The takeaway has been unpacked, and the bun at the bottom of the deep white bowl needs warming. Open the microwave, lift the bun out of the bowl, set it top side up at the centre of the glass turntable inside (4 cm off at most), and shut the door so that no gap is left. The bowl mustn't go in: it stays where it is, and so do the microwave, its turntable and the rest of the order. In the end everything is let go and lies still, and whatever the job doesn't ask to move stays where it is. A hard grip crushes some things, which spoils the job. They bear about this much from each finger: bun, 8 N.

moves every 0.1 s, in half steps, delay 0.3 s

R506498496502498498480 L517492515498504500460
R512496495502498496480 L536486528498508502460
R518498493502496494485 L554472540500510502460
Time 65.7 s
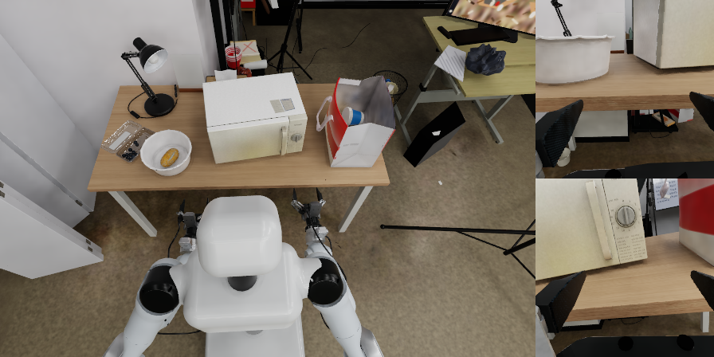C559 R541783408486496599597518514102e575773249 L424797401497498600600496503101e394771246

R519496491502496494495 L557472544498510502473
R521498491503496492500 L555470542500510500485
R519498491502496494500 L555470542500512502494
R521498491502496494500 L559474544498512502500
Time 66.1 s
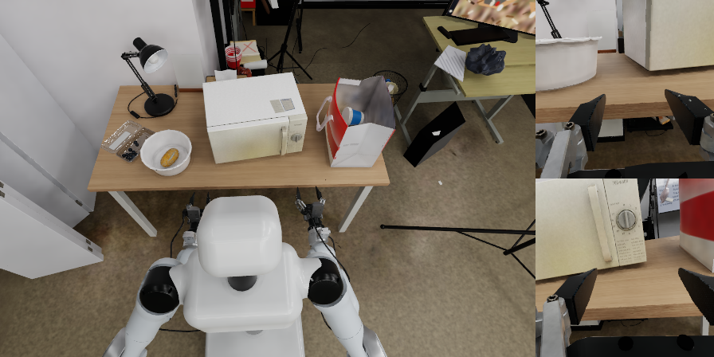C559 R544781407484495599597515517082e578770248 L432795408502501600600498498052e394774251

R519498491503496492500 L559468546498512502500
R521496491503496492500 L561468544498512500500
R521496491502496494500 L559468544500510500500
R521498491504496494500 L559470546498510502500
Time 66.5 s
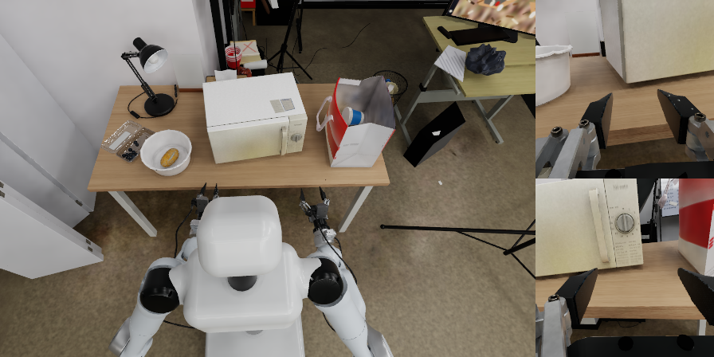C559 R547780405480493598597510520082e581767247 L443790416510504599599499490047e396779260

R521498491505496492500 L561474544498510502500
R523500491503496492500 L561474542500510502500
R521496491502496494500 L564480538498510502500
R519498491502496494500 L564482534
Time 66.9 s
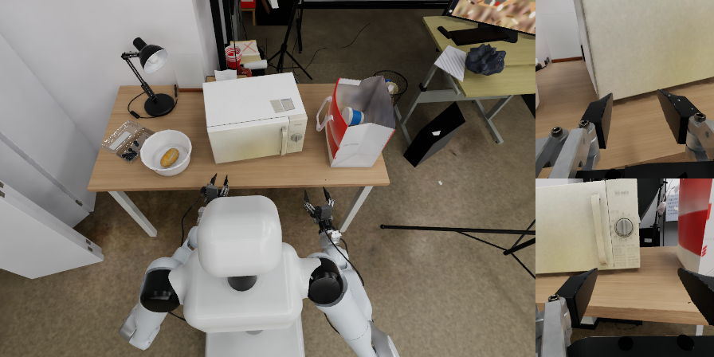C559 R551779403477491597597505523082e585764246 L454785425517505598599500483047e399785271

R517498491502496494500 L570486529
R516500493502496494500 L571492525
R510500497 L573496521498496500500
R506502498 L573498517498494500500
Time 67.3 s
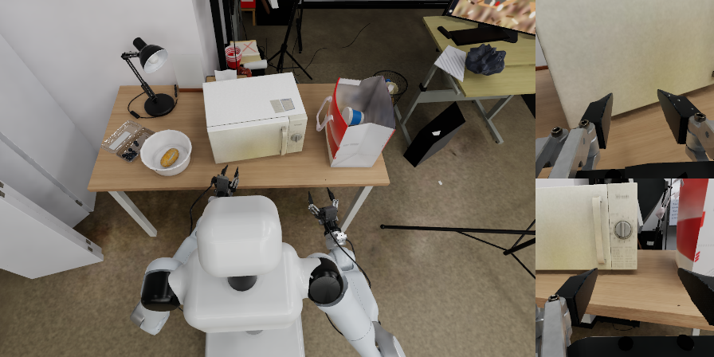C559 R554778402474490596597502526082e587761245 L465782431521506598598501479047e404789280

Re486508493 L581498513500496498500e541512549
Re484510493 L575500513500494500500e530506556
L579500513
L583498513500496500500
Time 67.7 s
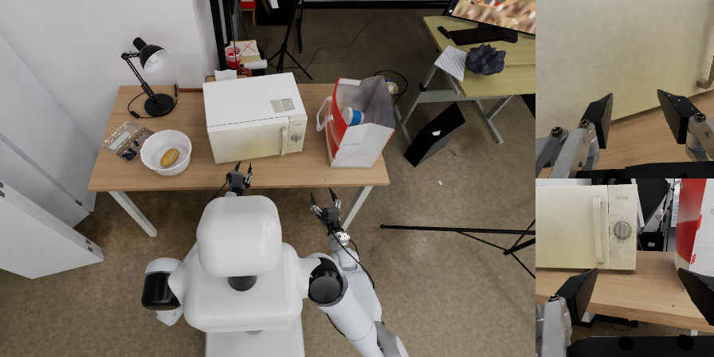C559 R555778401473490596596499527082e588759245 L479781435517507598598501482047e415793288

L577500515500494500500
L579502513498496500500e538496563
L575504515498494502500e527492572
L579496519502496502500
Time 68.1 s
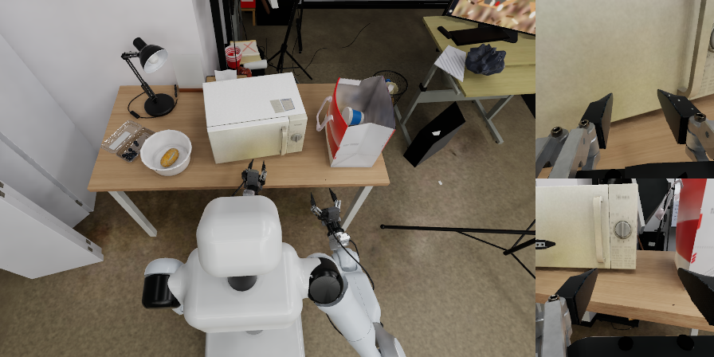C559 R555778401473490596596499528082e587760245 L495780438513506599599500487047e425794299

Re486508495 L581498523502496500500
Re486508495 L561502522e519480579
L544502531e496472590
L532500538502500502500
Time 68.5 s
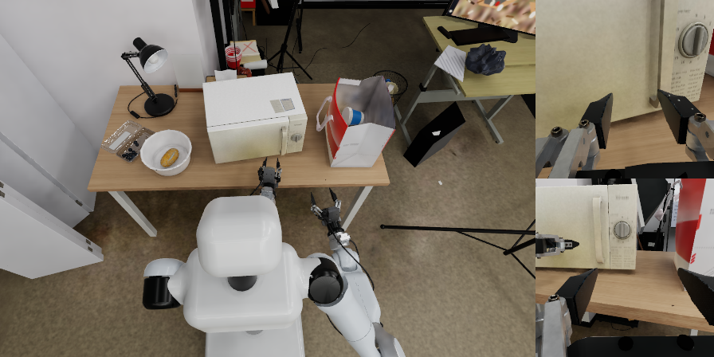C559 R555778401472490596596499528082e586761244 L510780442508507599600500492047e433792311

L519502539
L516502525e496474558
L509500521e491476551
L505498522
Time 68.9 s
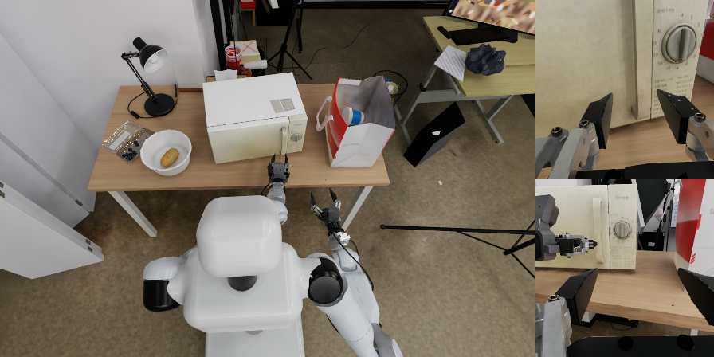C559 R556778401473490596596499527082e585761244 L516781448507507599600500493047e435787325

L501502520
L501504516
Re488506497 L503502516e492478538
Re488506495 L501500516e487472545
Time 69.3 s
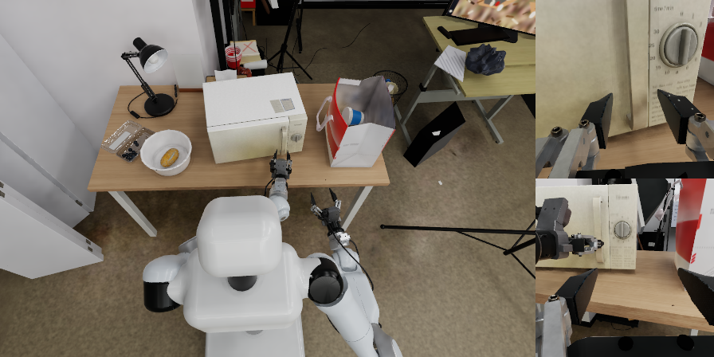C559 R556778401473490596596499527082e585762244 L517781452507507600600501493047e433784333

L501496518
L501500512
L500502506
Le497490514
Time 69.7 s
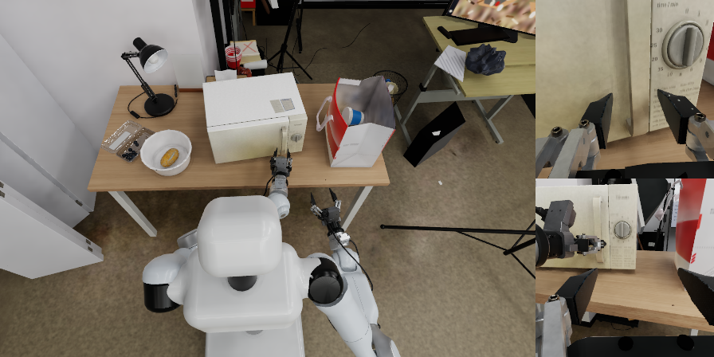C559 R556778401473490596596499527082e584762244 L518781455507507600600500493047e432781337

Le497492512
hold
hold
hold
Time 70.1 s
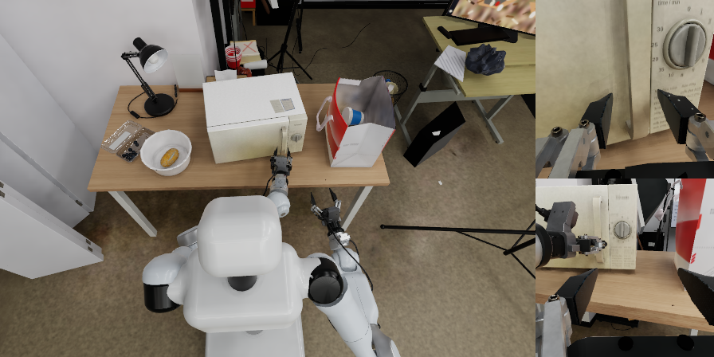C559 R556778401473490596596499527082e584762244 L518781456507507599600500493047e432780339

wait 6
L503502508500498500494
L507502514500498500494
L509500511500498500488
L506498504500500500488e501490514
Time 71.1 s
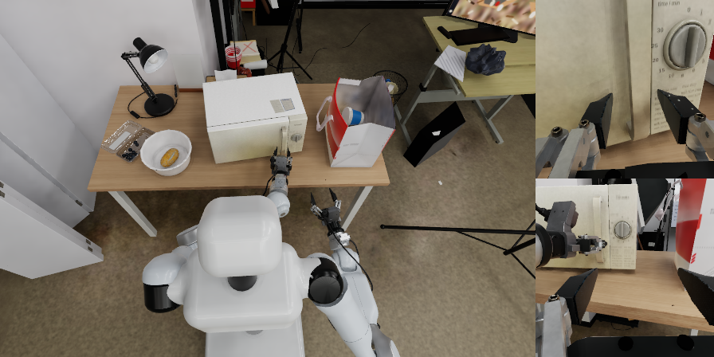C559 R556778401473490596596499527082e584762244 L518782457507507600600501493045e432779340

L502496500500500500488e497492512
L500494500500500500488
L502498500500500498488
L502496500500500500488
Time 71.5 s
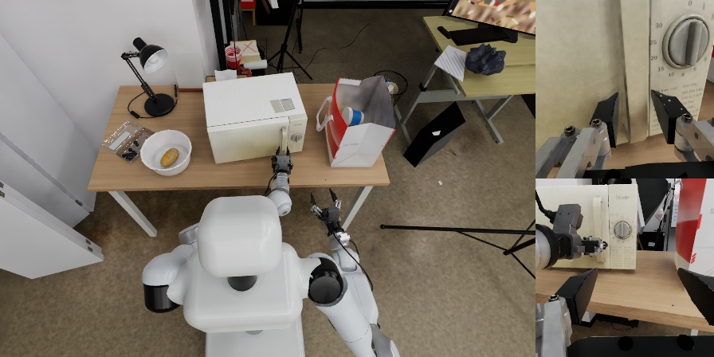C559 R556778401473490596596499527082e584762244 L519782458506507600600501494030e433778341

L502498500500500500488
L498498500500500500490
L498498500500500500494
L500498500500500500494
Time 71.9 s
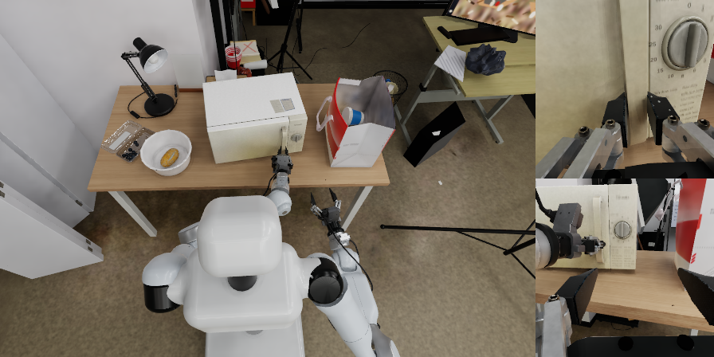C559 R556778401473490596596499527082e584762244 L519782458506507600600501493019e433778342

L501498492500500500494
L501498484500502500504
L500498462502506500500
L502498444502508500500e456500495
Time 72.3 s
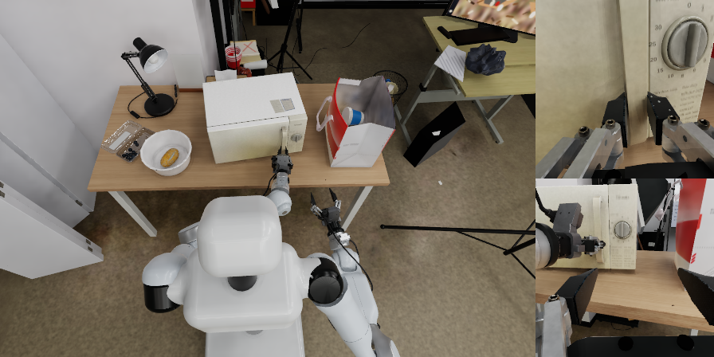C559 R556778401473490596596499527082e584762244 L519782458506507600600501493019e433778342

L499498430500510500500e446500492
L495498426500512500500
L495498429500512500500
L490498431500510500500
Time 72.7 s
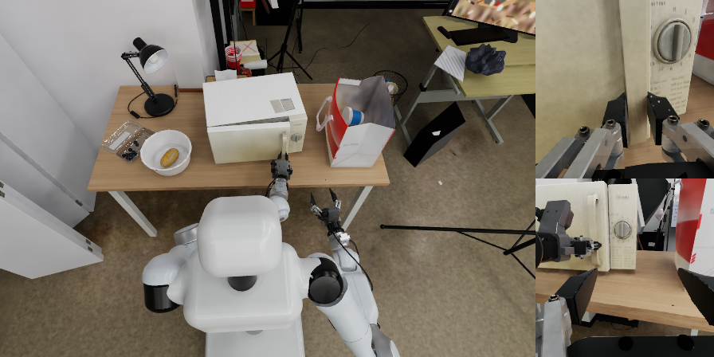C559 R556778401473490596596499527082e584762244 L519782448511507599599501489019e426779339

L487500427500512500500
L486500433500510498500
L484500435500510500500
L480500433500510500500
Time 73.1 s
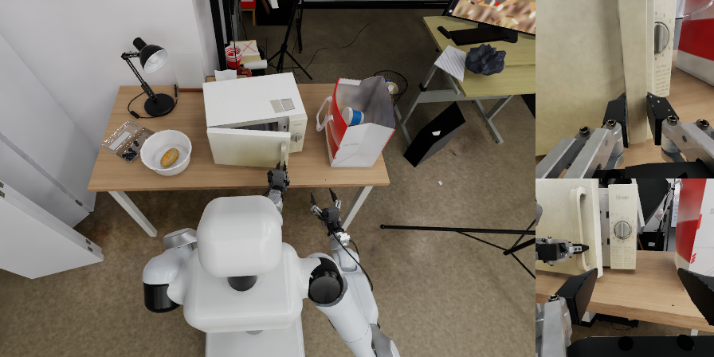C559 R556778401473490596596499527082e584762244 L517781434519507598598501481018e416780335

L480500437500510500500
L476500438500512500500
L470500434500512500500
L472500440500510500500
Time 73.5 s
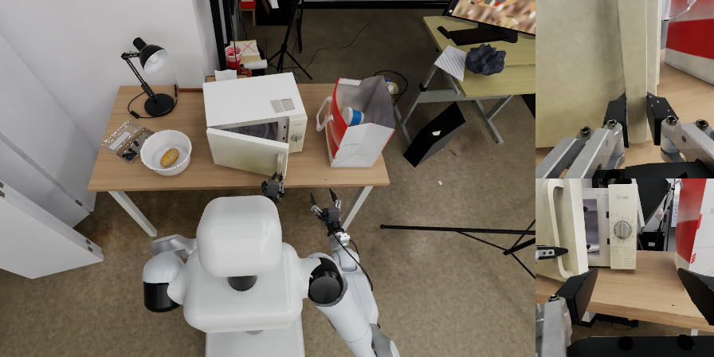C559 R556778401473490596596499527082e584762244 L514781423525507597597501475018e407780330

L470500442500510500500
L464502438500512500500
L466502444500510500500
L461502445498510500500
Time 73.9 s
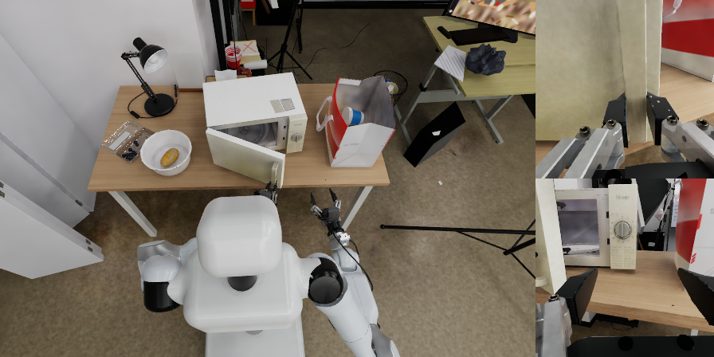C559 R556778401473490596596499527082e584762244 L508781411532507595595501468018e395777324

L458502443498512500500
L459502447500510500500
L457502451500510500500e439458452
L451502451500512500500e433446448
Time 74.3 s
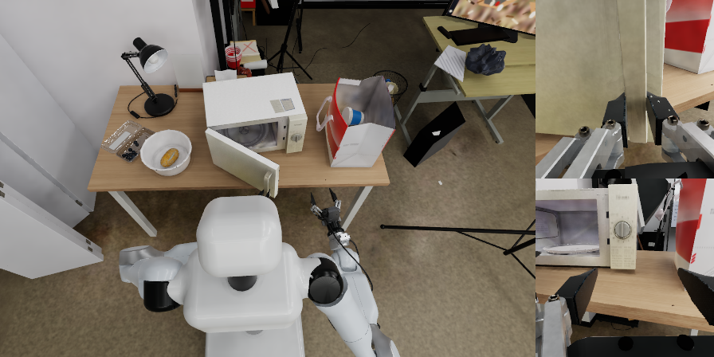C559 R556778401473490596596499527082e584762244 L499781399540507592592501460019e380770316

L453502455498510500500
L451502457498510500500
L445502456500510500500
L448502461500510502500
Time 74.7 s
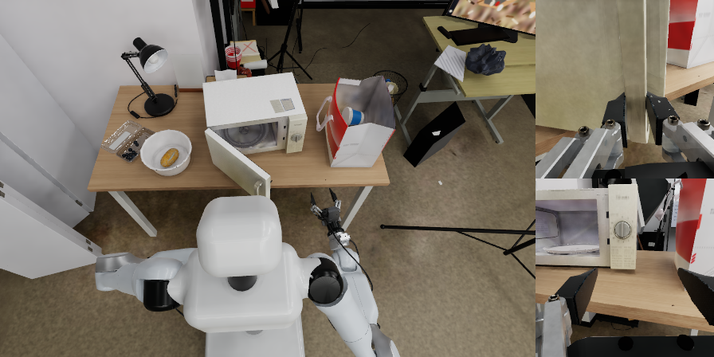C559 R556778401473490596596499527082e584762244 L490781390546506589589501454019e367759307

L446504464498510502500
L440504464498510500500
L444504468498510500500
L448504475498510502500
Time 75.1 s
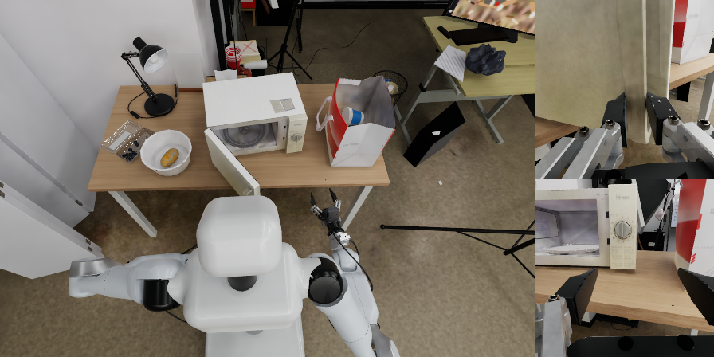C559 R556778401473490596596499527082e584762244 L479781383552506585585501448020e357745300

L451504479500508502500
L457504481500506502500
L465504484500506500500
L475504488
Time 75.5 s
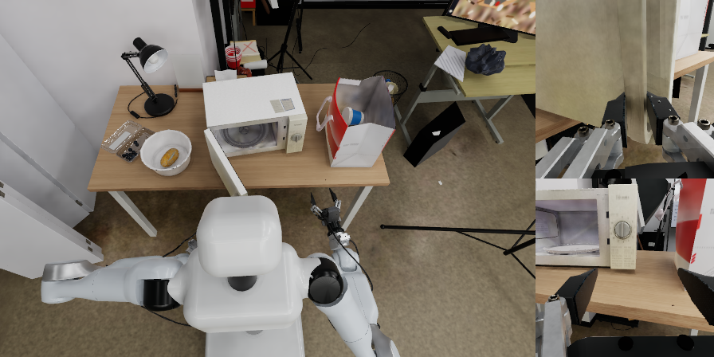C559 R556778401473490596596499527082e584762244 L470781378557507582582501443020e350731294

L481504491498504500500
L483504491
L484504493500504502500
L486504493
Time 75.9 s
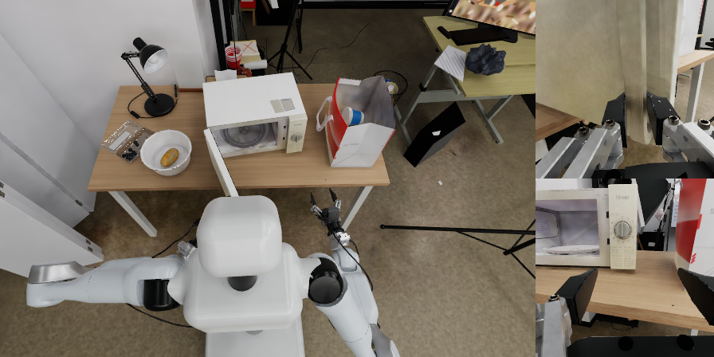C559 R556778401473490596596499527082e584762244 L463781376560506580580501440020e348722291

L486504493
L484504493498504500500
L486504493
L494504496
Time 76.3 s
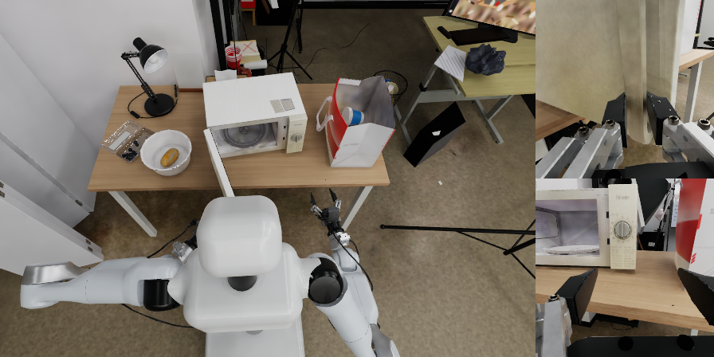C559 R556778401473490596596499527082e584762244 L460781375561506579579501439020e348718290

L498504496
L500504496
L500504496
L500504496
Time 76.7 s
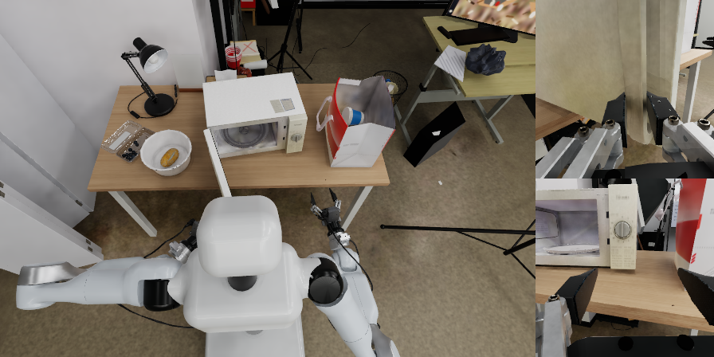C559 R556778401473490596596499527082e584762244 L458781375562507578578501438020e347716289

L500504496
L500504496
L500504498
L500504498
L500504498500502500514
L500502498500502500514
L500502500500500502511
hold
L500496502
hold
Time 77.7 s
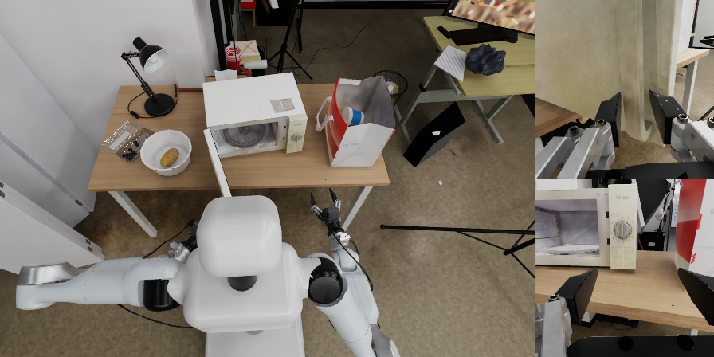C559 R556778401473490596596499527082e584762244 L458782374563507578578501437032e347716289

hold
L493496490498500500500
L483496479496500502500
L472498464494500506500
L465498458491500507500
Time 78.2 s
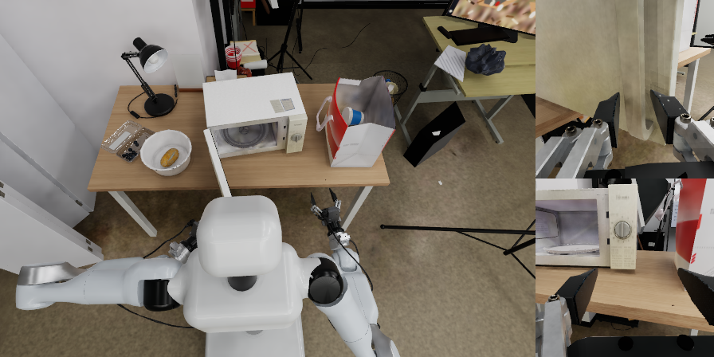C559 R556778401473490596596499527082e584762244 L457781374562507578578501438032e347713288

L452498473492496505528
L443496490492494503529
L439496514494492504520
L438494532498492504506
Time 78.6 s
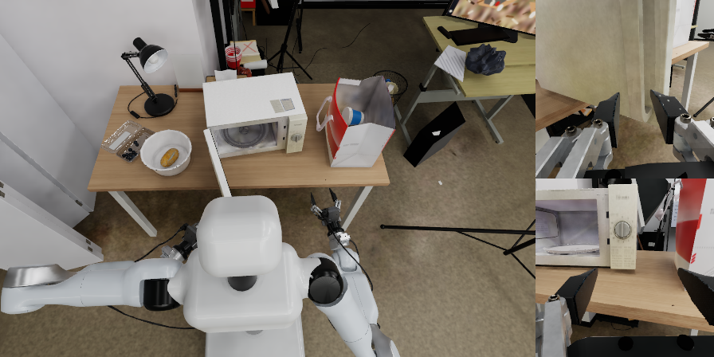C559 R556778401473490596596499527082e584762244 L450780368561513578579501438040e347703284

L444492536500492502500
L443494542500492502526
L445494547498492502526
L441492550500490504518
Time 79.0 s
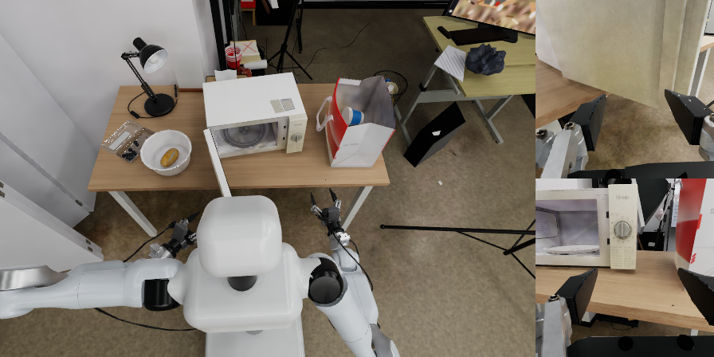C559 R556778401473490596596499527082e584762244 L439779371557517581582500442061e348694281

L446492555498490504505
L452492559496492504500
L456488561496492506500
L456486563496492506500
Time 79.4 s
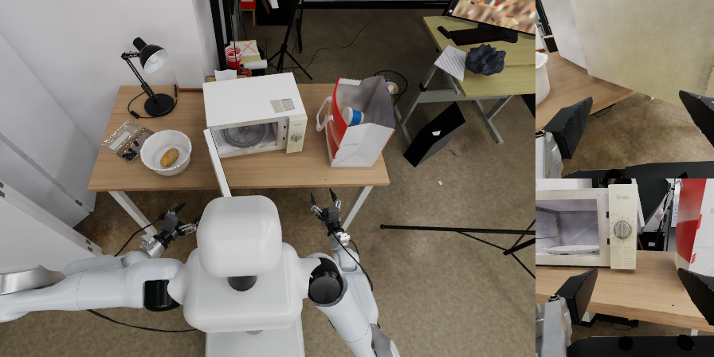C559 R556778401473490596596499527082e584762244 L427778381550519584586499449086e349691279

L460484564494492504500
L460486566494490506500
L462484566494492506500
L464484568494492504500
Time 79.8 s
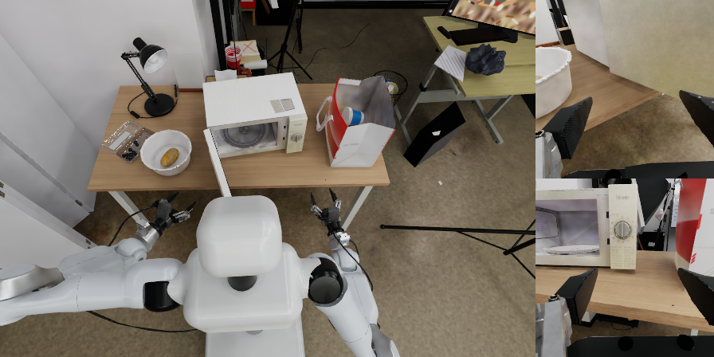C559 R556778401473490596596499527082e584762244 L420777392546524586588499453086e349691278

L461484570496492504500
L462484568496492504500
L462484568494490504500
L462484568494490504500
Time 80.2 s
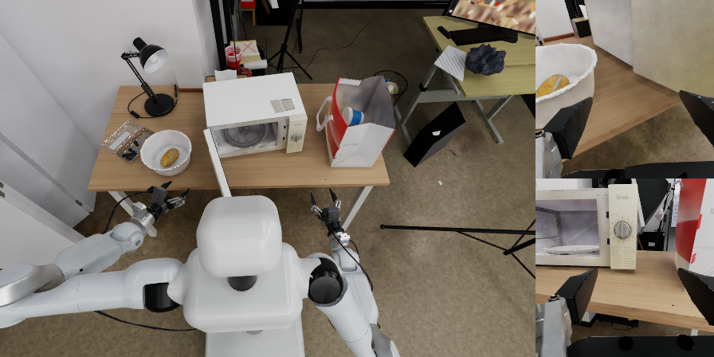C559 R556778401473490596596499527082e584762244 L412775404539531587591500459086e349693278

L462486568490492505500
L459488570486492507500
L470484556492494505500
L472488554486496505500
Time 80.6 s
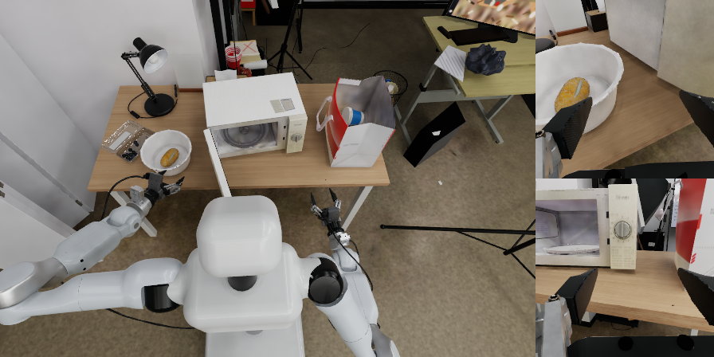C559 R556778401473490596596499527082e584762244 L403774418532540586594500465086e348700281

L468502554473498508500
L468490564471498510500
L470490562469496510500
L472490562469498510500
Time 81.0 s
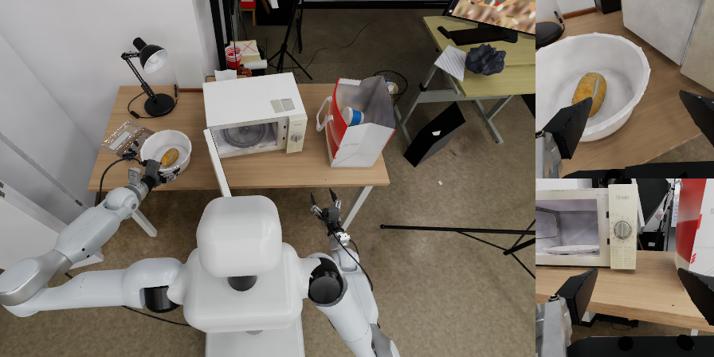C559 R556778401473490596596499527082e584762244 L398774426528551581595501467086e347707286

L472490560471498510500
L471502540475498510500e510386587
L461498542471498514500e523350602
L445494545469496516500e537332607
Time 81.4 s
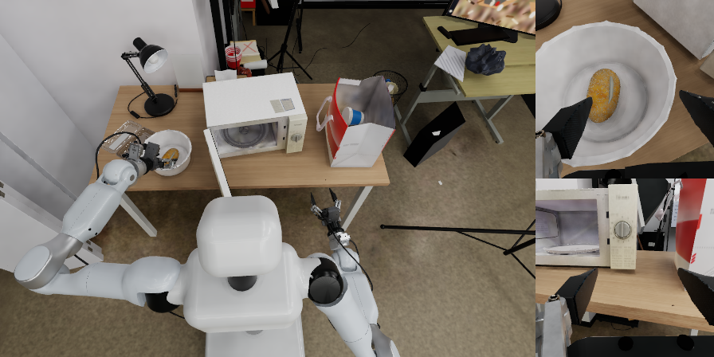C559 R556778401473490596596499527082e584762244 L394774436524567570595500468086e348715299

L433490544469494518500e549328603
L421484539475492520500e553346586
L422480533481492519500e552376566
L444484524489494513500
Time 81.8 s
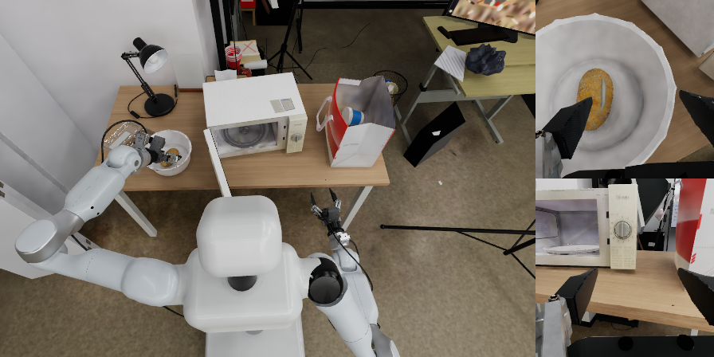C559 R556778401473490596596499527082e584762244 L397777442525578557594496466086e352699315

L477502513490498505500
L489504511490500503500
L487500513492498505500
L487500511492498505500
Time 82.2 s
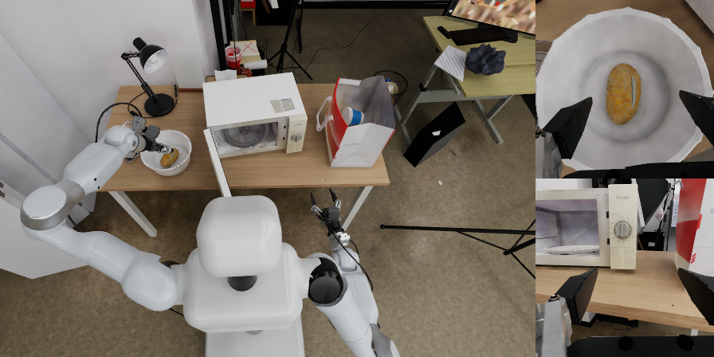C559 R556778401473490596596499527082e584762244 L388775447516586549595500469086e360680327

L491500507e525474522
L492500503
L494500500
hold
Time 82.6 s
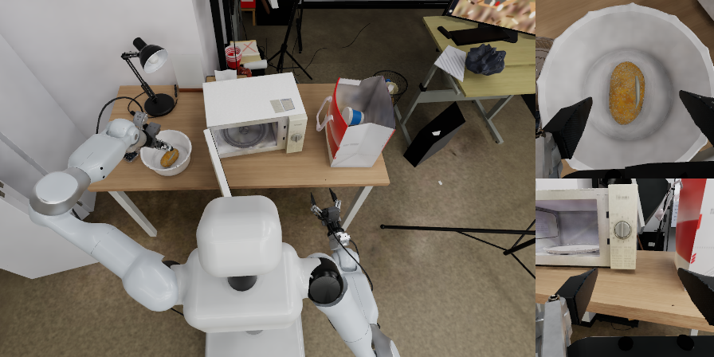C559 R556778401473490596596499527082e584762244 L387775449514588545595501469086e365675332

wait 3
L502516506500504498495
L501534512500508500495
L497560516500512502495
L499572518500514500500e533510552
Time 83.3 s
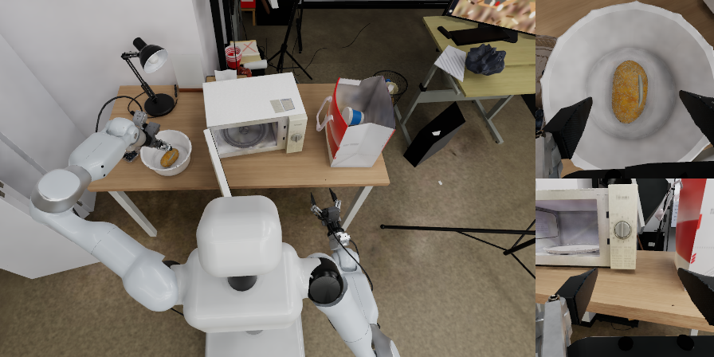C559 R556778401473490596596499527082e584762244 L386775449514588545595501469086e366674334

L495552510498508500500e533498542
L490550505498506504495
L495556514500510502495
L497564508498508502495
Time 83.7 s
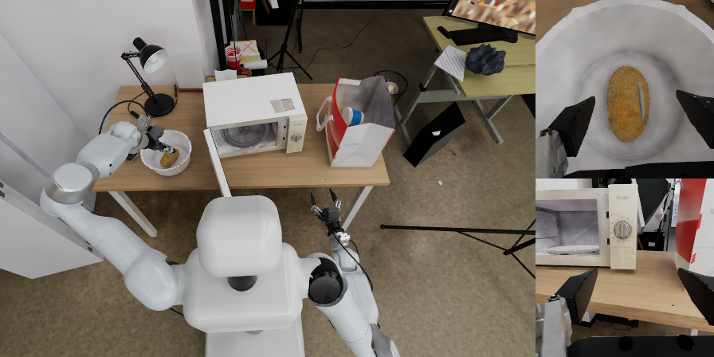C559 R556778401473490596596499527082e584762244 L387785452519588544592500461081e370677340

L495552508498502502495
L499538508500500500495e516514525
L506532506500500500495e517510521
L498522500498500502495
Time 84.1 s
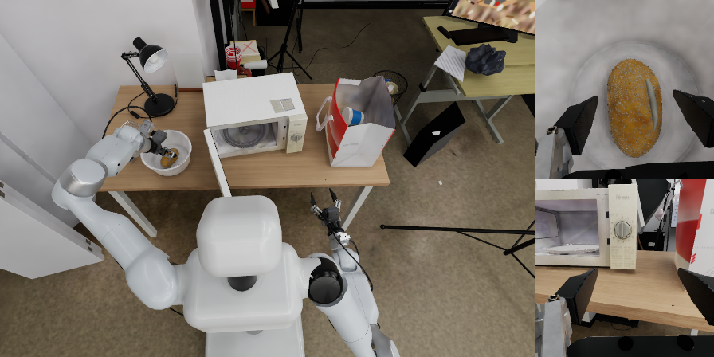C559 R556778401473490596596499527082e584762244 L386795454520588543590501456075e373681347

L496510500498500502495
L498502500500500500495
L500502498500500500495
L500504498500500500495
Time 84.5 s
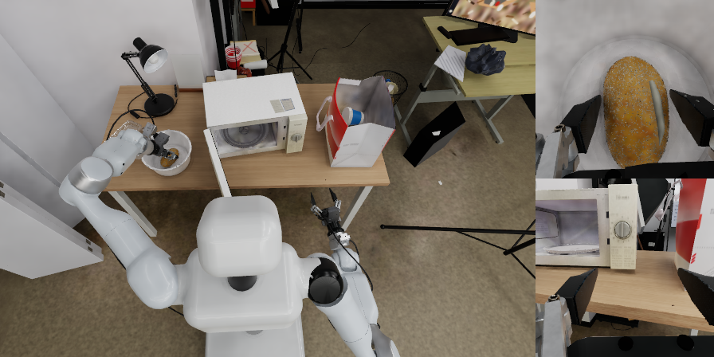C559 R556778401473490596596499527082e584762244 L387800456520588543590501456068e376683350

L498504498500500500495
L498502498500500500495
L498502498500500500495
L500502500500500500495
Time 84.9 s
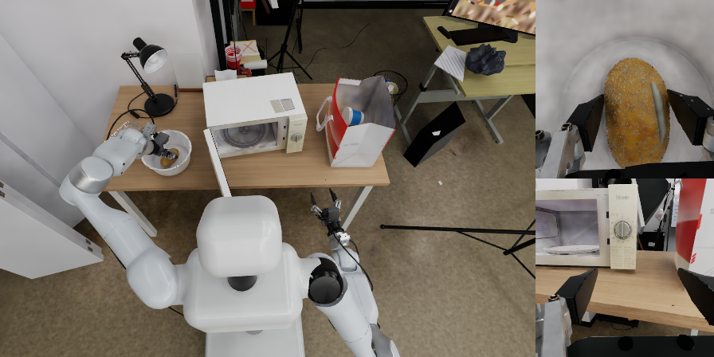C559 R556778401473490596596499527082e584762244 L387800456520588543590501456062e376683350

L500500500500500500495
L500500500500500500495
L500500500500500500495
hold
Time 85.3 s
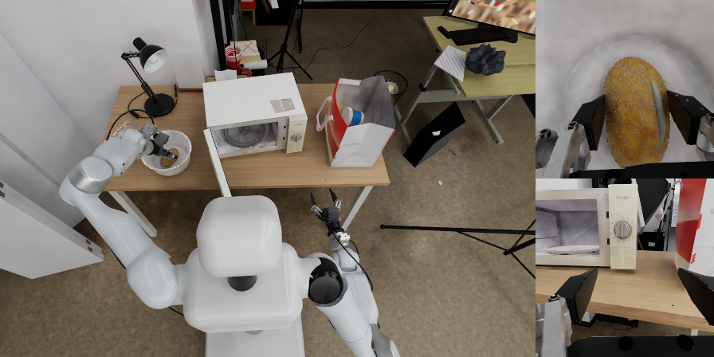C559 R556778401473490596596499527082e584762244 L387800456520588543590501456056e376683350

hold
hold
hold
L500492500
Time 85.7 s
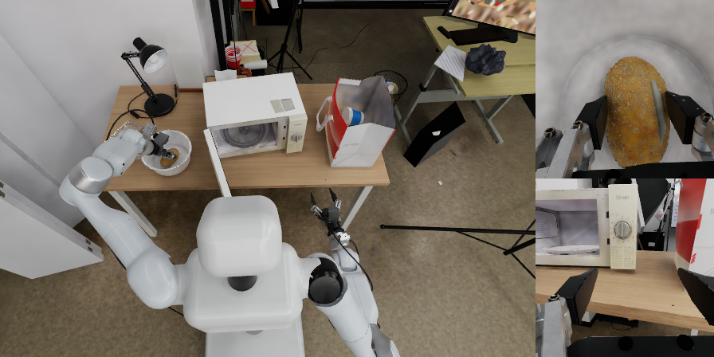C559 R556778401473490596596499527082e584762244 L387800455520588543590501456053e375682349

L500482500
L500462498502500500495
L502448496504500498495
L505430492506500496495
L507420490508500495508
L509412491512500495500
L509410487512500495500e483454447
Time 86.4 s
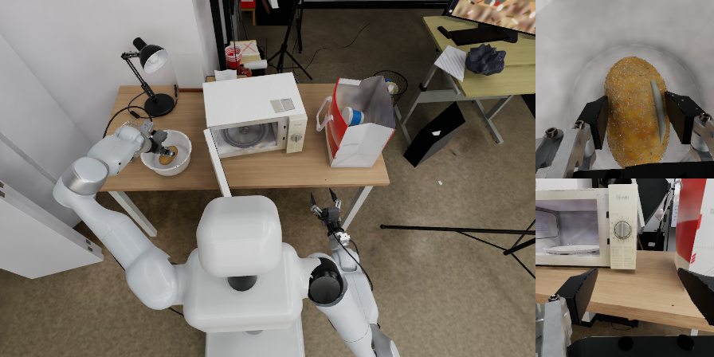C559 R556778401473490596596499527082e584762244 L387793455521587544590501456052e374679346

L511418487510500495500e489458451
L509424489510500495500
L505458492506500496500
L502486496
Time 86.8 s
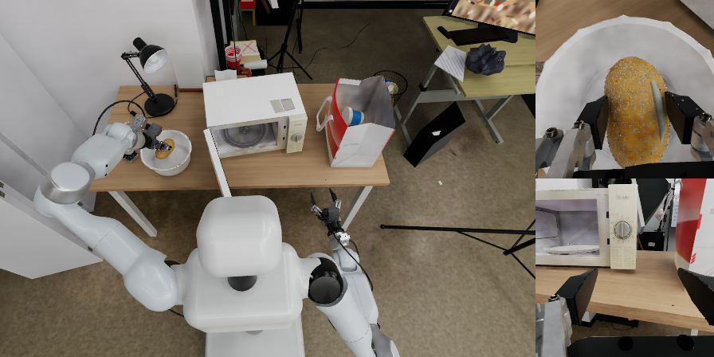C559 R556778401473490596596499527082e584762244 L388776453524583550590501456052e370671336

hold
hold
hold
hold
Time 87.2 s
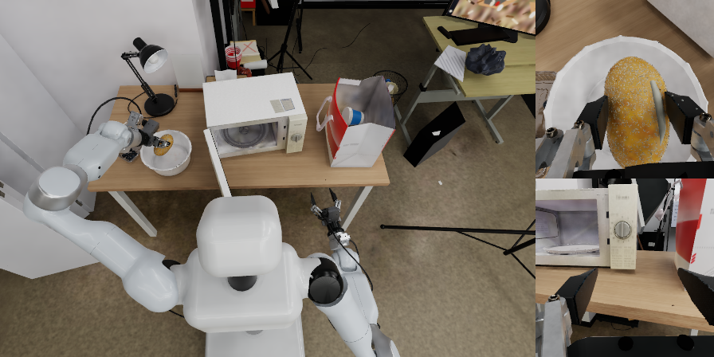C559 R556778401473490596596499527082e583762244 L389769451525581553590501456052e368668331

R484496503502502498500 L512480493502496496500
R470492506504502496500 L527462486507494490500
R457484509506500496500 L543448479511492487500
R455480511508502497500 L548444475511492487500
R457480509508502497500 L550446475511494487500e487482451
R455482509506500496500 L548444477511492487500e491484453
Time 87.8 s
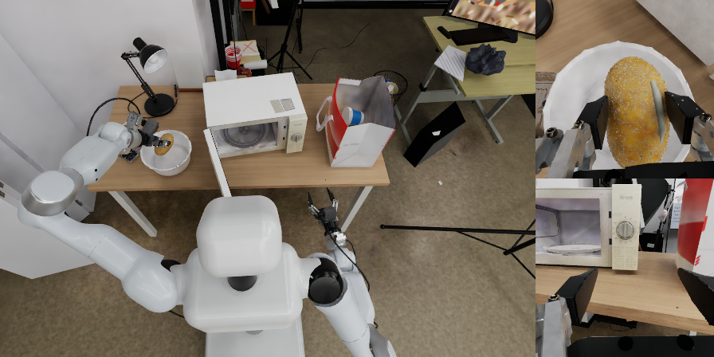C559 R551777402473489596596496526082e581765244 L392764449526577558592498461052e366667325

R455482509506502496500 L544448473511490487500
R453480509508502497500 L548444473511492485500
R453480509508502497500 L550444473511492485500
R455480511508502497500 L550442475511490487500
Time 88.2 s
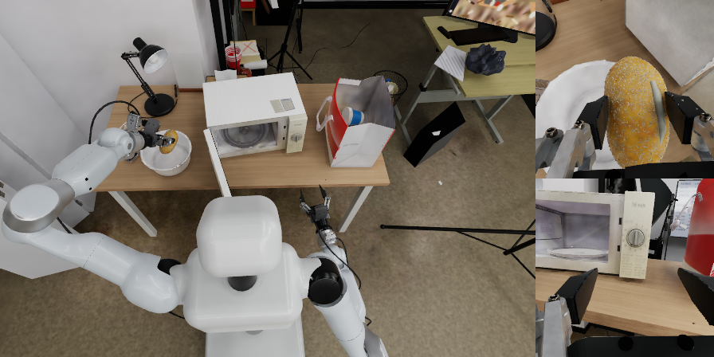C559 R543775403474486595596491525082e577769245 L400754445528571565594493466052e362665316

R455480509508502497500 L550444473511492487500
R455482509508502497500 L552442473513492485500
R453482509508502497500 L550442475511490485500
R453482511508500497500 L552446473511492487500e490510467
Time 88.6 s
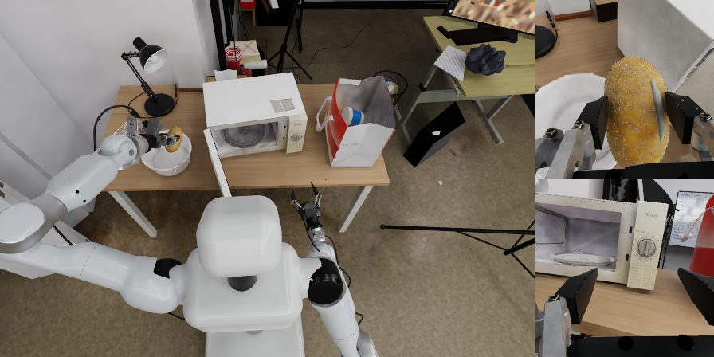C559 R533771405475481595596486523082e570775248 L410742440530562573595486473052e358668305

R453482511506500496500e498518524 L557450480511492489500
R453484511506502494500e502516528 L565458482507490488500
R453484509508502495500 L563464486505492490500
R455484509508502497500 L569472492502492494500
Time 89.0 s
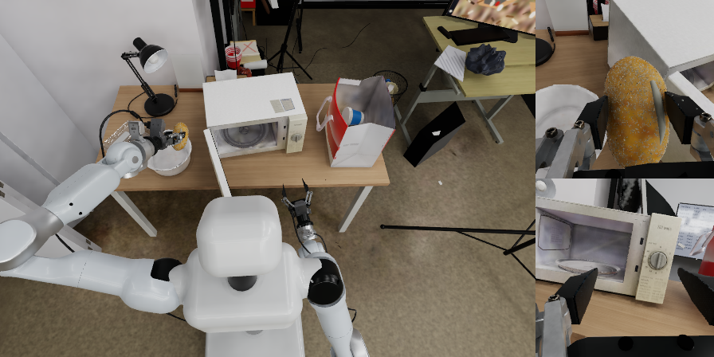C559 R524768407476477594596482520082e565779251 L419731436529553580595478480052e356669299

R455486509506502496500e498516528 L572480497500490496500
R455486509506502496500e510514533 L578486497500492496500e523472546
R451486509508500495500 L576490499498492496500e523480554
R451486509508500495500 L580492499498492494500
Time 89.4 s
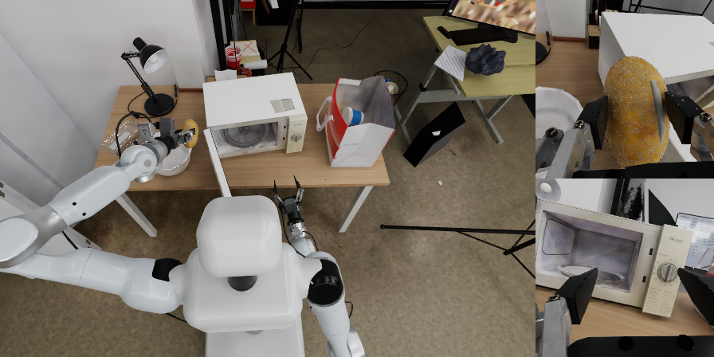C559 R515765409477473593596477517082e563783255 L432725435525550583595472488052e359665303

R455486509506502496500 L580490501498492496500
R455486511506502496500e505516540 L578506501498492498500
R453486513506500496500e515516549 L578514503498492498500e531504580
R455488511506498494500 L568522500496494500500e517526577
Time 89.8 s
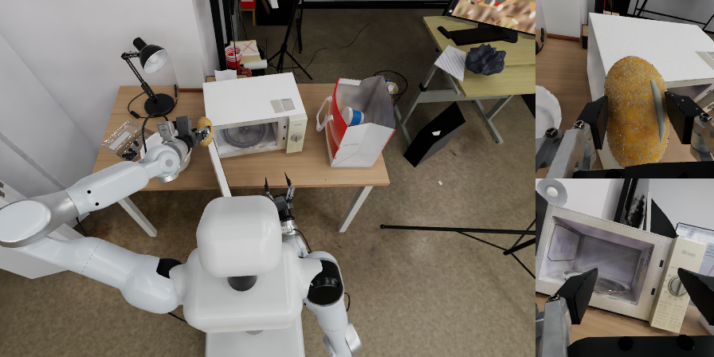C559 R506762410476469592595472515082e562786261 L446723435521550584595469495052e365660314

R461492511 L564532502496496498500
R465496514502502498500e501512540 L562540504
R467494514e511512547 L556548504496496500500e531528576
R467496514 L552552503496494502500e529546582
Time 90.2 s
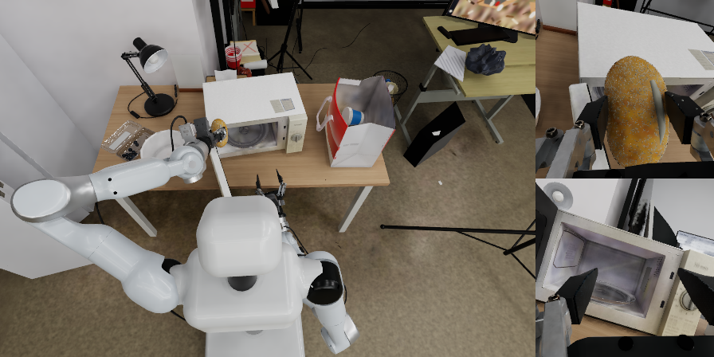C559 R498760413475466591594469514082e561789268 L459727436516550585595468501052e372659328

R473498512 L558554506496496500500
R477500513e506506534 L560556504496498500500
R488500507e520502533 L554554506496496500500e543544571
R494500504 L550552505496496500500e536558568
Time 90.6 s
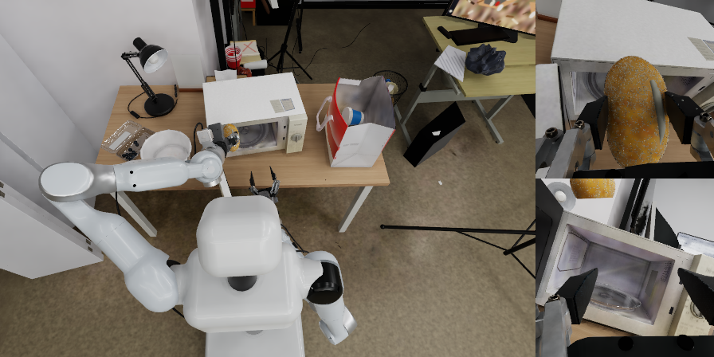C559 R492760415476466591594468513082e561791275 L469737436512552584595469506052e380664342

L548546503496496498500
L538532504
Re523496518 L530524504498498500500e520540533
Re527496520 L522522503e512546531
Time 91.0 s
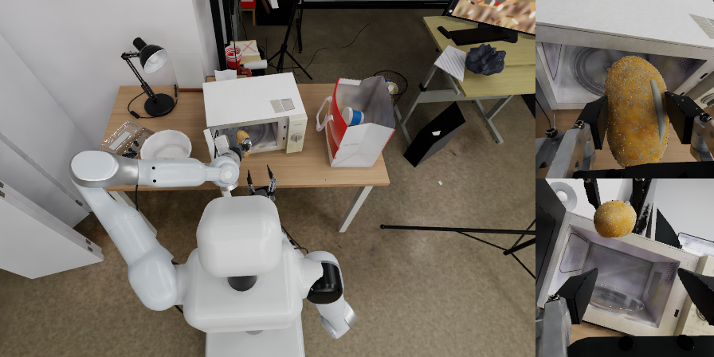C559 R490760416476466591594468513082e563791279 L478747437510554583595469509052e387671354

R496498500 L524522502
L520516501
L516510503500498500500
L514510503e509530517
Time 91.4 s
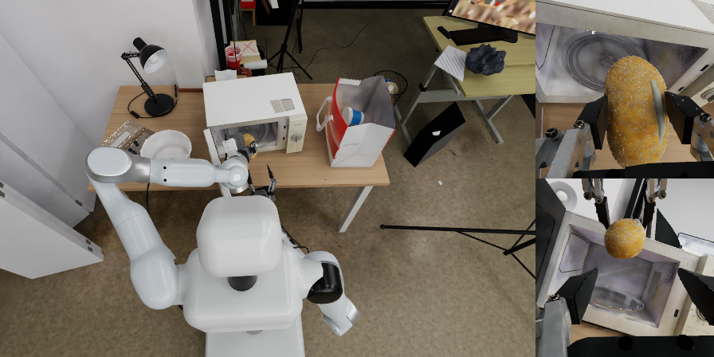C559 R490760416476465591594468513082e565791280 L483752437509555583595469511052e392677360

Re519496515 L514510503e505534516
Re519496517 L514514501496500500500
L510510503
L508504503
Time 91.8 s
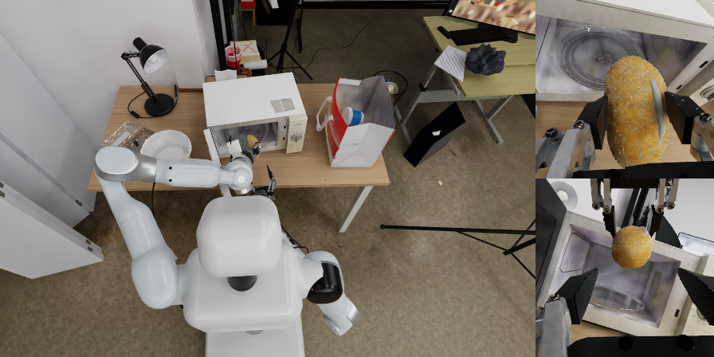C559 R490760416476466591594469513082e566791281 L485754438508555583595470511052e394680362

L504502500
hold
hold
hold
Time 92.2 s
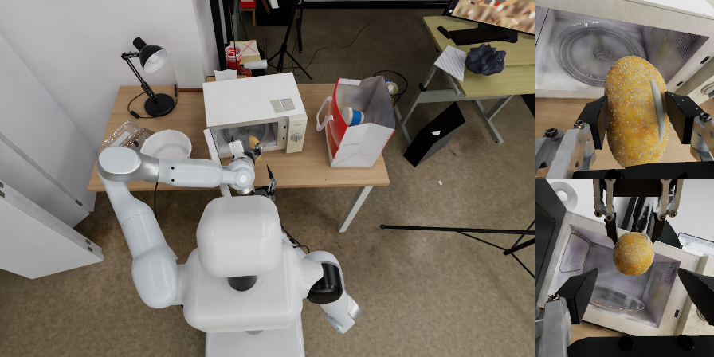C559 R490760416476466591594468513082e567791282 L486755438507556582595470512052e395682364

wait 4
R497496512
R494492526
R489486539
R489484543
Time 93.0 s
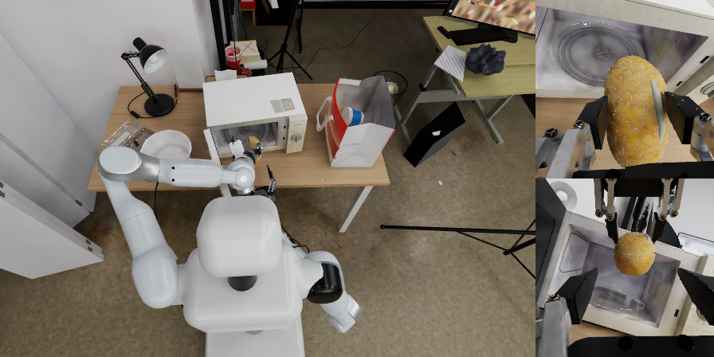C559 R490760417476466591594468513082e567791283 L486755438508556582595470512052e395682364

R492486536e497504542
R494490528502500500495e504502538
R492492524502500498495
R493494522500500500495
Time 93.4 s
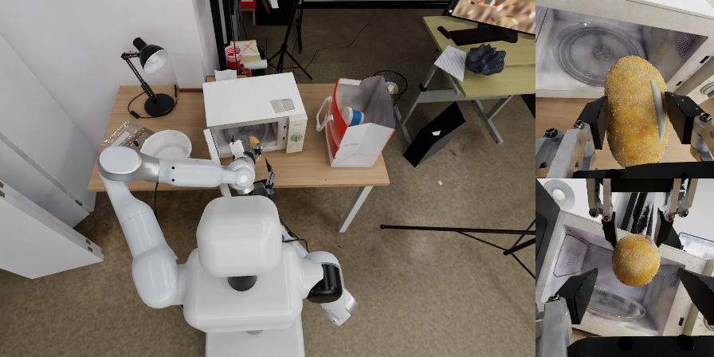C559 R488757425476466591594469513082e565792290 L486755438508556582595470512052e395682364

R493496518500498500495
R495498514500498500495e507498522
R497496514e509496523
R495494512
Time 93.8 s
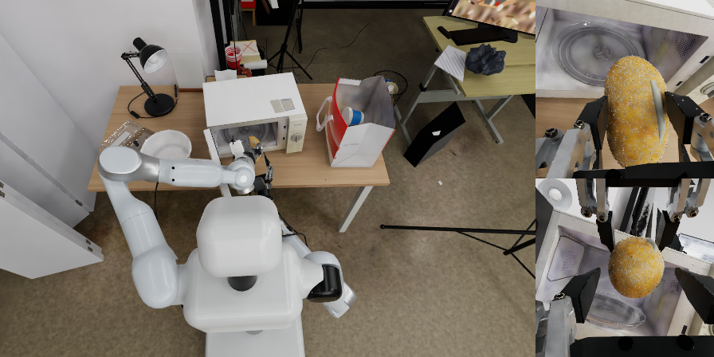C559 R487755429476465591594468513076e565793295 L486755438508556582595470512052e395682364

R495496514
R497498512
R498500506
Re505498508
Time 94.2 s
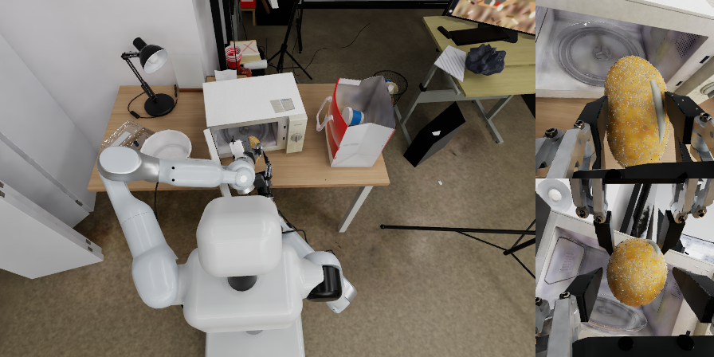C559 R487754431476465590594468513073e565792299 L486755438508556582595470512052e395682364

Re505498508
hold
hold
hold
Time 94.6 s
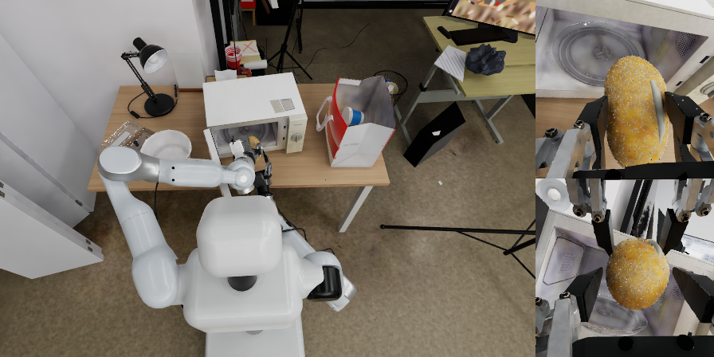C559 R487754432476465590594468513073e565792300 L486755438508556582595470512052e395682364

R498500500500500500495
R498500500500500500495
R500500500500500500495
R500500500500500500495
R500500500500500500495
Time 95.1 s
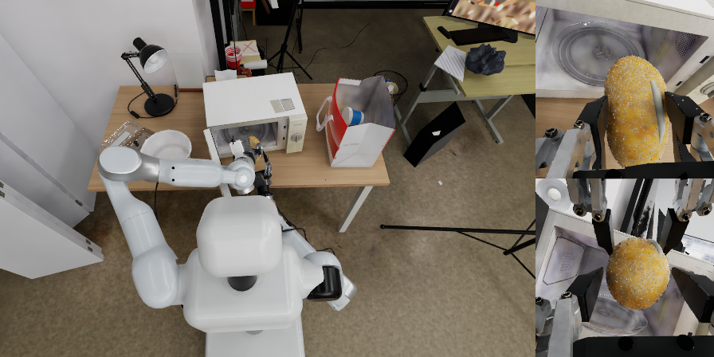C559 R487754432476465590594468513069e566792300 L486755438508556582595470512052e395682364

R500500500500500500495
R500498500500500500495
R500498500500500500495
hold
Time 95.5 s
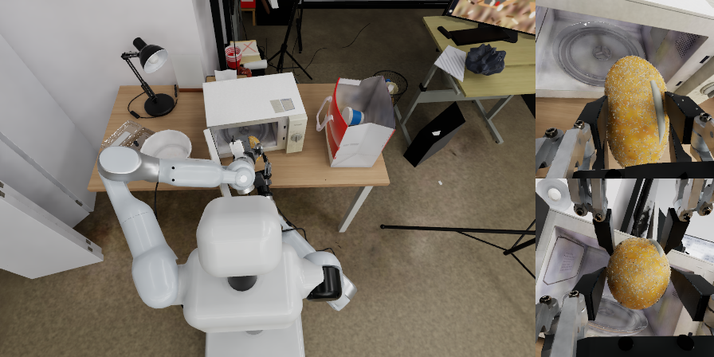C559 R486754432475465590594468513063e566792300 L486755438508556582595470512052e395682364

hold
hold
hold
hold
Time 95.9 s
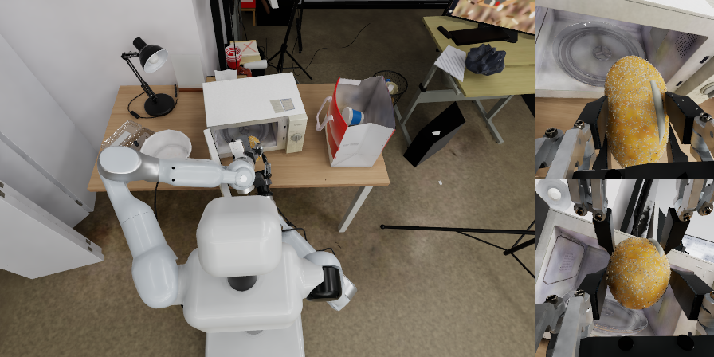C559 R486754432476465591594468513059e566792300 L486755438508556582595470512052e395682364

R500500500500500500495 L500500500500500500514
R500500500500500500495 L500500500500500500505
R500500500500500500495
hold
hold
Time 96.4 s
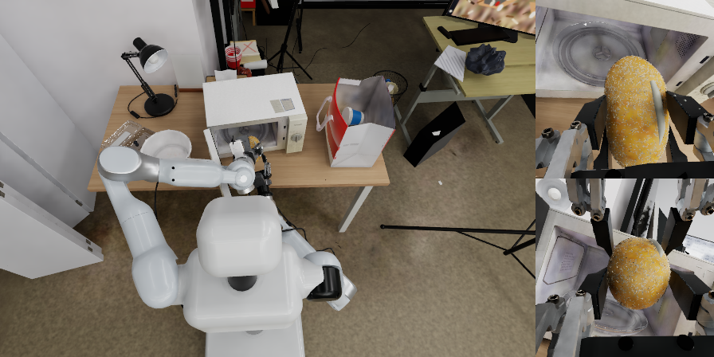C559 R486754432476465591594468513056e566792300 L486755438508556582595470512060e395682364

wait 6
R500500500500500500495
R500500500500500500495
R500500500500500500495
R500500500500500500495
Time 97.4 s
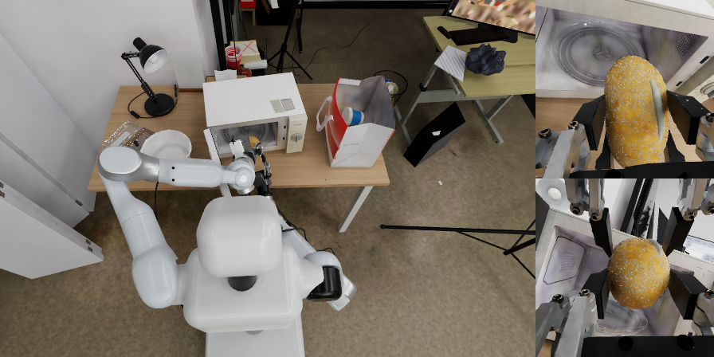C559 R486754432475465591594468513053e566792300 L486755438508556582595470512057e395682364

R500500500500500500495
R500500500500500500495
R500500500500500500508
hold
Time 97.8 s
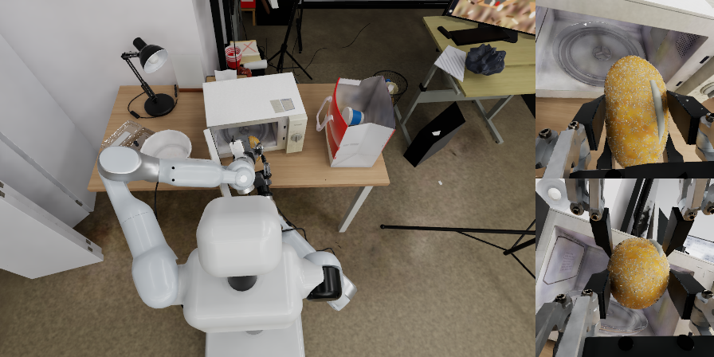C559 R486754432475465591594468513051e566792300 L486755438508556582595470512057e395682364

hold
hold
L500500500500500500522
L500500500500500500522
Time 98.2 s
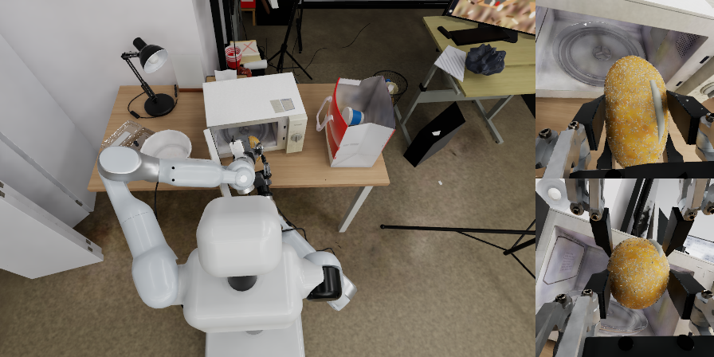C559 R486754432475465591594468513051e566792300 L486755438508556582595470512057e395682364

L500500500500500500516
L500500500500500500505
hold
hold
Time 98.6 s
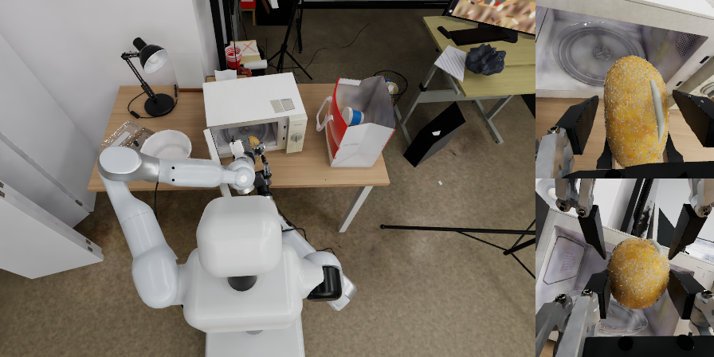C559 R486754432475465591594468513051e566792300 L486755438508556582595470512076e395682364

hold
L499490490
L497480482
L496462472
L492452465
R502508504494496502500 L488438469506506500500e462492473
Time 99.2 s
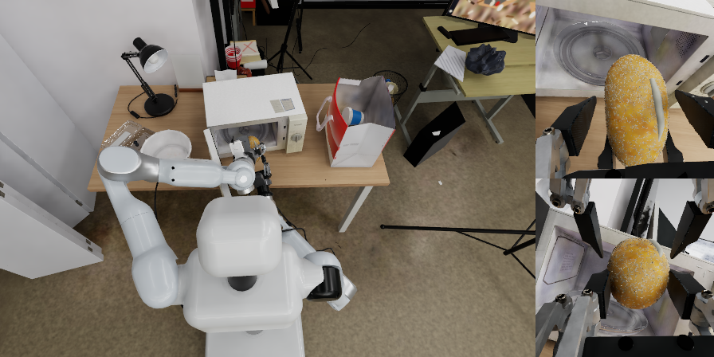C559 R486754432475465591594468513051e566792300 L486753436508557582595470512079e394681363

R503516510490492505500e521492509 L481430477508510503500e448494465
R505512510492494503500e521492509 L483446483504508500500
R503516512490490503500 L475448484506512502500
R503526516484486507500 L461446485508516505500
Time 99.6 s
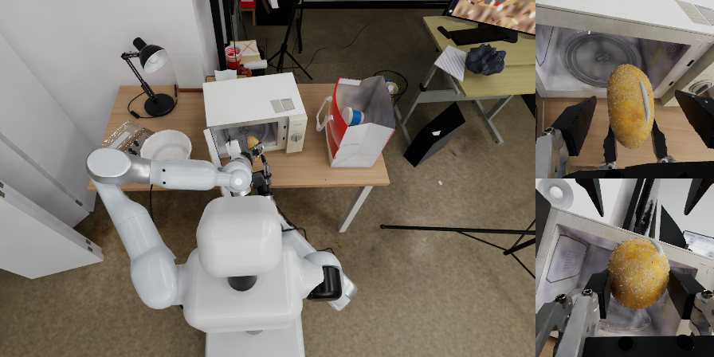C559 R487756433474469591594471517051e567792301 L483743431510555583595471508079e388678358

R509522519484488507500 L455446487510514505500
R507520518484486507500 L451458483512516505500
R507524518482486507500 L441470476512520507500
R511524519482486507500 L432480473509518509500e414544406
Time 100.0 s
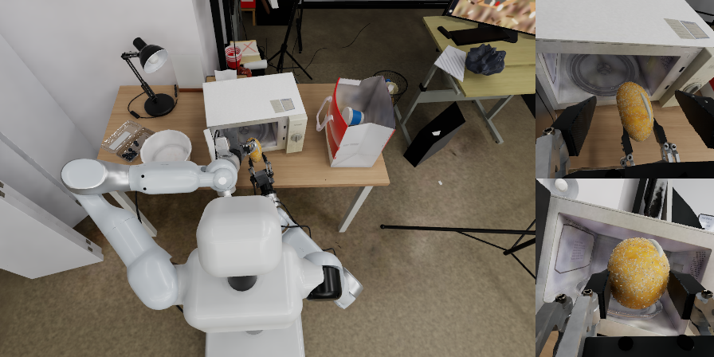C559 R487761436467477592593477528051e572790302 L477733428516551584596473498079e376678347

R507522522484486507500 L432486473509516509500e420556403
R506522526486490505500 L434492472510518507500
R506526530484490505500 L432498469510518507500
R505516518490494503500 L455502481506510504500
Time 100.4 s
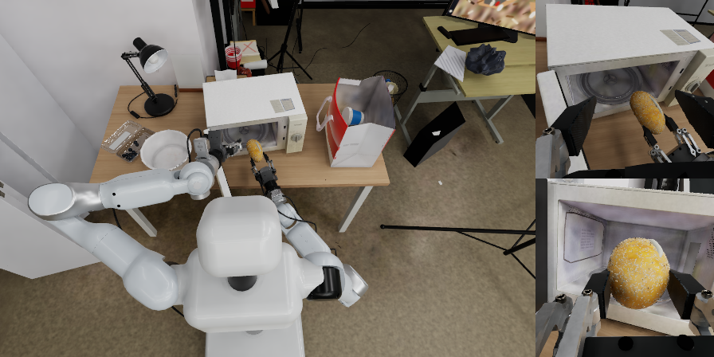C559 R488766439459486590591486539051e575788303 L466728425524546585597479485079e362682332

R504510530492498499500 L455506481506508502500
R491518542488496501500 L445506476510514505500
R491516551486496501500 L426512473510514507500
R496510534492498501500 L455510481504508504500
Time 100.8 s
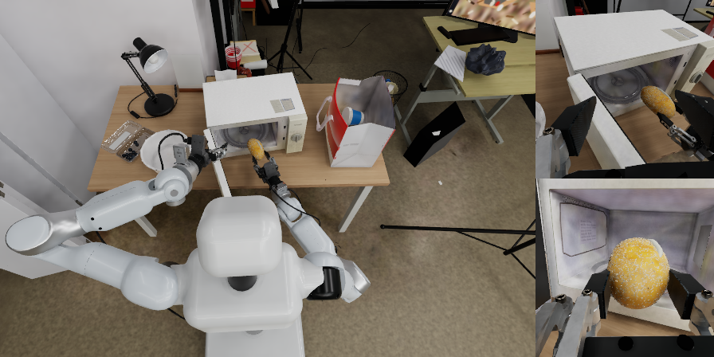C559 R489770444454495588589494546051e576787308 L455727420532541585595485471079e351694310

R491506544494500500500 L457510483504508502500
R480512559492500499500 L453508479508514503500
R478506563492500499500 L441512482506508502500
R478508563494500500500 L466508492
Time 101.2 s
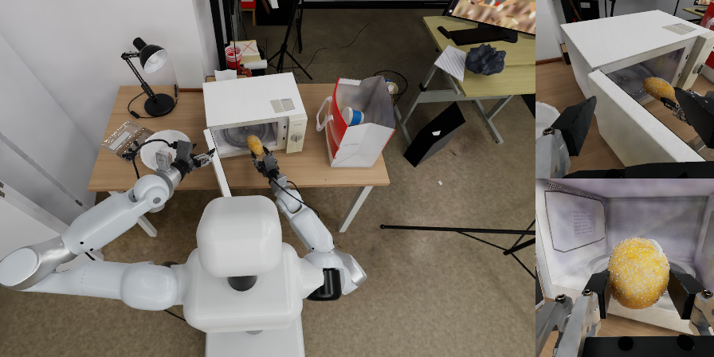C559 R487773453452501588588498548051e573787315 L445728416539537584592491462079e347704293

R476508567 L488504497
R476506559496500500500
R476508559
R472508564496500498500
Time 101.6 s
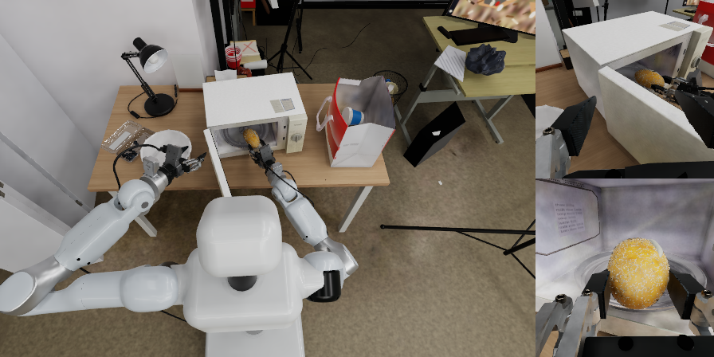C559 R483773464452504588588499548051e567787324 L437729414541536584591493458079e347709282

R479508553
R479510547494500496500e487476551
R479516545490500495500e491472551
R482510537492500495500
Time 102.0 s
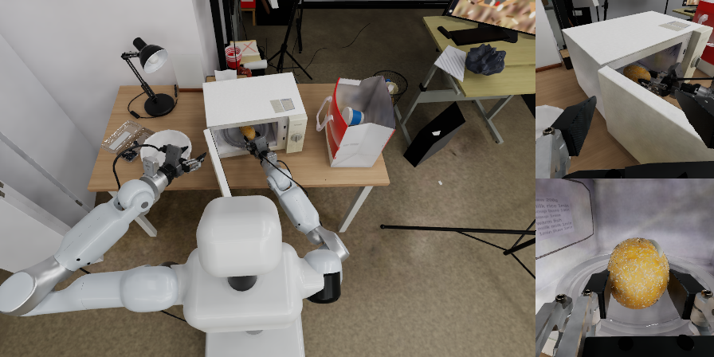C559 R477774477452506587588500548051e560784336 L437729413541536584591493458079e347709282

R488512529494500496500
R488520523492500495500
R489518519494500498500
R491514513496500498500e505482522
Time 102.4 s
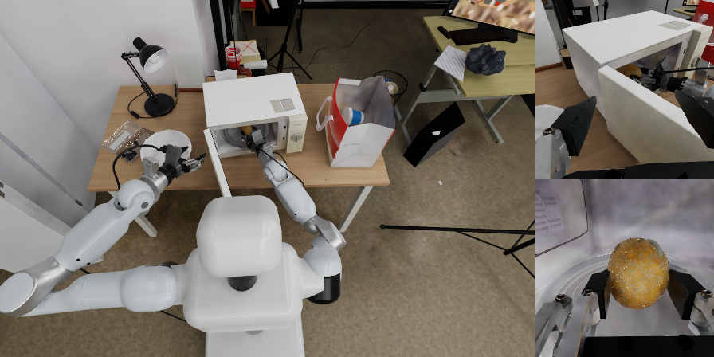C559 R474777484452512587588500548051e558780344 L437729413541536584591493458079e347709282

R493518508494500498500e513482521
R499516508
R500510504
R500514504496500498500
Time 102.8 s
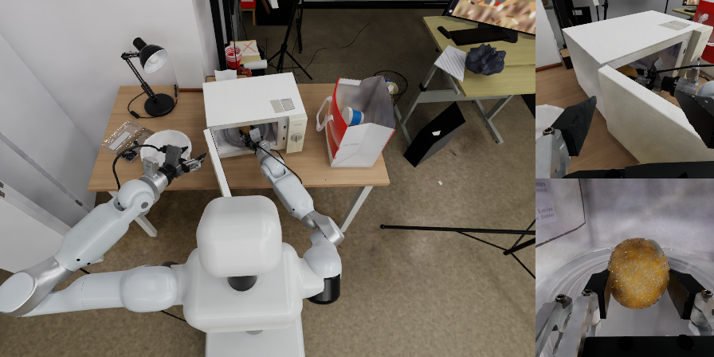C559 R472780487452517586588500548051e556778347 L437729413541536584591493458079e347709282

R496514504
R496512504e509488513
R498512500e513488511
R502510500
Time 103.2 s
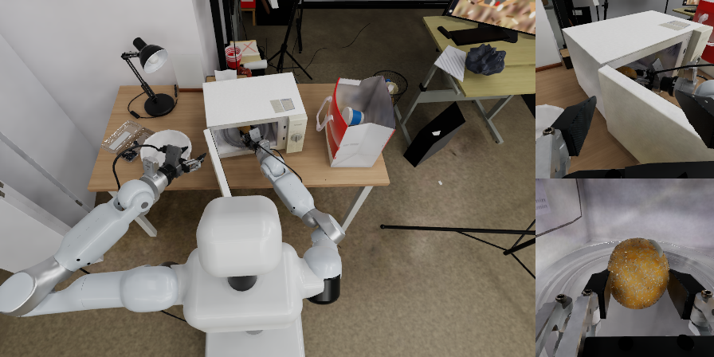C559 R472781488453518586588500548051e557777349 L437729413541536584591493458079e347709282

R502508500498500498537
R502506500498500498537
R502504500498502500527
R502502500500502500509
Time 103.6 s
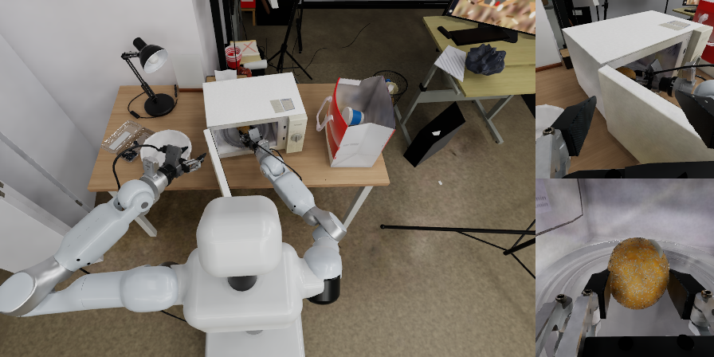C559 R471782488452519586587500549060e559775350 L437729413541536584591493458079e347709282

Re506494504
Re506494504
hold
hold
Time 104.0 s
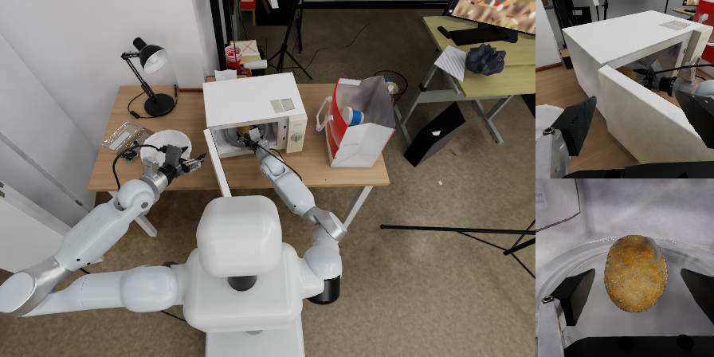C559 R472783488453519586588500548087e559775350 L437729413541536584591493458079e347709282

hold
hold
hold
hold
R507494488 L498508494502502500492
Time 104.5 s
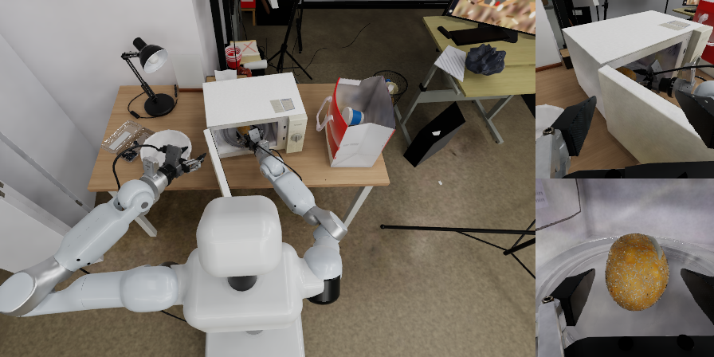C559 R472783488453520586588500548087e559774350 L437729413541536584591493458079e347709282

R512488477504500502500 L497518488504504500492
R521484457506498504500 L495530480504504500484
R526486446506498504500 L498536474504506500484
R532484438508500505500 L498536472504508500484
R528484434508500505500 L498534474504506500484
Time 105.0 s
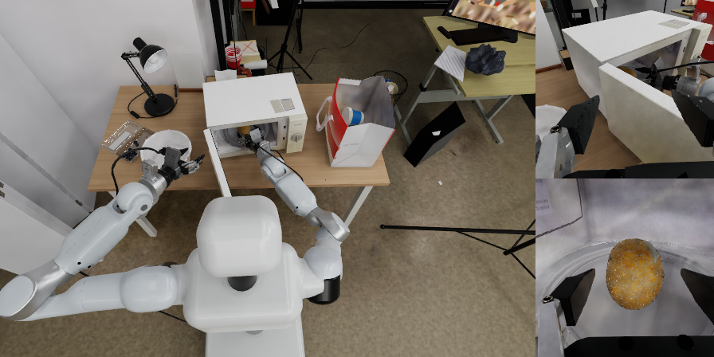C559 R474780484452517586588500548087e564775347 L436732412543534584590495456069e348711277

R521492447 L499526482504504498484
R521494447504500502500 L501524482502504498484
R528494440506500504500 L497524482504504500484
R535502430506498504500 L497524482504504500484
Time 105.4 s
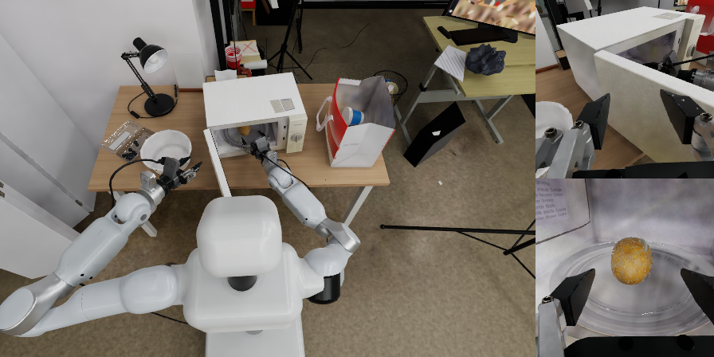C559 R480778474453512587588500548087e572778339 L435738408546531583588497453049e349714270

R519502455 L501516488502504498484
R521500457502500500515 L501516488502504500484
R531496448504502502515 L497520486504504500485
R542502437506502502511 L495526482504504500487
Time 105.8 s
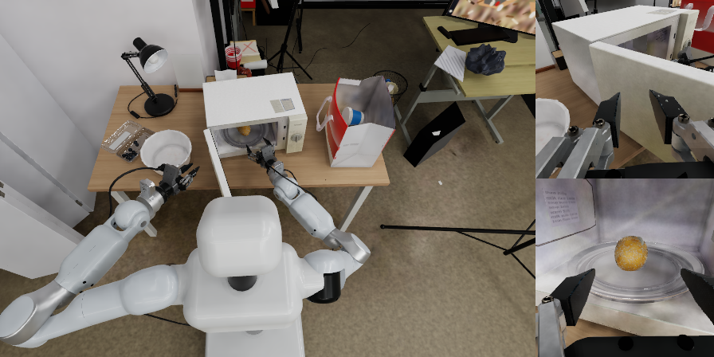C559 R486777463452508587588500548087e580779329 L434742404548529583587498450028e351715265

R525504456 L495518490502502500492e503488486
R529504460 L501514492e500486496
R543498455502502502500 L507514492502502498500
R556504448502504502500 L509518489504504498500
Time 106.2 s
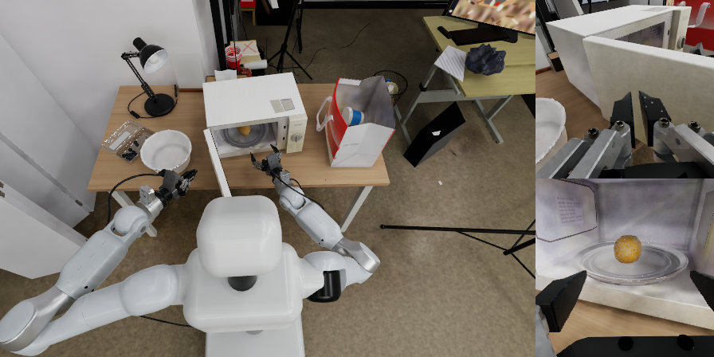C559 R492777452453505588588499547101e587777319 L434747401550527582585500448005e352715262

R532504464 L507514490
R534504466500504500500 L508512497
R549500461502504502500 L518510499504500500500
R559506452502504502500 L526512498
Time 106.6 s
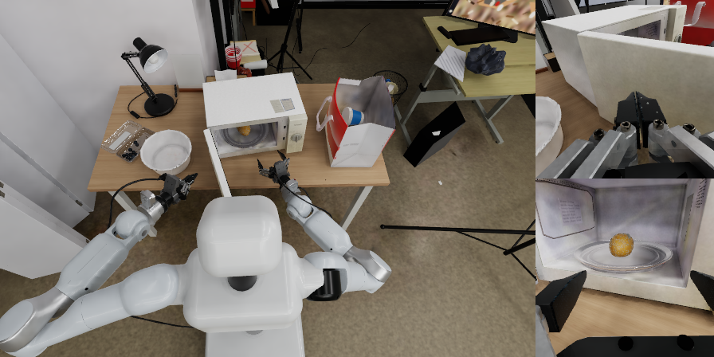C559 R501777444454503589589499546101e595774310 L435750399552526581584500446003e352713261

R538506466e521484459 L522508497
R536506466500504500500e521482459 L522504499502502498500
R547502459 L526506500504500496500
R557506452500504500500 L530512498
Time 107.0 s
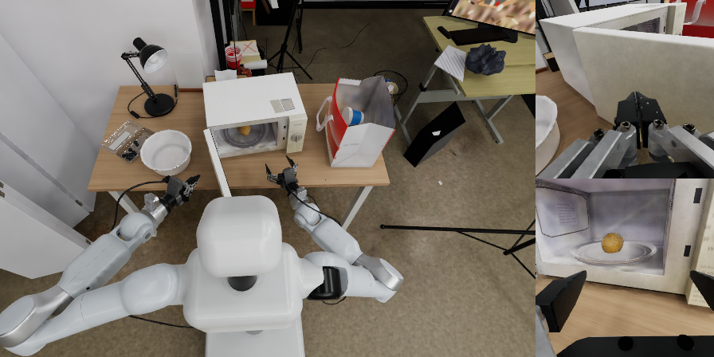C559 R510776438457501590590499543101e601769303 L437752400552525582584501446003e351712263

R538504468 L524508496
R536506466500504500500 L524504498502502498500
R549502459502506500500 L526506500
R557508452502506500500 L530510500502502498500
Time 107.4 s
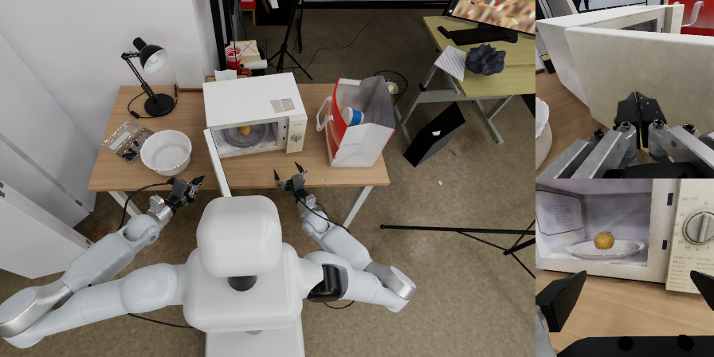C559 R519777430459501591591499541101e607762294 L441754400552523582585501447003e350711269

R536506466 L522506499
R536506468 L524504500
R549502461500504502500 L528504502502500498500
R559506454500506500500e524440466 L534502500
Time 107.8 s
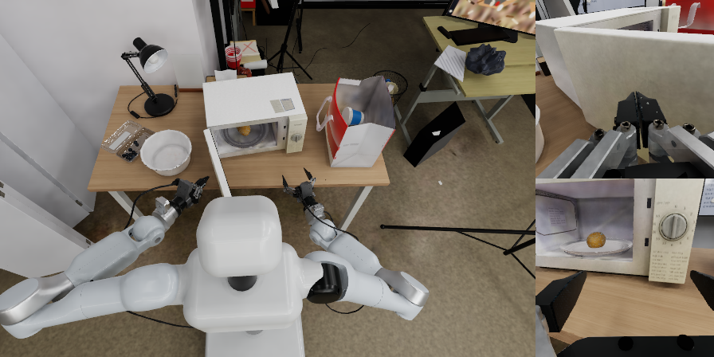C559 R529777423462499593593499538101e613753288 L445755400552521583584501446003e348710275

R536508466e512466471 L524504500
R538506466500502500500 L526500504502498498500
R547502459502504500500 L532498508502494498500
R557510452500506500500 L544500503
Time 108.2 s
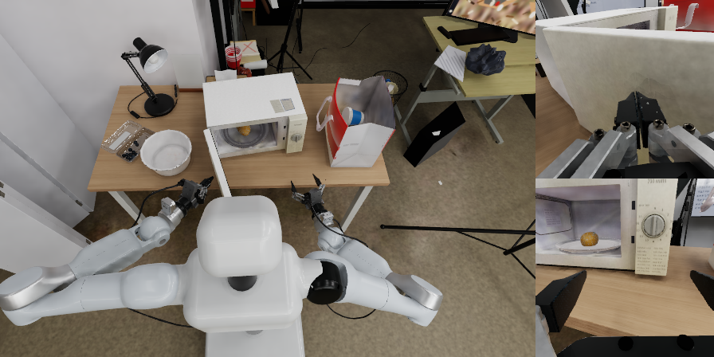C559 R538777416465498594594499535101e617743284 L450756401552520583584501446003e347708283

R534508466e504470472 L532498500
R536510468e500476464 L540498509502496498500
R551504459502504500500 L549500521502488498500
R546508465 L555502510e517506605
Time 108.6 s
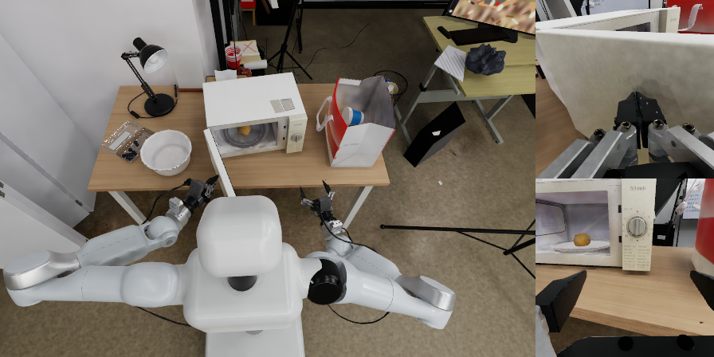C559 R547777409468496594595500533101e620734281 L454756403550519585586501449003e347706293

R521512481 L559498516502494498500e529518610
R506506494e483524455 L558496532504486496500
Re474540442 L555498520502494496500
R508500499 L548498527502492498500
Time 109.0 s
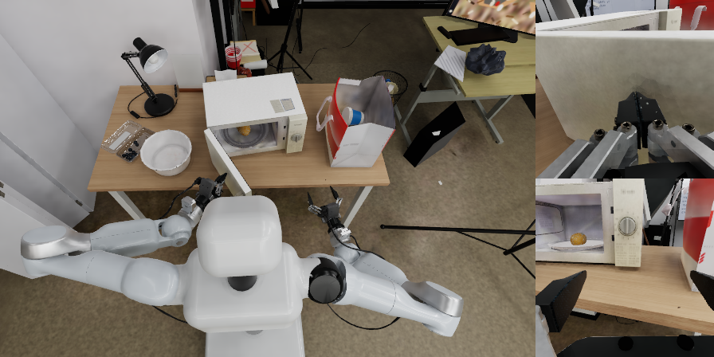C559 R554778403469495595595499531101e620729275 L462756407542517589590502457003e351706315

R504498500 L547498545502484498500
Re476530462 L546496531502492498500
Re467544448 L542496537502492498500
R506498500 L539498551504484498500
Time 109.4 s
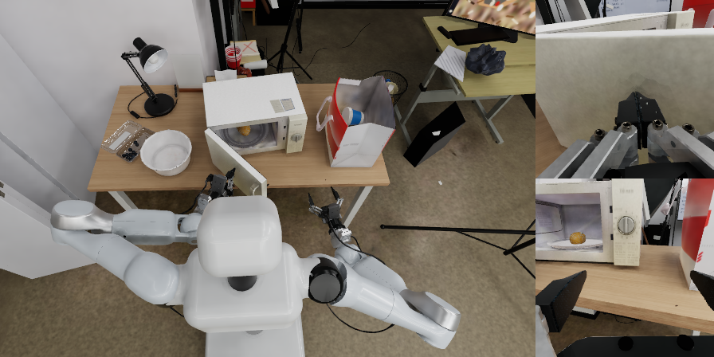C559 R555777402469495595595499531101e617733269 L471756413536515592593502464002e359710334

L538494539504490498500e551538551
Re469536460 L531496544502490498500e544542537
Re461544451 L528498558502484496500
R504498500 L527496544504488496500
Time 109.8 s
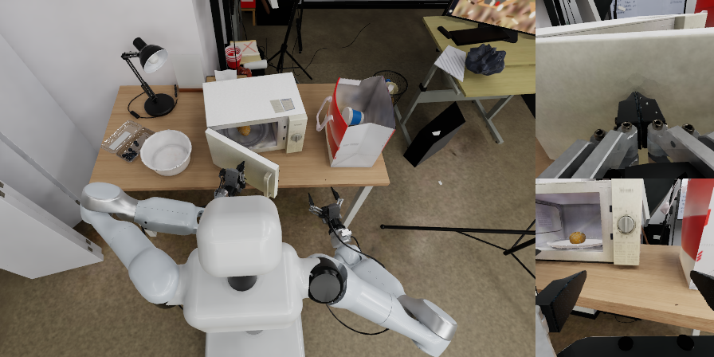C559 R555778402469495595595499531101e614736265 L479756421528513595596502471002e372714350

L523496548504488498500
Re472530470 L520500561504484500500
Re466536466 L519496549502488498500e539538519
L509496545502488498500e530542508
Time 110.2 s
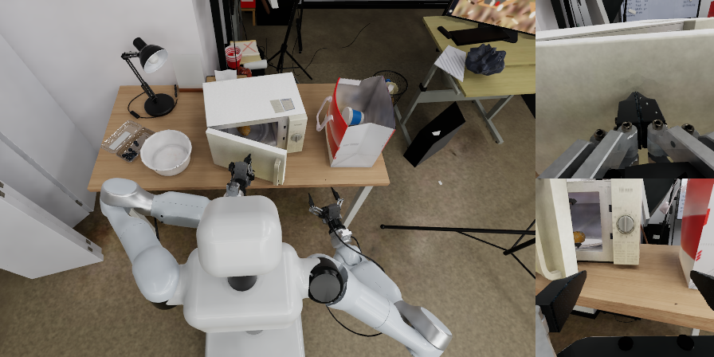C559 R555778402469496595595499531101e611740260 L484756430520511597598501480002e381721358

L507500545502488498500
Re475524478 L509498545502488498500
Re470530474 L506496534502490500500
L502496528502492500500e518530501
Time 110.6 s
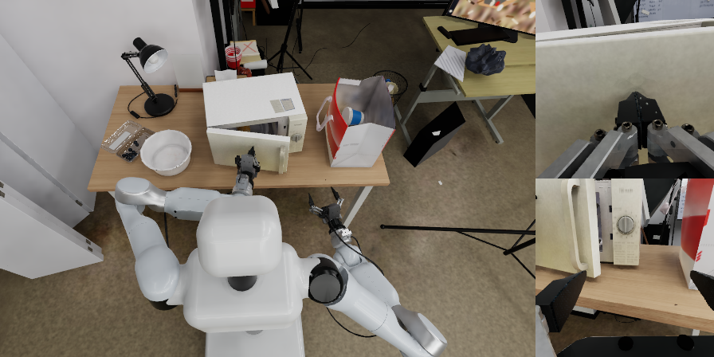C559 R555778402469495595595499531101e607744256 L487756441511509599599501489002e390727362

L502498524502494498500e512534497
L501502520500494498500
Re477522482 L503500516
Re475524482 L503498514500496498500
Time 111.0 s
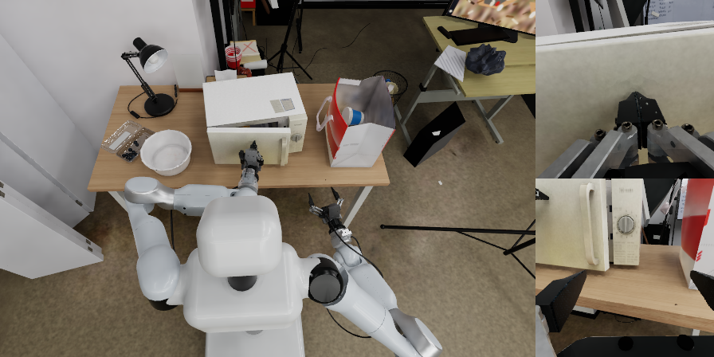C559 R555778402469495595595499531101e605747254 L487756447505508600600501495002e394730364

L503496516500494498500e512528497
L503496516e514534495
L501500510
L502498504
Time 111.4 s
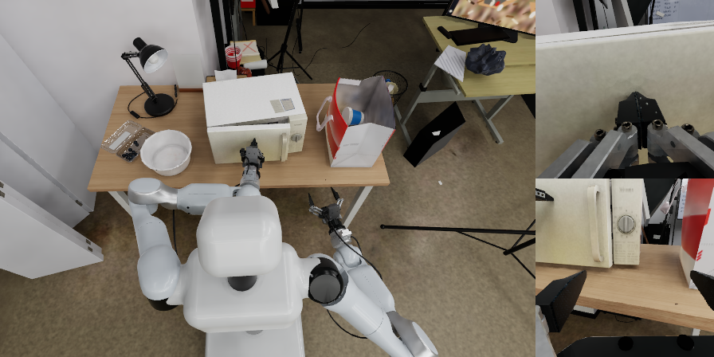C559 R555778402469496595595499531101e602748252 L488756450502508600600502498002e396733364

Re485514491 L504498500
Re487512491 L504496500
L504496500
hold
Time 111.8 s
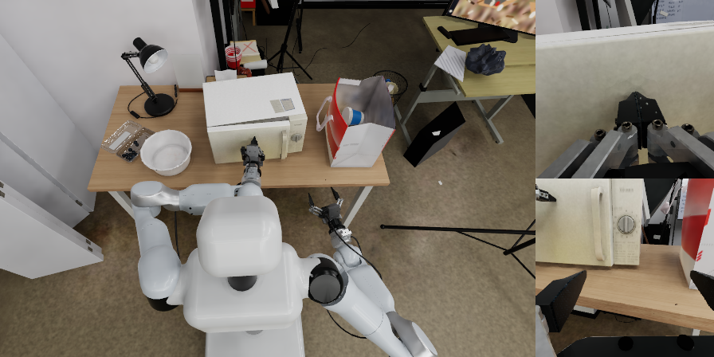C559 R555778402469496595595499531101e602749252 L487756451501508600600501499002e397736364

hold
hold
hold
hold
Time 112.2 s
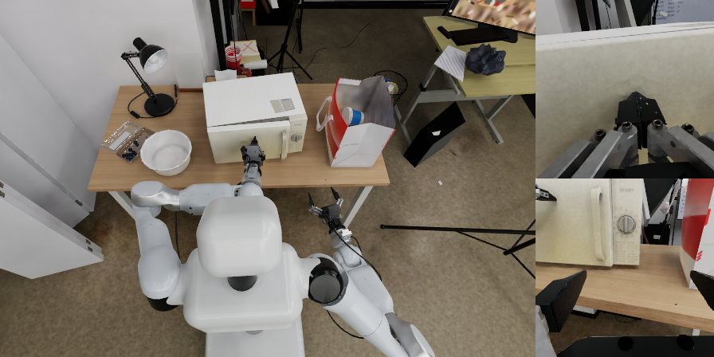C559 R555778402469496595595499531101e601750251 L488756451501508600600501499002e397736364

L500500502
L500500506
L497500508
L497500508e501522492
L497500508e501526490
L494504506
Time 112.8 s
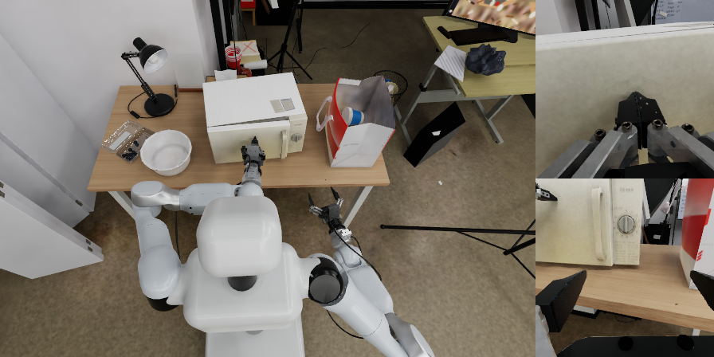C559 R555778402469496595595499531101e601750251 L488756452501508600600501499002e398737364

L494502506
L494500506
L493500508e501522490
L493502508e501526488
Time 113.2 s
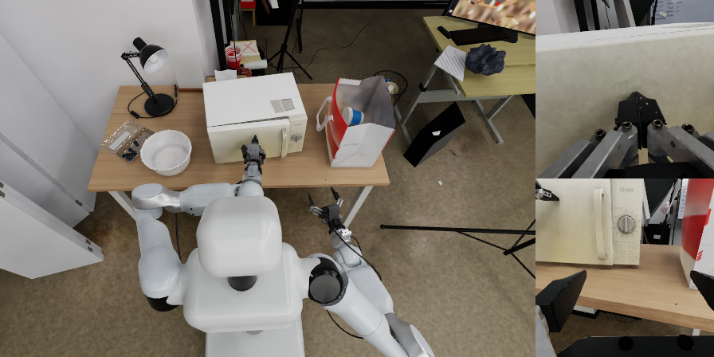C559 R555778402469496595595499531101e601750251 L488756453502508600600500498002e398740362

L492504505
L492502505
L493500508
L493502508e503518492
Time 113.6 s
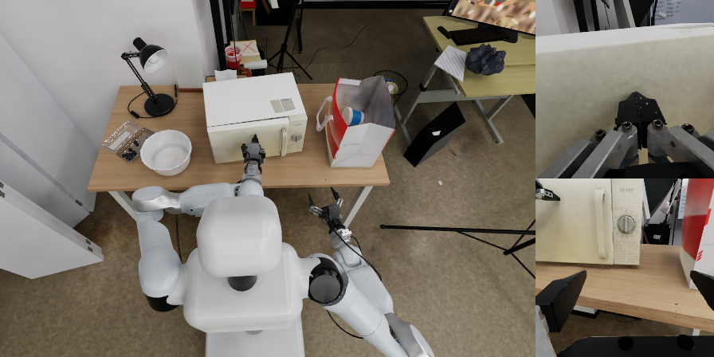C559 R555778402469496595595499531101e601750251 L488756454502508600600500498002e398742361

L493502508e503524488
L493502508
L500500500
hold
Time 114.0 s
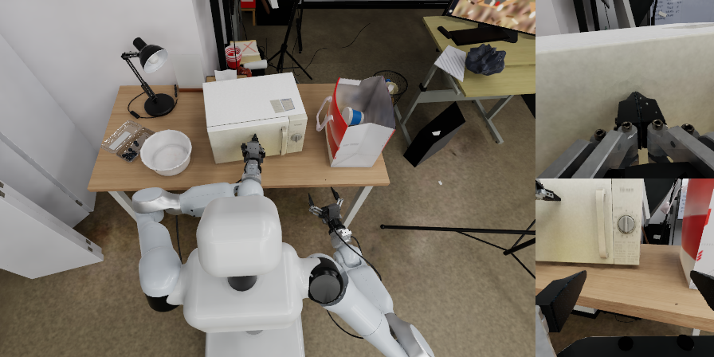C559 R555778402469496595595499531101e601750251 L488756454502508600600501498002e398744360

hold
hold
L497492480500500500540
L497482458500500500540
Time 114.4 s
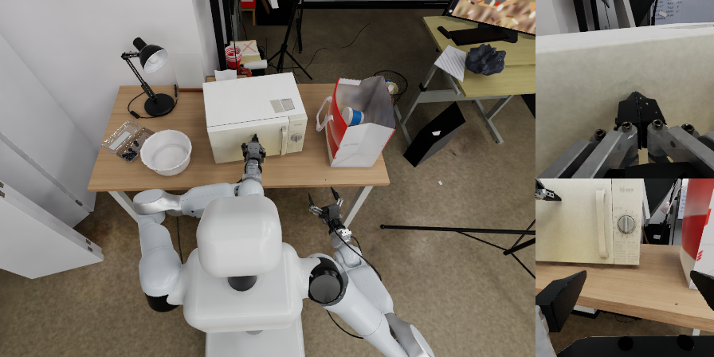C559 R555778402469496595595499531101e601750251 L488756454502508600600500498002e398745360

L502474440500502500540
L502476440500502500540e492532475
L503480448500502498540e496544472
L499488458498500496540
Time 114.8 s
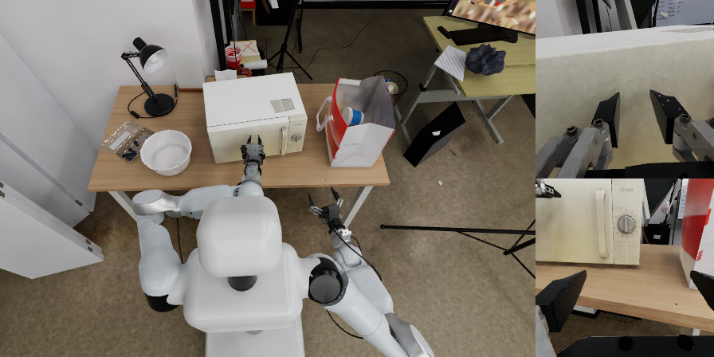C559 R555778402469496595595499531101e601750251 L487753448501508600600501499043e397747359

L500490476500500498530
L499492480500502500517e501530480
L497494478500500500507e502540474
L499496478
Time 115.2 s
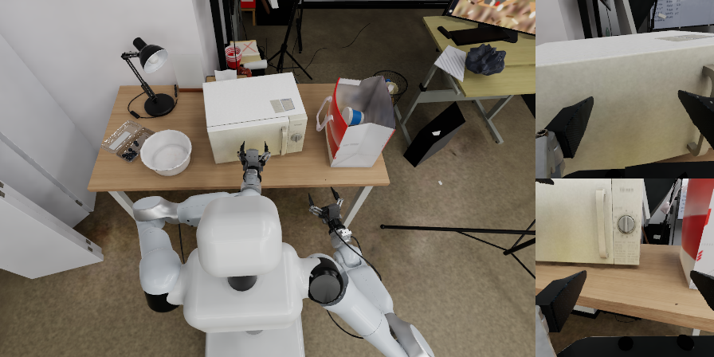C559 R555778402469496595595499531101e601750251 L488749440502508600600500498095e397752355

L501494482
L503492482e508532476
L503492482e510542471
L503498482
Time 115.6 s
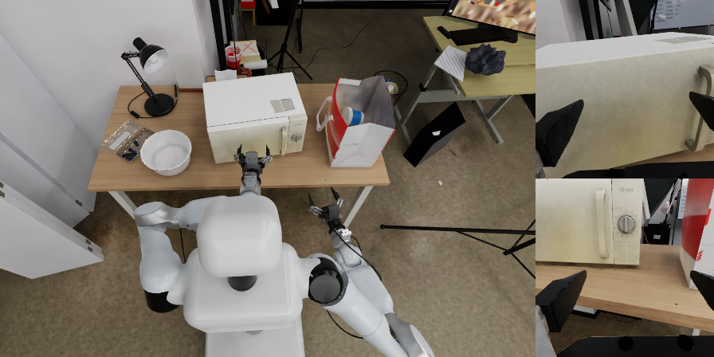C559 R555778402469496595595499531101e601750251 L487748437501508600600500499101e398757352

L503496486
L503496492e505524482
L502498496e505522482
L502502496
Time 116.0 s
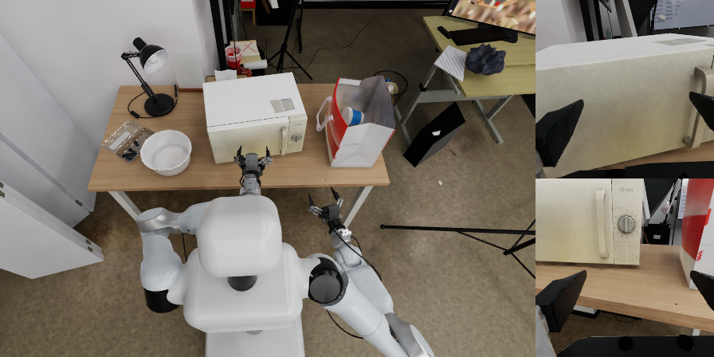C559 R555778402469496595595499531101e601750251 L487747434501508600600500499101e399761349

hold
L502498498
hold
hold
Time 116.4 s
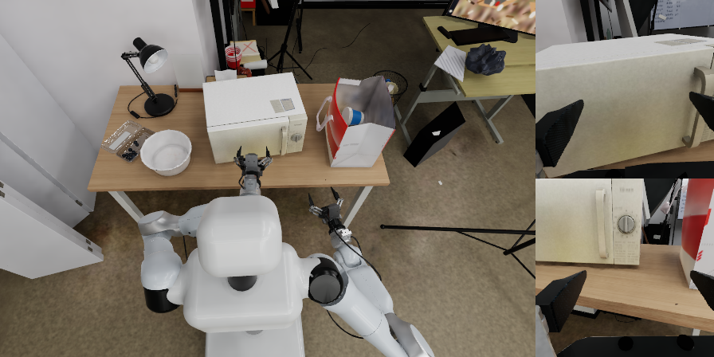C559 R555778402469496595595499531101e601750251 L487747434501508600600500499101e400764347

hold
hold
hold
hold
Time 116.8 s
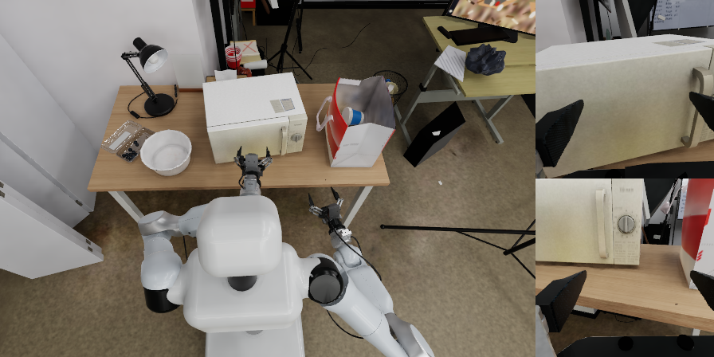C559 R555778402469496595595499531101e601750251 L488747434501508600600500499101e400764347

hold
hold
hold
hold
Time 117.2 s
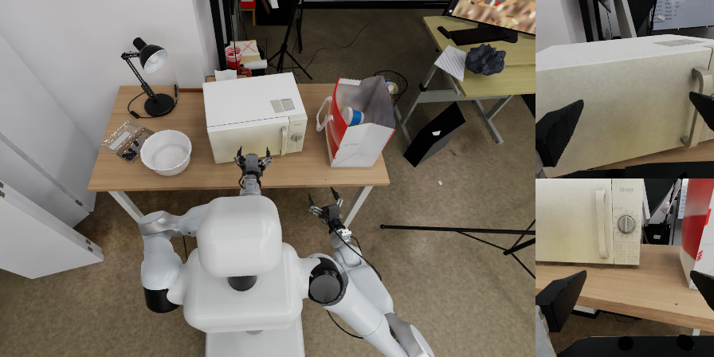C559 R555778402469496595595499531101e601750251 L488747433502508600600500498101e400764347

hold
hold
hold
hold
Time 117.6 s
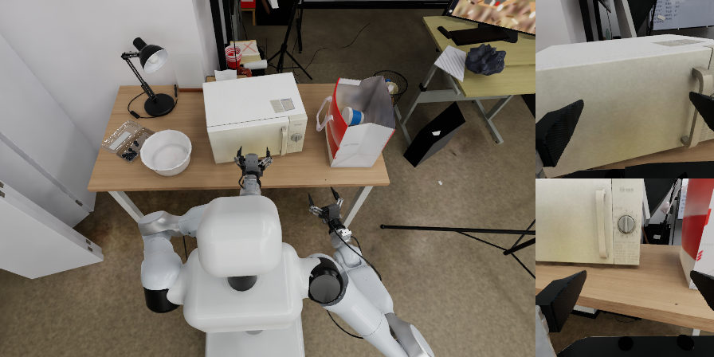C559 R555778402469496595595499531101e601750251 L488747433502508600600500498101e400764347

done
